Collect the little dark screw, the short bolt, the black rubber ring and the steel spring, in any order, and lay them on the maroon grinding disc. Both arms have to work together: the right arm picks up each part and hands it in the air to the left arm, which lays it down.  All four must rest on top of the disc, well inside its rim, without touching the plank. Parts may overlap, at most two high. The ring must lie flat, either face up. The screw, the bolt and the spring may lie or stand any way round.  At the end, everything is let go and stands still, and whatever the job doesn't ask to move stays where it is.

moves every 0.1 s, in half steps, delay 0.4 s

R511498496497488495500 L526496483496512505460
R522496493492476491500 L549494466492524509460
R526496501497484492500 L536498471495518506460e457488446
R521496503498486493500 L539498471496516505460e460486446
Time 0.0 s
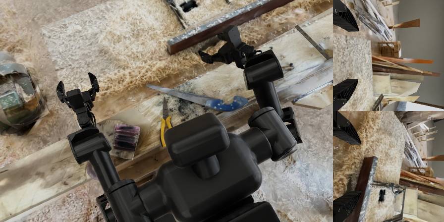C572 R540811424442558557571502570106e605799322 L408808389472525593596500529104e459806254

R517500493495480493500 L551496463495518509460
R525498498495480490500 L564496455493522508460
R517500499497490495500 L539500471495514503470
R517498499495488493500 L536498471495514506484
R517498493494480492500 L549494463495520509494
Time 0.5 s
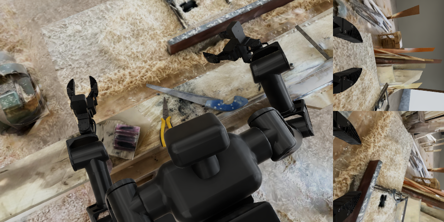C572 R545810423437564544558501582106e615792327 L420806381486527595599507512043e453804243

R523498499495480490500 L549496463493520508500
R522500496495478490500 L549496463493522508500
R527500494494474489500 L555494458492526509500
R522500496494482492500 L538496469493518508500
R524500497494480492500 L536496471495518509500
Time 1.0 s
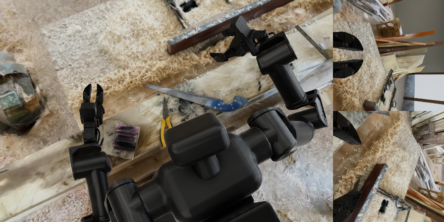C572 R549810422436569533547501588106e623784332 L431805374498531595599512498021e449801234

R524498491492472491500 L547496464494526510500
R535498496492470485500 L550496461491532511500
R535498494492470485500 L545496465491532511500
R534498495492470488500 L539494468492530512500
R532498494492470488500 L539496471491530513500
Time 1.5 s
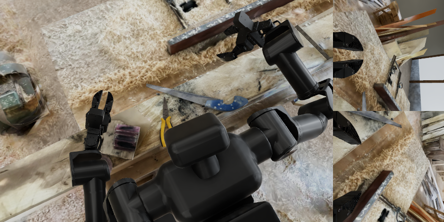C572 R554809420436576515526503596106e630772338 L443804366515537592595519476021e442795227

R532498494491470486500 L535496472491530513500
R534496495491470486500 L531494477492532512500
R534496498492470488500 L531494477492532512500
R532494497492470488500 L528494480492530512500
R528494498494472489500e485476529 L528494480494528510500
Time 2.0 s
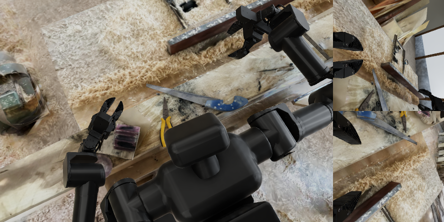C572 R562808417444583492499510600106e632760346 L454803357536547581583524449021e431786224

R521494500495478490500e489476525 L522496484495524509500
R521496497495482490500 L518498486493520508500
R511498499498490496500 L509498492496510505500
R507498501498492499500 L507498495499508504500
R510498498497490497500 L511500494497510503500
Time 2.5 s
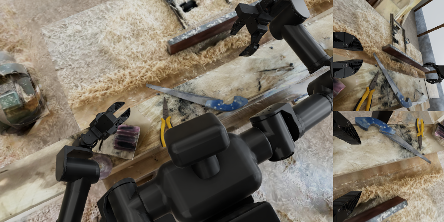C572 R570807416458586473476518595106e630754353 L461802352550555566564527428021e421779226

R510498498497488495500e494482513 L512498492496512505500
R510498498497488495500e495476514 L509498492498512506500e481480513
R516498500497488495500 L511498491498512506500
R508498499497492497500 L508500494497508503500
L503498500
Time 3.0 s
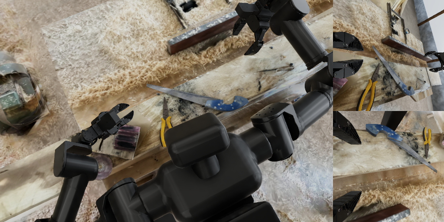C572 R573807415465587466466522591106e627752356 L465801349555560558555527421021e417775229

Re502490501
Re503490500
hold
hold
hold
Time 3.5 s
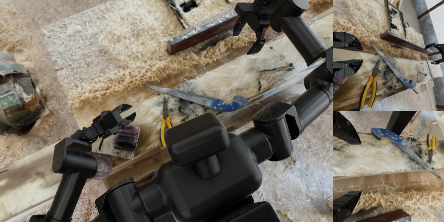C572 R574807415468587463462524590106e626750358 L466801348557561555551527418021e414773231

Re507470501
Re510442506
R507500501e508434507
R507500501e502440507
R507498501e498444509
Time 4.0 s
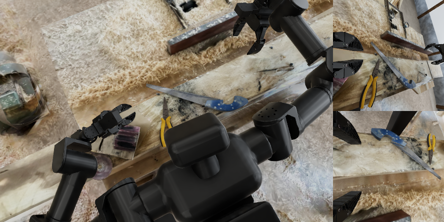C572 R573807415467587463462523589106e627747359 L466801348556561555551527418021e414773231

R509498502e496444507
R507496504
R507496504
hold
hold
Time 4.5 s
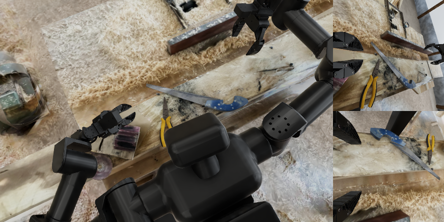C572 R574807414467587463462524589106e627736360 L466801348556561555551527418021e414773231

hold
R476502482500514494460
R452504463501530490460
R439504449499530492460
R440502447498526493460
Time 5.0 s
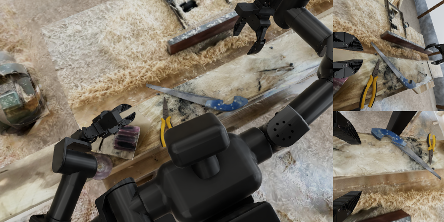C572 R574807415468588464465524591104e628733359 L466801348556561555551527418021e414773231

R452502458498520493460
R451502459499520492465
R445502457499524492478
R449500458500518494491
R452502461501520493500
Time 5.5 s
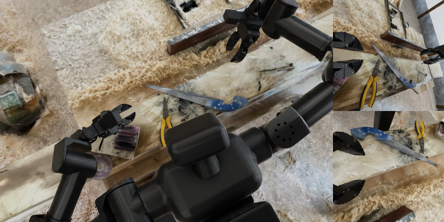C572 R561809404467590472491527596041e630732358 L466801348556561555551527418021e414773231

R449506458499524492500
R452504458499518492500
R454506462499522492500
R448508459499526492500
R461506468498518493500
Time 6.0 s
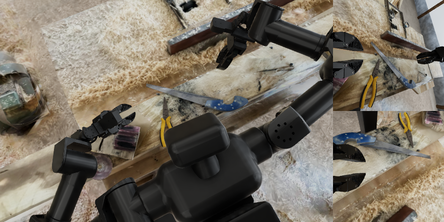C572 R548810394467592478513527595027e627731361 L466801348556561555551527418021e414773231

R463508470499522492500
R454510465499532489500
R449512458498536487500
R452516458498538487500
R459518461498538487500
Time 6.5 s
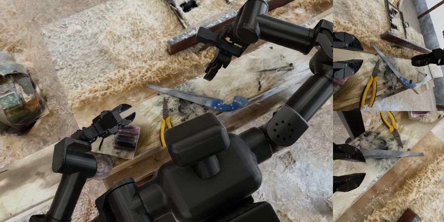C572 R538812386469594484532526591027e621731366 L466801348556561555551527418021e414773231

R465518461498534487500e482494511
R467516465498534487500e481494513
R471516466498534487500
R474516469498532487500
R475514470496532489500
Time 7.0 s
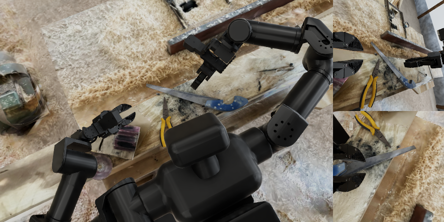C572 R525815376475597493566522572027e615732370 L466801348556561555551527418021e414773231

R477514472496532489500
R478516473498534487500
R480516474499534489500
R483516474498532490500
R487516478496532489500
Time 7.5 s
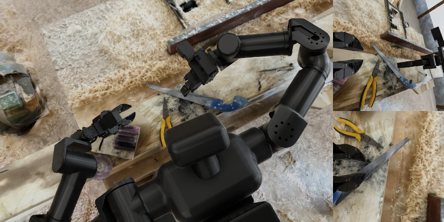C572 R519818371484599498587515547027e609732373 L466801348556561555551527418021e414773231

R487514481496532489500
R491508486498520493500
R494508489500516494500
R494510492498522493500
R492510488498520493500
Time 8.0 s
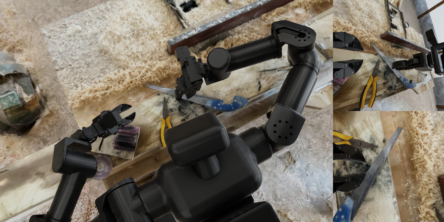C572 R515821368493600500598506520027e603735376 L466801348556561555551527418021e414773231

R495510490498516496500
R497512492498512496500
R498512493500510497500
R497506495
R500502497
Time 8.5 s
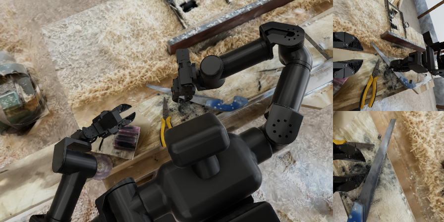C572 R514824366499600500600501502027e597737378 L466801348556561555551527418021e414773231

Re504510498
Re504510498
hold
hold
hold
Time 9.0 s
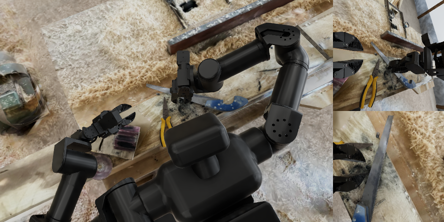C572 R514825366500600500600500498027e595738378 L466801348556561555551527418021e414773231

R498510499500504500500
R497520497500510500500
R498518496498508499500
R500516494498506499500
R500516497500508500500
R498518496500508500500
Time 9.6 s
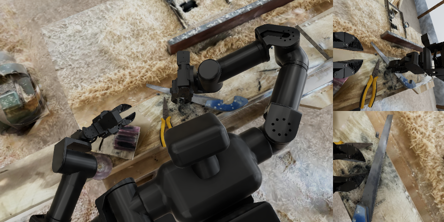C572 R513827366500600500600500495027e595740378 L466801348556561555551527418021e414773231

R500512494
R498510496499504502500e503518497
R498514499499506502500e503520497
R500512497
R500506500500502500494
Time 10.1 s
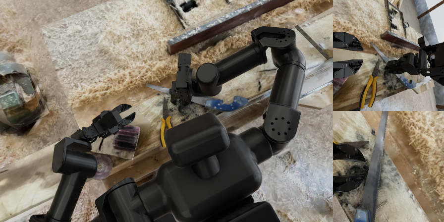C572 R513830365500600500599500489027e594743378 L466801348556561555551527418021e414773231

R497502500500500500494
R498500499500500500489
R498500499500500500489
R498500499500500500489
R498500499500500500491
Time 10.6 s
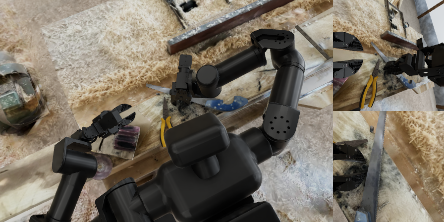C572 R513832365500600500599500487023e594745378 L466801348556561555551527418021e414773231

R500500497500500500492
R500500497500500500495
R498484499502498501495 L506500500505504504505
R498468499502494501504 L511498502509510508505
R496468502502480507500 L514500502509512511500
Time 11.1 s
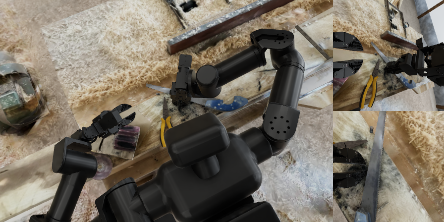C572 R513832365500600500599500486014e594744378 L466801348556561555551527418021e414772231

R493476502505468512500 L514500502509510511500
R496482505508466512500 L516498503511510509500
R497484500506464511500 L516496503511512509500
R496484502505464512500 L514498505511512509500
R496484505505464512500 L513498503509510511500
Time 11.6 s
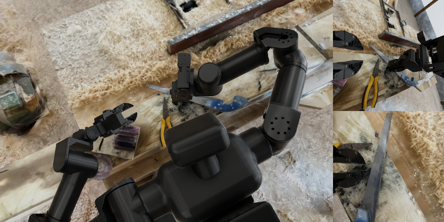C572 R512826365494600502600506503014e598741377 L468801349556562555542536417025e413771232

R496484505506466511500 L516498503509510511500
R496484505506466511500 L517496505511512509500
R493484505506464511500 L516498503511512509500
R493484505506464511500 L513500503511510509500
R493484505505466512500 L516500503511510509500
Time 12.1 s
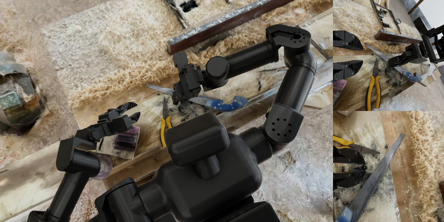C572 R511822365483598503592515535014e604737375 L472800350556562555530547417025e412771233

R492484506505466512500 L514500505509510511500
R489484506508464512500 L514498505509510511500
R488484505508464512500 L514498505511512509500
R489484504505466512500 L517498505511512509500
R489484506505466512500 L514500505511510509500
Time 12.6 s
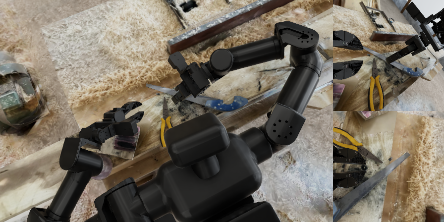C572 R509819365472596500574521564014e607734374 L475800351555562555518556419025e412771235

R488486505506464511500 L517498505511512509500
R486486504506464511500 L516500506511512509500
R485486502506464511500 L513500506511510509500
R485486502506464511500 L514500505511510509500
R484488500505464512500 L514498505511510509500
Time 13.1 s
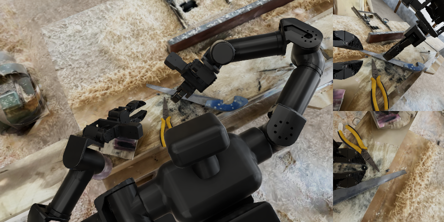C572 R506816365463593495550524583014e607732374 L478800352555562556506564423025e411771237

R484488500507464514500 L514500505511512509500
R486490498505464512500 L513500506511512509500
R486490495504464511500 L513500506511510509500
R486492495506466511500 L512500505511510509500
R486492495506464511500 L512502505509512508500
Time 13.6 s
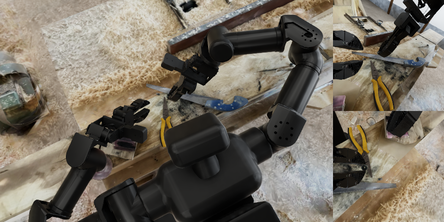C572 R502813366456589487517522596014e605731375 L481800353555562556493570429025e411772239

R484494491505464512500 L510502506511510509500
R483494493505464512500 L510502506509510511500
R486496488504464511500 L512500505511512509500
R486498488504464511500 L509500505511512509500
R487498491505464510500 L508502507511510509500
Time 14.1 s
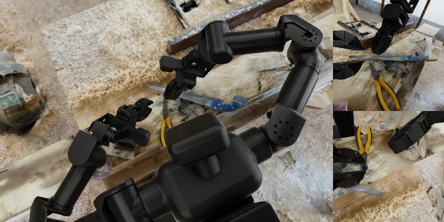C572 R498811366452584476480516597014e604731375 L484801354555562556479575437025e411773242

R487498491505464510500 L509500505511510509500
R487498491505466512500 L509500505511510509500
R489500491504468511500 L509502505509510508500
R495502493503478505500 L507502504506506505500
R494502492503478505500 L506500505506506505500
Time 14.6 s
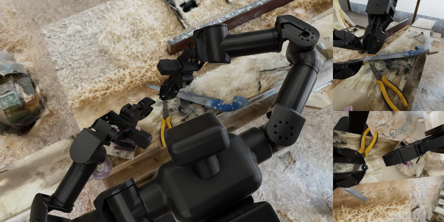C572 R494810363454581464448508585014e603732376 L486802355554562556466578447025e411774244

R491498489503472508500 L506500505510510506500
R494500492502478507500 L505500504509508505500
R498502496500492503500
R501504498
hold
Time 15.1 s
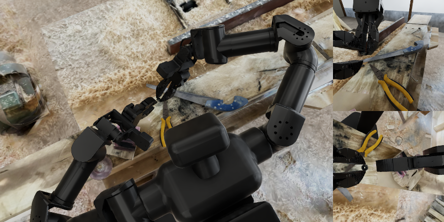C572 R492809362456579457430501572014e601732377 L487802356555562557459579454025e411774246

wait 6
L508506507
L511512512
L508510509
L505510507
L506510508
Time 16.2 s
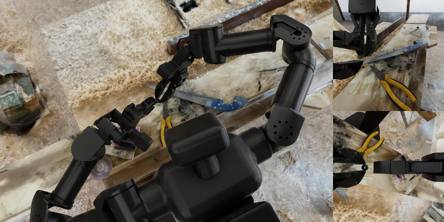C572 R492809361457579456428500569014e600733377 L488803357555561557457579456025e412775247

L509512508
L506510508
L506510508
L503508505
L502504501497500500475
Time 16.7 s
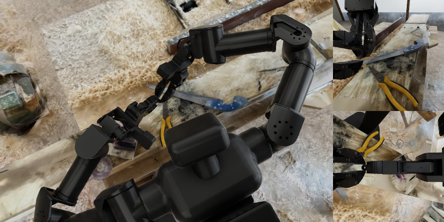C572 R492809361457579456428500569014e600733377 L490805359555561557457579456025e413778249

L499502502497498500475
L499502502500498500482
L502498501501500498494
L502498501501500498494
L501498498500500500494
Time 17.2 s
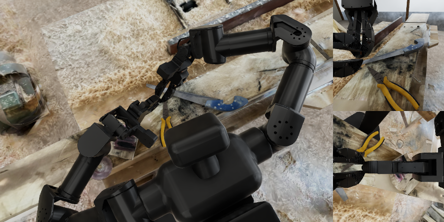C572 R492809362457579456428500569014e600733377 L490807360554562556457578455007e414779251

hold
hold
hold
hold
R498500499500500500514
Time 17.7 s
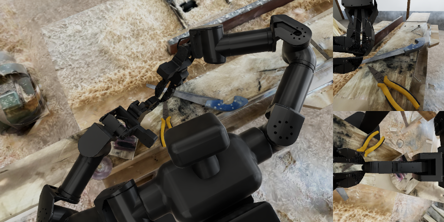C572 R492809362457579456428500569014e600733377 L491807360554562557457578455007e414779251

R500500500500500500512
R510500506503496500509 L488492489
R518500516504492498500 L476490476
R531502525507488498500 L458492460
R537504530511484499500 L450496448
R537506527511486499500 L452500455
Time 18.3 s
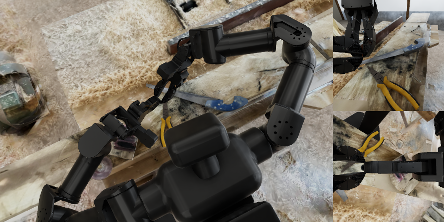C572 R492809361458579455427499568024e600733377 L490806360555561557458579456007e413777249

R534506525510488498500 L453502453
R537506525510488498500 L450502448
R540506524510486498500 L444506443496500505494
R527504518506492500500 L465508464
R522506517506494500489 L465508464
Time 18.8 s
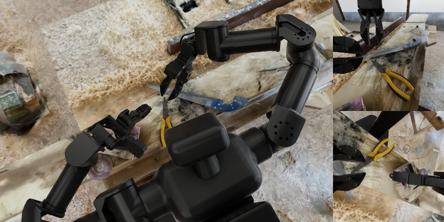C572 R501810365465583456417495556024e604732376 L479803348555561557458580456007e407760237

R531506519508488499489 L459504453
R537508522510486498491 L442512441496500505494
R522506517507494498500 L465512461495500503494
R521506516507492498500 L465514461495500503494
R529506518510486498500 L455508455
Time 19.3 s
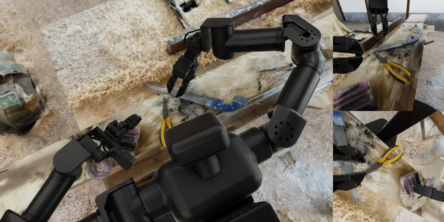C572 R508811368470585457412492547017e607731374 L470802339555561558458579456007e403737231

R531508519510486498500 L443512450
R532508521511486499500 L444514448
R535510520511482499500 L444514448
R528508517508488499500 L455512460
R528508517510486498500 L455512460497498503494
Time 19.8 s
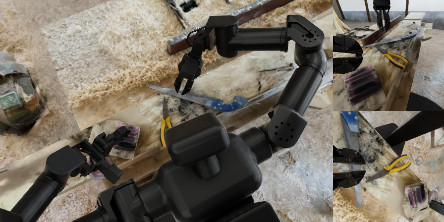C572 R514812371476588460407490536014e609731373 L460804328555562556457578455007e405712231

R532510518513480498500 L450512454
R534512519514478499500 L443516450496498505494
R534512519514478499500 L449516452
R531512516515478498500 L455516458
R528514517515478498500 L458518460
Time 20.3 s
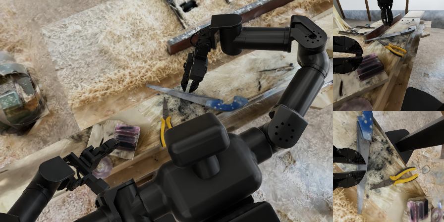C572 R522814374483592465402488516014e611731372 L448807315554563556456578455007e410701230

R526514512513478498500 L459518464
R525514514513478498500 L462518467496498502494
R524512516515478498500 L467518468
R521512513515476498500 L470518471
R516512509514476499500e501508498 L473520473497500503494
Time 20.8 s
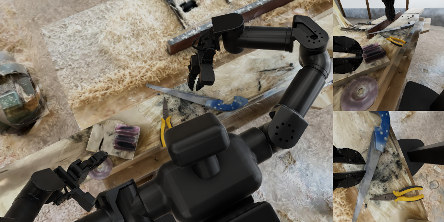C572 R529817376490596473401488495014e611731372 L439810307554564556456577455007e412698229

R513514509514476499500e501510498 L476520476
R513514506514478499500 L480520480
R512514508514478499500 L482520481
R510512506511476499500 L485520484496500502494
R508512507511478499500 L486520488
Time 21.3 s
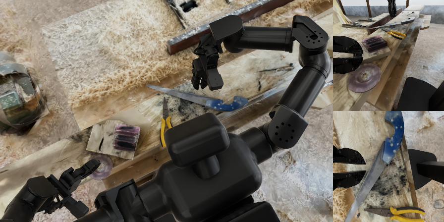C572 R534821379497599485405492470014e611731372 L433814300553565555455576453007e411699229

R503508505508488499500 L491514492
R503508503508488499500 L492512493
R503510505511484499500 L492514493
R502510501508484499500 L492514493
R502510501506490500500 L494514495
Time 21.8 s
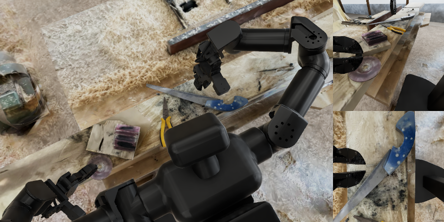C572 R536823380499600494412496454014e611732372 L430818298552566554454575452007e410701229

R502512504503494500500 L495516496499498502494
R500510503 L497514495
R502506504 L497510495
R502504504 L498506496
R500502506 L497504497
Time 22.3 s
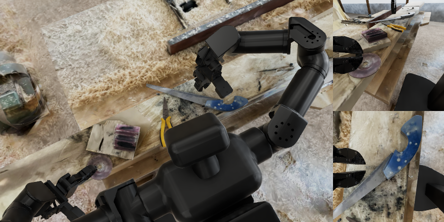C572 R536825380499600499417499445014e610732372 L429820297552566554454575452007e409703229

R500502506 L497504497
R500502506 L497504497
R502502504 L497504497
R502502504 L497502497
R502502504
R502500504
R502500504
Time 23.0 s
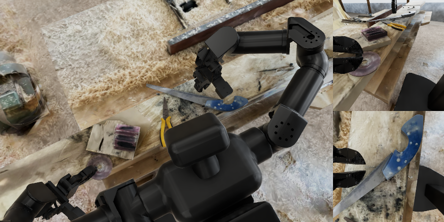C572 R536826379500600499417499444014e610732373 L429821297552566554454575452007e409704229

R502500504
R502502504
R502502504
hold
R500510503503500500500 L498510499
R500518506 L497520497
R500516500 L498518499
R499514502 L498514499
R499512502 L498514499
R500514503 L498514499
R499510502 L498510499
R500510500500498500500 L500510500
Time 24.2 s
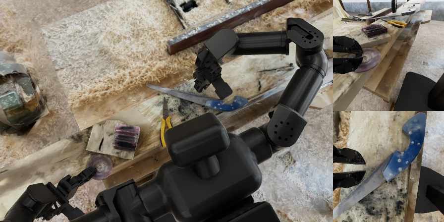C572 R536829380500600500417500444014e610733373 L428825296552567554454574451007e408706229

R500512500 L502512501
R502510501 L502510501
R500504500498500499486 L500506500500500500514
R500502500500500500486 L500502500500500500506
R500502500500500500491
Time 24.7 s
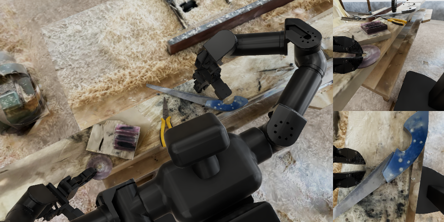C572 R536832381499600501417500444014e609734373 L428828296552567554454574451007e407708229

R500502500500500500494
R500500500500500500494
R500500500500500500494
R498490499 L494498495
R498478499 L489498488
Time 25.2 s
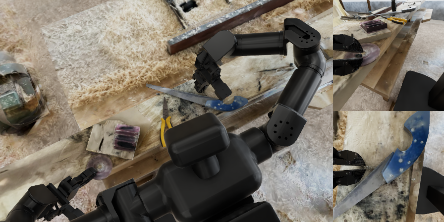C572 R536832381500600500417500444007e609734373 L428828295552567554454574451013e407708229

R489462498497508500494 L495478493
R477450496492514501494 L503456503
R469454496493516502494 L518442522497496497500
R466462497493516502494 L531442535494492492500
R468470494493516502494 L535448536492490491500
R467476495494514500494 L537456540492490491508
R468478494494514500494 L544460544492490491508
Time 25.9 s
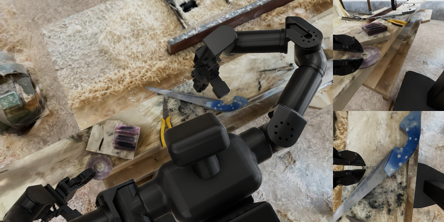C572 R533824379500600495413497451007e608732374 L428822296551567554456574449013e408704230

R467480492494514500494 L548460548492490488506
R479488497497510500494 L530474529495494493500
R480490496496508502494 L530480529495494493500
R475488492493512502494 L541480541492490491500
R470486492492516501494 L551474551492490488500
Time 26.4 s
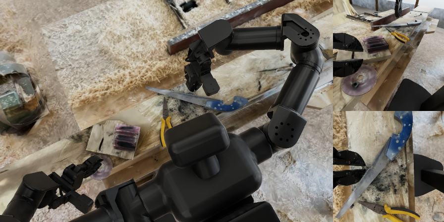C572 R525818376498599488407494463007e605730375 L438811306552567554469573439019e411698231

R481490497496510499494 L535482530495494493500
R481492497497510500494 L533486532495494493500
R475490492494514500494 L542484543492490491500
R472490489492514501494 L551480548492490488500
R471492488492514501494 L551482548491488486500
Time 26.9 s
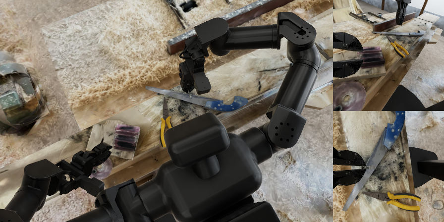C572 R519816374496598483404491474007e602730376 L447806316552566554479571432019e410698233

R468492491492518501494 L553484552491486486500
R475492492493514502494 L544486538494490489500
R475492492492516501494 L545486537492490488500
R471492488489520501494 L548488545486484485500
R467492489487522502494 L556486549486484482500
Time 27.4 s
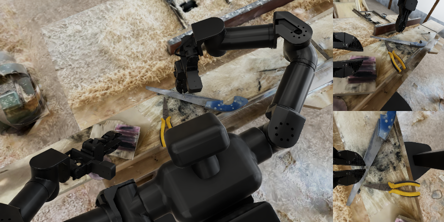C572 R513814372493597477401490487007e599730377 L457803327552566554494566425019e407702235

R470494489487522502494 L553486546487484481500
R471494491489522501494 L545488542487482481500
R472494489489522501494 L542490540489482482500
R475494489489522501494 L541490536489482482500
R477496487487522502494 L540494533486482482500e490454584
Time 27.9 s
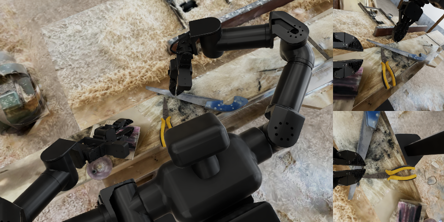C572 R507812369487594469401488505007e597731378 L468801337553565554513557418019e403714237

R478496489487522502494 L536500526485486484500
R480496490489524501494 L529502525485484484500
R481496491489524501494 L524502524485482484500
R482496490487522502494 L526502522486484485500
R484498491487522502494 L521502521486484485500
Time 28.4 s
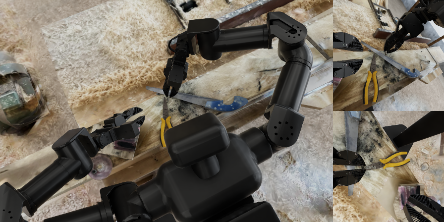C572 R500811366479590462404489527007e596732378 L477799346555563555535543417019e400720247

R485498492489522501494 L520500520485482484500
R487496491489522501494 L518500519486482482500
R488496492489522501494 L518500516488484484500
R493498496492514501494 L511502509492490491500
R493498496493512502494 L509502508492490493500
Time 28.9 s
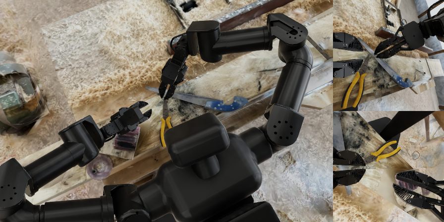C572 R495810364469585458413493549007e597733378 L483800352555563556556523420019e400716260

R491498495492514501494 L509502511491488489500
R494498495493514499494 L511500509492490491500
R492496493492514501494 L509502511491488489500
R492496493490516502494 L512504511489486488500
R493498496493514502494 L508504509491488489500
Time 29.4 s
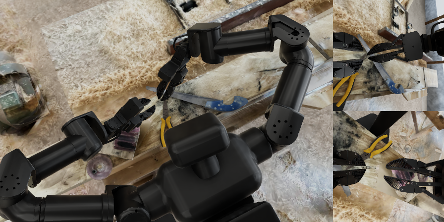C572 R493810362463582456420496560007e599734377 L485800354555562556565511425019e400716265

R497498497497508500494 L505502504495496496500
hold
hold
hold
hold
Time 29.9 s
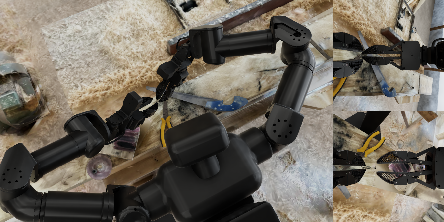C572 R492809361458579456428500569007e600735377 L487801356555562557572500431019e401716269

L508506507
L512512511
L512510508
L508510507
L509508508
L509510508
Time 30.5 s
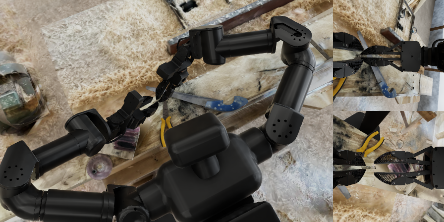C572 R492809361457579456428500569007e600735377 L488802358554562557572500431019e401716271

L506506505
L506506505
L508508507
L506506505
L503504503501500498480
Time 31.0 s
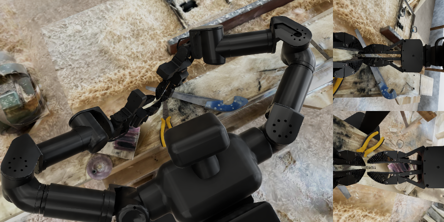C572 R492809361457579456428500569007e600735377 L490804359554562557572500431019e402717275

L502500501501500498480
L501502498500500500487
L500500500500498500494
L500500500500498500494
L500500500500500500493
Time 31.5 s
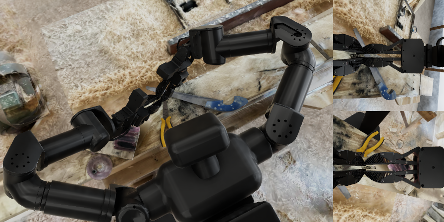C572 R492809361457579456428500569007e600735377 L491805360555561557572500430007e403718277

hold
hold
R500502500500500500514
R500502500500500500512
R509502505500504497509 L486496485
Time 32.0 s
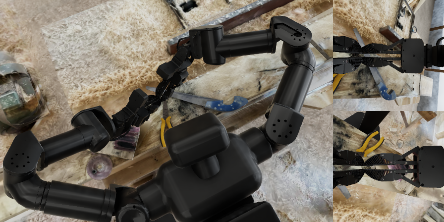C572 R492809361457579456428500569007e600735377 L491805360554561557572500431007e402718276

R518502510501508496500 L475490470
R520502510501514493500 L462488456
R519502506501516490500 L457490449
R516502503502514491500 L456492450
R514500502504514493500 L457494449
R516502500502516491500 L456496448
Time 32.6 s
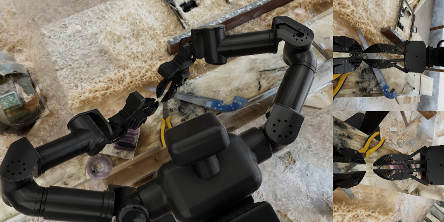C572 R495810363458581459433503574016e602734376 L485803354555562557572500430007e401720265

R516502500502516491500 L454496446
R509500502502510494500 L471494466503498497493
R510500501502510494500 L473494471
R513502501501514493500 L463498454
R515504498502516491500 L454496452
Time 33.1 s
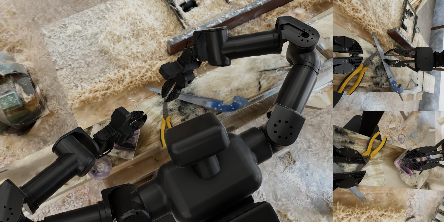C572 R499811363459584465444506582016e604733375 L475804341555562556571500430007e402730240

R510502501502510494500 L471494472
R510502498502510494500 L472502468
R514504499502516491500 L464506453
R514502496502514491500 L462508453
R514504496502516491500 L460510452500498497493
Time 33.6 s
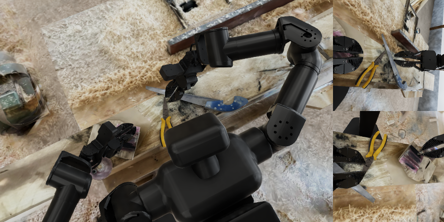C572 R502812363461587471455509589016e604732375 L465804331555561557572500430007e417754212

R517506496502520489500 L456510448
R513504498502514491500 L464510463
R511506496502514491500 L467512465
R518510495502522489500 L465512455
R521512494502524486500 L459518453501496498493
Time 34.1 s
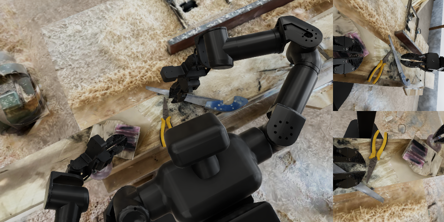C572 R506813362465591479470511595016e603731376 L456805319556560557572500430007e430757199

R521512497502524486500 L462516456
R520514496502524486500 L466518460
R521518494502524486500 L468518464
R520518496502524486500 L472518468
R517516496502526486500 L475518470501500498493
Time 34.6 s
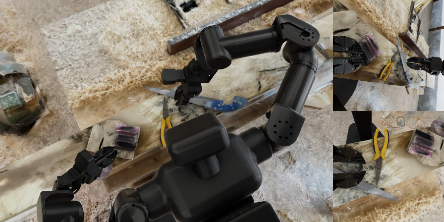C572 R511815360471594486488511599016e601731377 L448808309556559558572500431007e439755192

R515518498502526486500 L478518473
R515518498503524484500 L480520474
R513518498503524484500 L484518478
R510518498502524486500 L486520482
R508518499502526486500 L489520485e510514501
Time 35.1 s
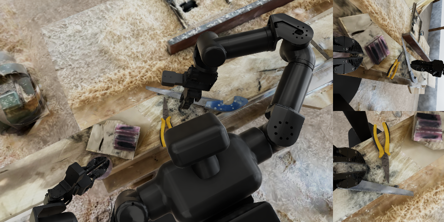C572 R515819359480598493512510599016e597730378 L441812302556559559572501431007e444755190

R508516499503524487500 L492518488501500498493e510514501
R506510500502514491500 L495508496
R504510498502512491500 L495510496
R503510500501516490500 L497512497
R503510500501516490500 L498512496
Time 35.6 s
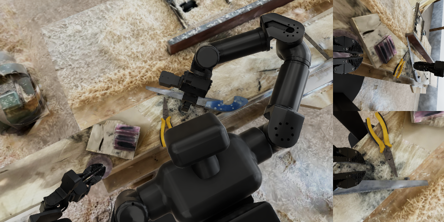C572 R518823358492600498535505594016e593730379 L438817297556558559572500431007e446756189

R502512504502512494500 L498510499501500498493
R502512501501508496500 L500512500
R503512500501504496500 L500512500
R500508500 L502506501
hold
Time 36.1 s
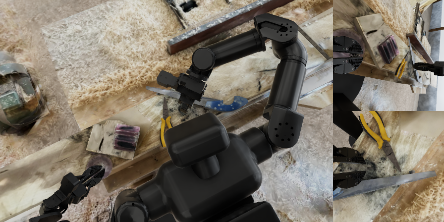C572 R519825358498600500546501589016e590730380 L437820296556558559572500431007e446757190

hold
hold
R502512501 L500506503
R503518500 L500512503
R501516498 L499512502
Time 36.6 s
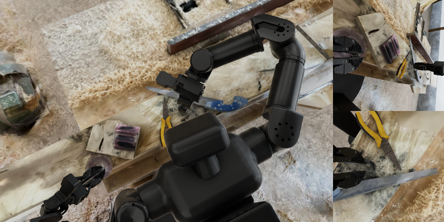C572 R519826358500600500548500588016e589730380 L437821296557557559572500431007e446758190

R501514498499498502500 L499510502
R500514500 L499510502
R503514500500498500500 L500510503
R503516500 L502512501
R501516498498498499500 L500512500
R501510498498498499483 L500508500500500500514
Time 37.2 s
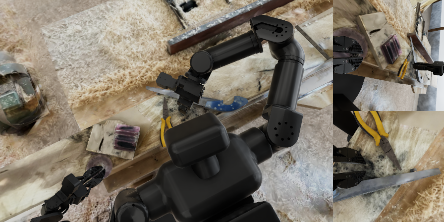C572 R519830358500600500547500588016e588732380 L437824296557557559572500431007e445759191

R500504500500498500483 L499502502500500500507
R500502500500500500489 L500500500500500500505
R500502500500500500495
R500502500500500500495
R500502500500500500495
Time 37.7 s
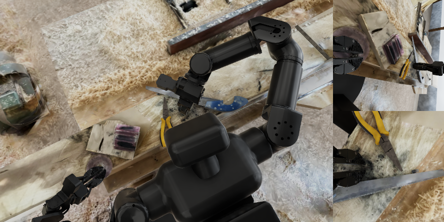C572 R519832358500600500546500589006e588733380 L437826296557558559572500431014e445760191

R500490500 L503478505
R500478500 L506456508
R497472503500494503495 L518444522
R493472505499486507495 L529444531
R490472505501486508495 L534446538
R490474505501486508495 L538456542500500500507
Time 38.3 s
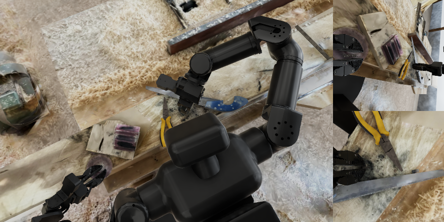C572 R519831358500600499546500589006e588732380 L437822297557557559572500431014e444759191

R490476505499484510495 L541464547500500500507
R489476506499484510495 L546464551500502500506
R493482505499490507495 L529474534
R490484505499490507495 L531478535
R488482505501486508495 L537480546
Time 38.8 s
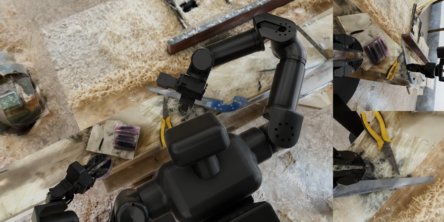C572 R517825359493600498533504594006e590729380 L446810308556558559573499432019e441757192

R485478508499484510495 L552474553
R483476507498482511495 L552478553
R481476510499482513495 L550480555500502503500
R482480508499484510495 L541484544
R481482507499482510495 L544486544
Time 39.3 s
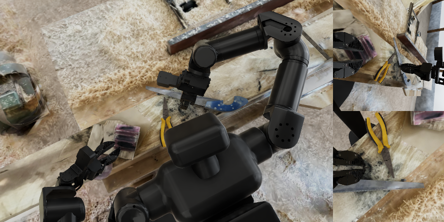C572 R515821359487599495523507597006e592728379 L454805318556558559573499432020e433758197

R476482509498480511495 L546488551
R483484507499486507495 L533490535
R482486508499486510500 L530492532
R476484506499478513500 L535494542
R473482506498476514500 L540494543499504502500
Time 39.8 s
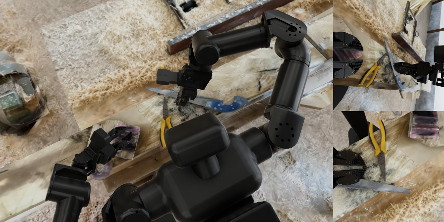C572 R510816361478597491504510599002e593727379 L466802331556558559573500432020e417756212

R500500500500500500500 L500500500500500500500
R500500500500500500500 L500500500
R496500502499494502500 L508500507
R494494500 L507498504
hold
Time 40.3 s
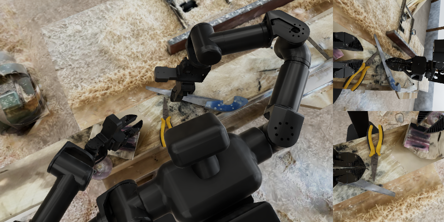C572 R506814363473595488493510599000e594728379 L472800338556559558571501430020e407749224

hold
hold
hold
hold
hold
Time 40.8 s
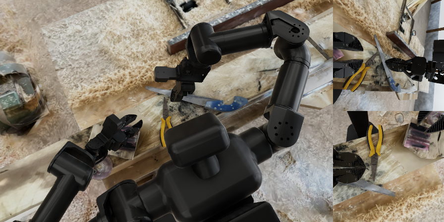C572 R506814363472595487491511599000e593729379 L472800339555558560573500432020e407749224

R503512497502510491516
R504526493505522486516
R504532493505526483514
R507530495504526480506
R505528497504526480500
R504526498503526481500
R504518501502516489500
R503514503504514490500
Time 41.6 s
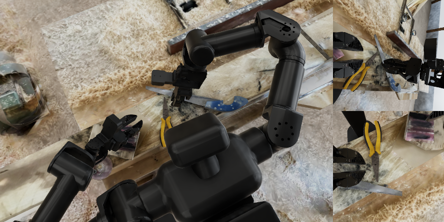C572 R507819360482598494509508599014e587728380 L472800339556558559573500432020e407749224

R502514501503518487500
R500514500503516487500
R500514503504512490500
R500516503502510494500
R502514501502510494500
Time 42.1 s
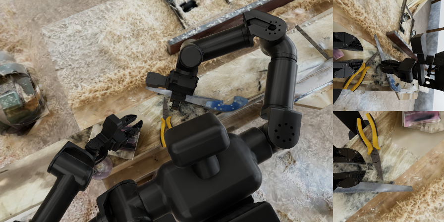C572 R507823360494600498527504596015e579727381 L472800339556558559573500432020e407749224

R503508500501506496500
R502504501
hold
hold
hold
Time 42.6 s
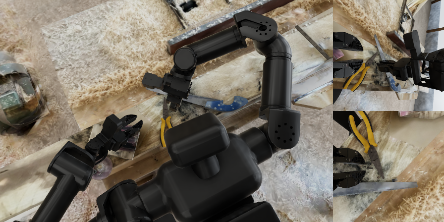C572 R507826360500600500535500594015e575727381 L472800339556558559573500432020e407749224

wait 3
R499510502
R499518502
R500518500
R500514500
R500514500
R498516499
R498516499
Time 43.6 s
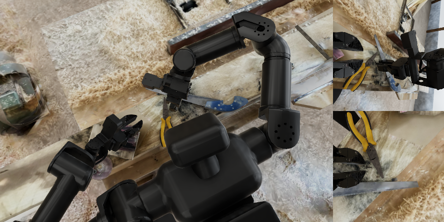C572 R507829360500600500535500594015e574728381 L472800339556558559573500432020e407749224

R500516500
R500510500
R500504497500500500484
R498502499500500500484
R500502500500500500490
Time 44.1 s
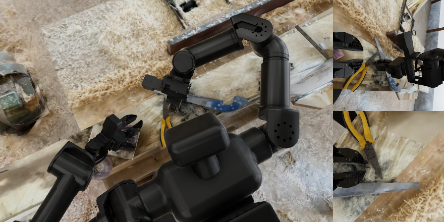C572 R507832361500600500535499594015e573729381 L472800339556558559573500432020e407749224

R500502500500500500495
R500502500500500500495
R500502500500500500495
R500486500 L509498511
R498470499499498502495 L517496520500502500500
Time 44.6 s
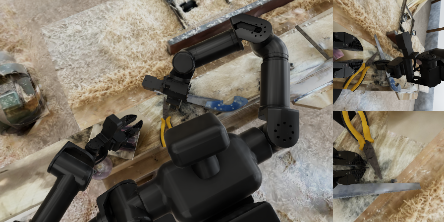C572 R507832360500600500535500594005e574729381 L473800339556558559573499432020e406750226

R496462502498486509495 L514498526
R493462505495474517495 L516496530e511590536
R493464505496470520495 L523488534
R490466505496470520495 L522488530502502501500
R487466502496470520495 L519492527
R486466504496470520495 L516492527
R486468504496470520495 L514496523
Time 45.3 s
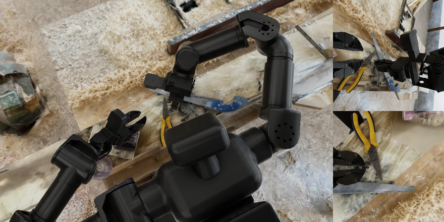C572 R507825361490599496517506598005e579727381 L478800344556559558572499431020e406757234

R485470505497470519495 L514498523
R483470504497470519495 L514500520
R482472503496470520495 L511500521499500502500
R479476503496470520495 L510500519
R477478501494470519495 L510498519
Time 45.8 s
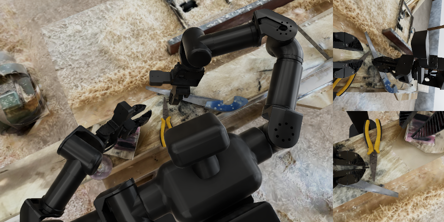C572 R504818363477597489491509599005e588727380 L482799349556559558572499430020e408767243

R477480499494470519495 L511500515
R480486498494470519495 L509502514
R483490495497470519495 L508504515500500503500
R484494497495472517495 L507504514
R493498496496484510495 L505500510
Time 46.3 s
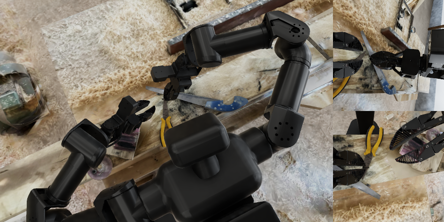C572 R498812364465591476462509592006e595729378 L485800353556560557572499430020e410773250

R494500498498486509495 L502502507
R488496492497478513495 L502504510
R491498495495482512495 L502504510
R491500495495482512495 L503504508
R491498492497478513495 L502504510499500502500
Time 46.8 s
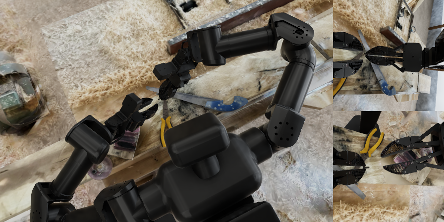C572 R494809363460584465440505580006e599731377 L487801355556560557572500430020e411775255

R492500493498482511495 L503504508
R495502496498492506495 L500500506
hold
L497500503
hold
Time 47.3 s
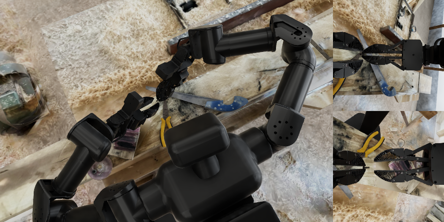C572 R492809361458579456428500569006e600733377 L488802357556561556571499430020e412776257

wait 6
L503506505
L505510510
L506510508
L508506507
L509506508
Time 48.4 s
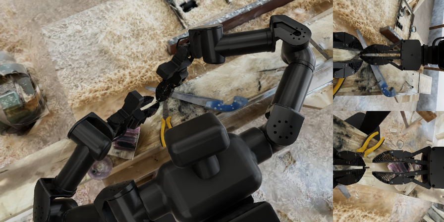C572 R492809361458579455427500569006e599733377 L488802358555561556572500430020e413777258

L508506507
L506508505
L508508507
L506504505500500500479
L503500503500500500479
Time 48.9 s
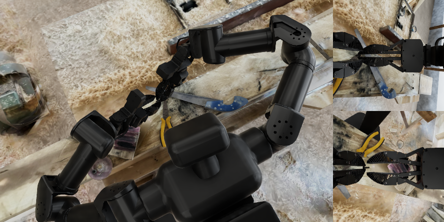C572 R492809361458579455427500569006e599733377 L490804360555561556572500430020e414778260

L499500502500500500486
hold
hold
hold
R501500498500500500519
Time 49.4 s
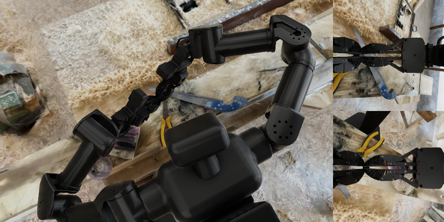C572 R492809361458579455427500569006e600733377 L491805360556561556571499430004e414779260

R501500498500500500519
R505502507500508497516 L491496492
R511502515497518495507 L485490484
R510502516497528492500 L474490469
R504500517495534490500 L466492460
R501500511495534490500 L456498450
R501500514497534492500 L453498445
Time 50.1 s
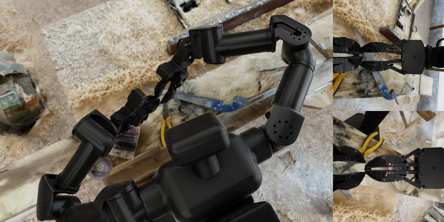C572 R493810362457579457434504575022e600733377 L488804359555561557572500430004e412775255

R501498508498522493500 L465502458
R501500508498522493500 L465506458
R499502510497528492500 L460504449500500497496
R499502507497520495500 L463508457
R498502509498522493500 L466514454
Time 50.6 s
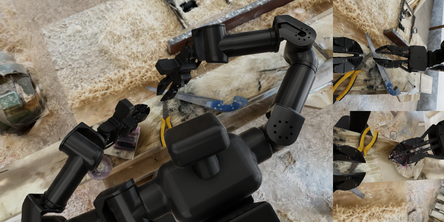C572 R494811364453581465455512588023e602733376 L479803349555561557572500430004e407763242

R498504511495530490500 L458512447
R498502509497522495500 L463518454e496316531
R499504510498524493500 L460524449493500502496e514388515
R499506510495532490500 L454516449
R496506510494536489500 L450516448
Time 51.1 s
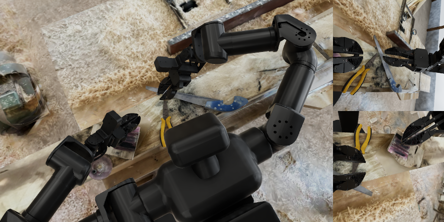C572 R493811366452583473477518596023e601733377 L470801340556558558571501430004e403735231

R497508513495536488500 L452516452498498499496
R498508511495536488500 L456514456
R498510511496536489500 L458516457
R498512509494536489500 L462514461
R496510507494536489500 L464514463
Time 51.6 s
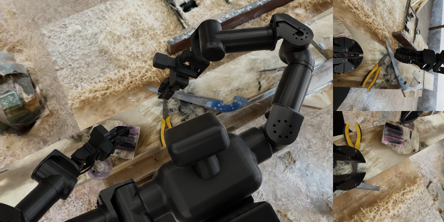C572 R493813368453586483507523597023e598733378 L460805328557559557571500430004e405708233

R498510509495536488500 L467514465
R499512507494536489500 L470516468500498500496
R498512509494536489500 L473514471
R498512506494536489500 L474514472
R497510503495534488500 L474514475
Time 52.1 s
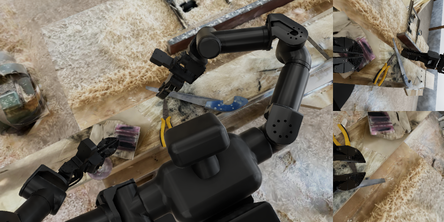C572 R492815370458591494543526586023e595735378 L450808318556559557571500430004e408704232

R499512502495536488500 L477516477501500498496
R499512502494536489500 L480516480
R500512500492534488500 L483516480
R499510502494536489500 L485514481
R496510502494536489500 L485516481
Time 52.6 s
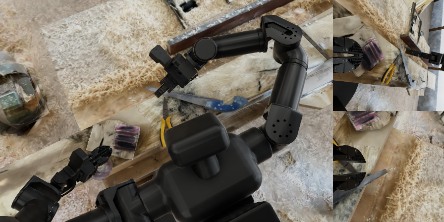C572 R491818372467594501572524565023e593736379 L443812312556559558572500430004e408704231

R498510499494534489500 L488516484
R497510500494534489500 L489516485
R496508499494536489500 L492516485
R494508500494536489500 L493516486
R496508499494536489500 L494516489500500497496
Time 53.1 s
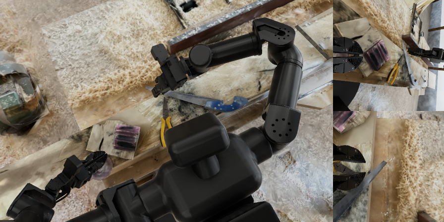C572 R491820373478597504591519537023e588739380 L439815308556559558572500430004e407707230

R497510500494536489500 L495516490
R497510500494536489500e469526499 L497518492
R496508502494536489500e467528498 L498516493
R496506499495520493500 L498510496
R496506499495520493500 L500510497
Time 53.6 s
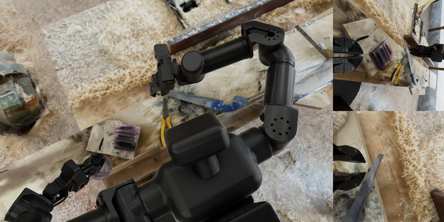C572 R490823373488599504599512507023e582742380 L437818306557558558572500430004e406710229

R499508502495532490500 L501512496501500498496
R497510500495530493500 L501516496
R498512499497520495500 L500516497
R500508500498510496500 L501510498
L501506498
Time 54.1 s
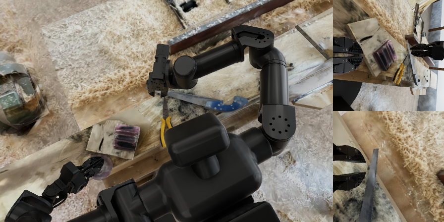C572 R490825373498600501598502478023e575746380 L436821305557557558571500430004e406713229

hold
hold
hold
hold
hold
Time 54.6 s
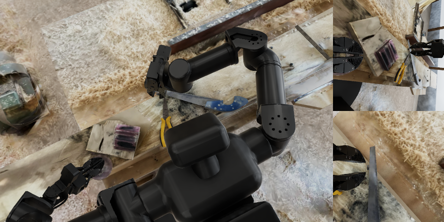C572 R490827373500600500596500472023e572748379 L436823304557557559572500430004e405716228

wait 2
R499510502 L502506501500500500504
R499516502 L503512500
R500516500500502500500 L500512500
R500514500 L500510500
R499514502 L500510500
R499514502 L500510500
R499514502e501518496 L500510500
R500516500e502520494 L499510502
R500510497499502502494 L499506502500500500514
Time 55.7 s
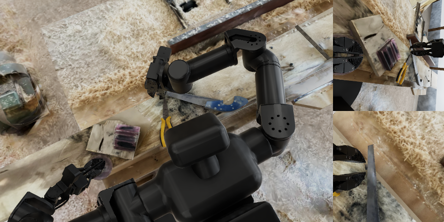C572 R490830373500600500596500470023e572750379 L437826304557557559572500430004e405718228

R500504500500502500494 L500502500500500500507
R499500502500500500489
R499500502500500500490
R499500502500500500491
R500500500500500500492
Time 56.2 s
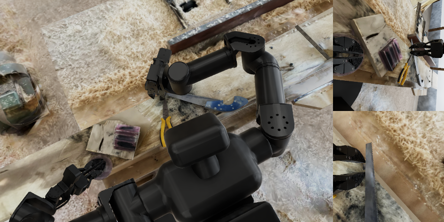C572 R490832373500600500595500470018e572752378 L437828304557557559572500430011e404720228

R500500500500500500495
R498496493500500500495 L502488501
R495492485500500500504 L502474501
R491492476502492501500 L503458505
R488492474502484501500 L506448511
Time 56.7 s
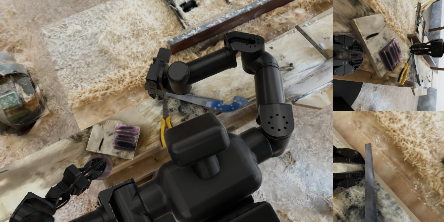C572 R490832373500600500595500469014e571752378 L437827304557557559572500430011e405718228

R488494474500478500500 L512444516500500500509
R490496475500478500500 L517444520500500500509
R490500478500478500500 L521450524500500500508
R492504479502476501500 L524454527
R493506486502482501500 L526462528
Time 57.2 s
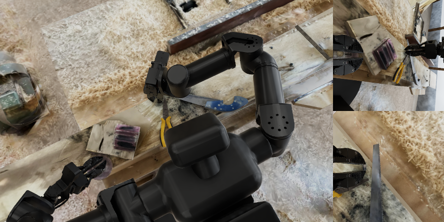C572 R487831367500600500598500480014e570752378 L439817306557558558572499431015e407710229

R497508495500490500500 L526466528
R497504497500496500514 L524470527
R499502502502498501509 L524472527500502503500
R500494500502490501506 L524476527
R500488500500482500500 L526478528
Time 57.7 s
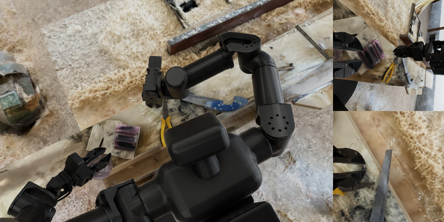C572 R486832363500600499600500493014e568751378 L444808311557558558572499431020e409701231

R500488503500472500500 L523482525
R502490507502466501500 L523484525
R502492507502464501500 L521488524
R502494507500464500500e498470506 L520488523
R501494508501464498500e493470505 L520490520499500502500
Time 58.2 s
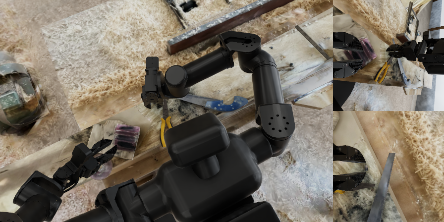C572 R486831363500600499600500506022e568750379 L450803317557558558572499430020e410698233

R502492510503464500500 L520492520
R500494506502462501500 L521492519
R502494507502462501500 L520494517
R502494507502462501500 L518496516
R502494507500464500500 L518496516
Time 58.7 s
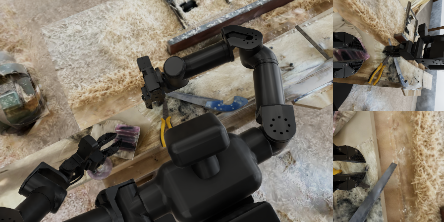C572 R486829363500600499592500538022e568744380 L455801323556559558572500430020e410698234

R502496507501464498500e480470501 L517496515
R502496507503462500500e479470500 L517496515499500502500
R503494508503462500500 L514498515
R505494507500464500500 L515498513e493516499
R505496507500462500500 L514500512e493518496
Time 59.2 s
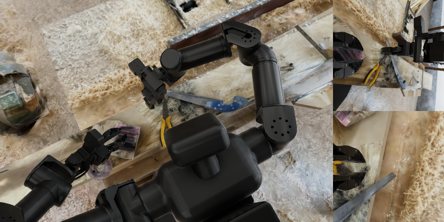C572 R487828363500600499575501567022e565740380 L459800327556560557572500430020e409699235

R505496507502462501500 L512498513
R502496507502464501500 L511498512
R500494506500462500500 L511502509
R502494504500462500500 L511502509
R503496505500464500500 L511502509497500500500
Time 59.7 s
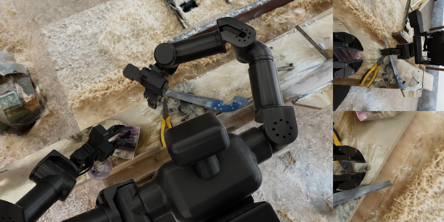C572 R488827365500600500544500590022e560736380 L462800330555560557572500430020e407702235

R502498504500464500500 L511502509
R502500501500462500500 L511502509
R500498497500478500500e489492498 L507502504
R498498496e496486499 L504500501
hold
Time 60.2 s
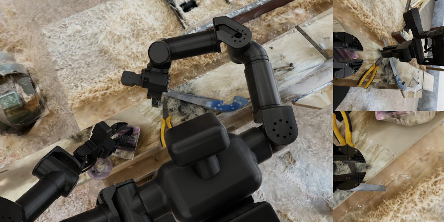C572 R489827366500600500512499599022e556735379 L464801332555561556572500430020e406705236

hold
hold
hold
R502510501
R502516501500498500500
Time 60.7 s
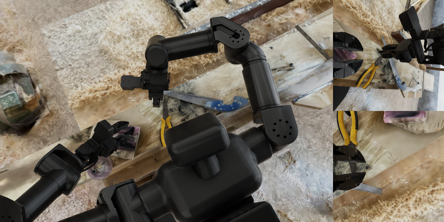C572 R489827366500600500506500600022e554736378 L465801333555561556572499430020e405706237

R501514498
R500512497
R500514500499498502500e496488499
R501514498e496484499
R503510503501496498500
R502512501
R500508500500498500477
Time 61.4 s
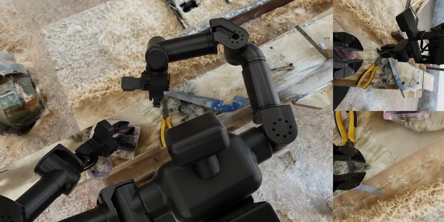C572 R489831366499600499505501600022e554736378 L465801333555561556572499430020e405706237

R503504500500500500477
R503502500500500500485e497490500
R503502500500500500494e497490500
R504502501501500498494
R502500501501500498494
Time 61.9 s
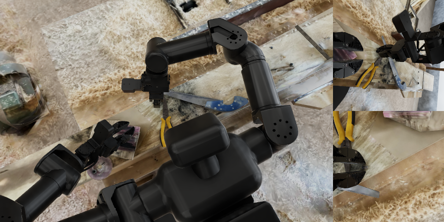C572 R489832366500600500503500600007e553735378 L465801333555561556572499430020e405706237

hold
hold
hold
hold
R503488500 L514498515
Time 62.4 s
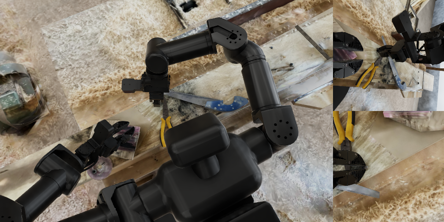C572 R489832366500600500503500600007e553734378 L465801333555561556572499430020e405707237

R503474500 L527496529
R500464503496490507494 L538490539
R500462503494480516494 L539490540
R500460500491476522494e560480513 L538492539
R502462494490476520494e563476510 L538494536
R506462500493476520494 L532498533
R506464500493476520494 L530500529
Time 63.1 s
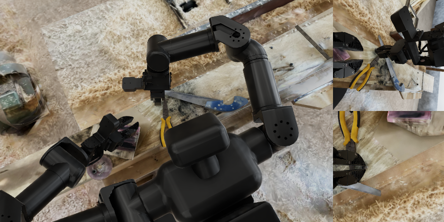C572 R490827367496600499496501600007e558731379 L471800339555562557572499431020e402712242

R505466497491474522494 L527502527
R507468495491474522494e571482498 L526500525
R510470495493476520494e569480497 L523500523
R513474498494476519494 L520502523
R512478495491474519494 L518504522
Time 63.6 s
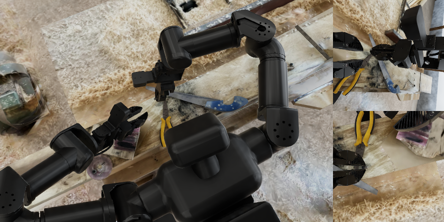C572 R491818366478596486471507595007e575728381 L479799348555561557572499431020e401711256

R512480495491474519494 L518504519
R509484492491476519494 L517504517e502504528
R506486490493478517494 L515502516
R504492493495486512494 L508502509
R499496492494488510494 L506502508
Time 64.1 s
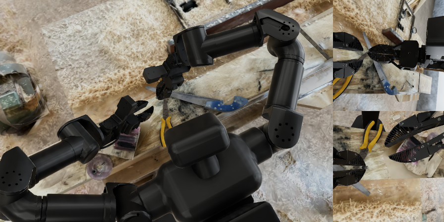C572 R493812365466590473448506585007e590727379 L484800353555561556572499430020e402709266

R496496489494482513494 L508504509
R498498493495486512494 L508504509
R497498492495486512494 L508506509
R494498489492482515494 L509506511
R495500493495486512494 L508506509
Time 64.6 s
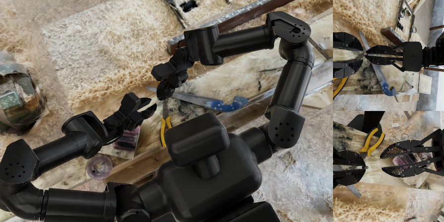C572 R493810363460584463435503576007e597729378 L486801356555561556572499430020e403710271

R500502500498494506494 L503502505
hold
hold
hold
hold
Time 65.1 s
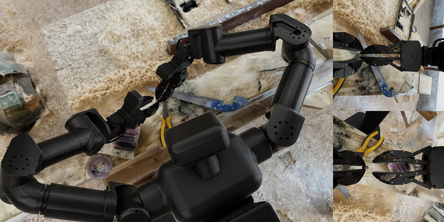C572 R491809361458579456427500569007e599732377 L488802357555561556572499430020e404710274

L506504505
L510508506
L509510505
L508510507
L508510507
L508508507
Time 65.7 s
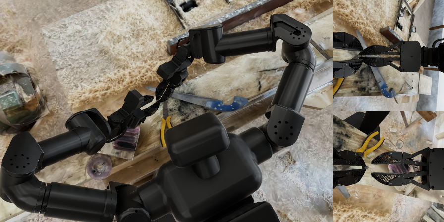C572 R492809361457579455427500569007e599732377 L489802358555561556572499430020e404710276

L506508505
L508508507
L505506504500500500479
L502502501500500500479
L500500500500500500486
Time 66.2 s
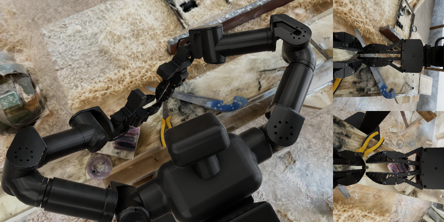C572 R492809361457579455427500569007e599732377 L491804360555561556572499430020e405711280

L500502500500500500494
L500502500500500500494
L500500500500500500494
R500500500500500500514
R500500500500500500514
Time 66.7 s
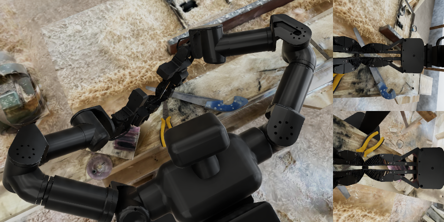C572 R492809361457579455427500569007e600732377 L491805360556561556572499430007e405711280

R511500509500500500511 L486496488
R520500520500500500505 L473490476
R521502524 L456490462501500498494
R518502522 L449492452504500498494
R515502516 L447496454
R514500515 L449498455503498497494
R514500515 L446498455
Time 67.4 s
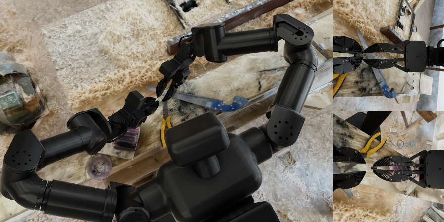C572 R495809364457579455427500569019e602732376 L485803355556560557571500430007e403713269

R514500515 L444502451
R509502511 L464498471501498498494e504552405
R508502509 L466498475e510544419
R506500505 L477496480503500497494
R508500507 L466500472
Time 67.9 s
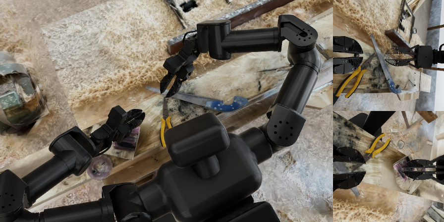C572 R498809367457579455427500569019e604732375 L473804344557559557571500430007e400718248

R509500508 L452504461504500498494
R506502508 L458510469
R508502509 L461512466
R511500509 L455508458501500498494
R511500509 L448514457
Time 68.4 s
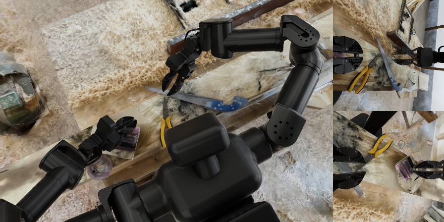C572 R500809369457579455427500569019e606733375 L465803337558556559571500430007e402719235

R509502511 L449518455500498497494
R511502512 L447514454
R509502511 L458514466
R505500504 L461514468501500498494
L458514460
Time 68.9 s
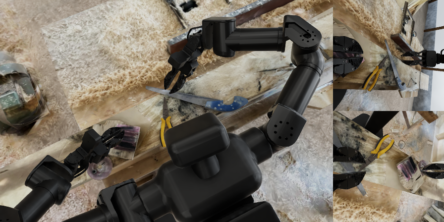C572 R502809372457579455427499569019e607733374 L453805326559554560572500430007e405709233

L450522456503500497494
L455520460
L461522466503498497494
L465520467
L471522469501500496494
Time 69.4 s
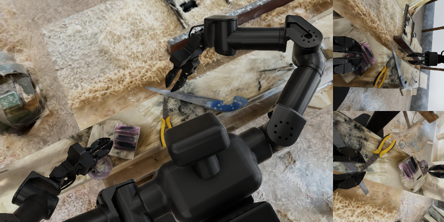C572 R503809373457579455427499569019e607733374 L443809317560552561571500430007e406709232

L473522471503500497494
L477522475503500497494
L479522476503500497494
L482522481504500495494
L485524481
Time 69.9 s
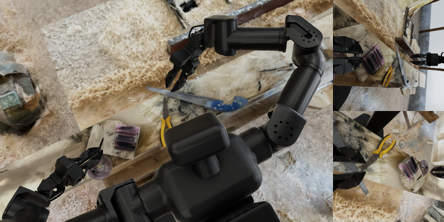C572 R503809372457579455427499569019e607733374 L435812311561549563572500430007e405713230

L488522484501500496494
L491520486
L495514493
L497512495503500497494
L500512494
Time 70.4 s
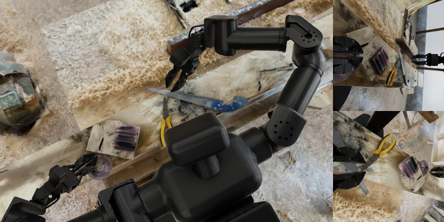C572 R503809372457579455427500569019e607733374 L430817307562545564572500430007e404721228

L498514493
L500514494501502498494
L501516496
L503516497
L501508498
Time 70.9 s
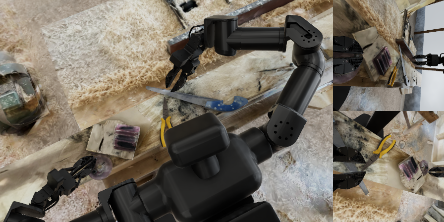C572 R503809372457579455427500569019e607733374 L429820306562543565572500431007e404726227

L503504497
hold
hold
hold
hold
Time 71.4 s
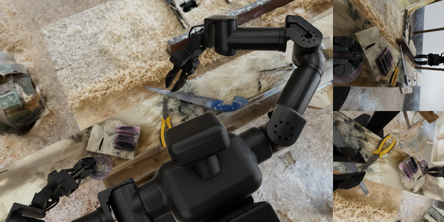C572 R503809372457579455427500569019e607733374 L429823305563543565572500430007e404729227

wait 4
L500508500
L501514498
L501518498
L500518500
L499514502
L499512502
L500508500501498498514
L500504500501498498507
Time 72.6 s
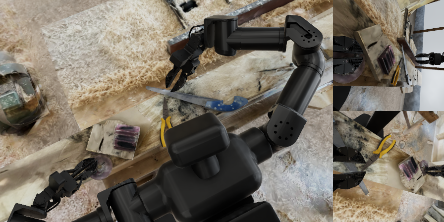C572 R503809372457579455427500569019e607733374 L429826305564542565571500430007e404732226

L500498500500500500505
L497496500
L496480499496500505500
L497466497492500506500
L493444486491500508500
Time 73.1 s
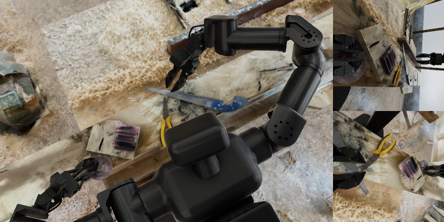C572 R503809372457579455427500569019e607733374 L430827305564542565572500430014e404731227

L494430476491500508500
L489428464491500511540
L490432460492498509540
L489444461491498508540
L489452467491498508530
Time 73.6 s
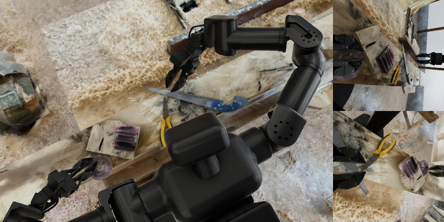C572 R503809372457579455427500569019e607733374 L428815301561550562571500430018e405716229

L492474482495500506518
L497490495499500502510
hold
hold
hold
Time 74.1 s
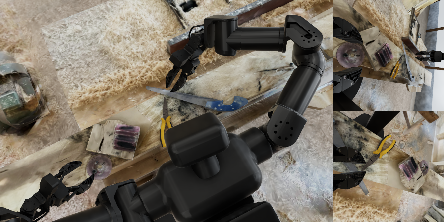C572 R503809372457579455427500569019e607733374 L426804293558557559571499430067e409699233

hold
hold
hold
hold
hold
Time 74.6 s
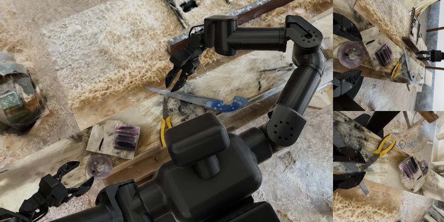C572 R503809372457579455427500569019e607733374 L426804293558557559572499430069e410698233

hold
hold
hold
hold
hold
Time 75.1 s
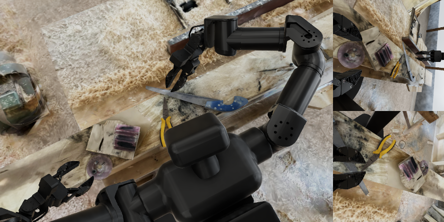C572 R503809372457579455427500569019e607733374 L426804293558557559572499430069e410698233

hold
hold
hold
hold
hold
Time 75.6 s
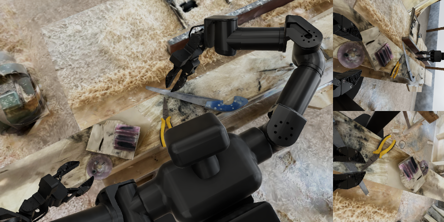C572 R503809372457579455427500569019e607733374 L426804293558557559572499430069e410698233

done
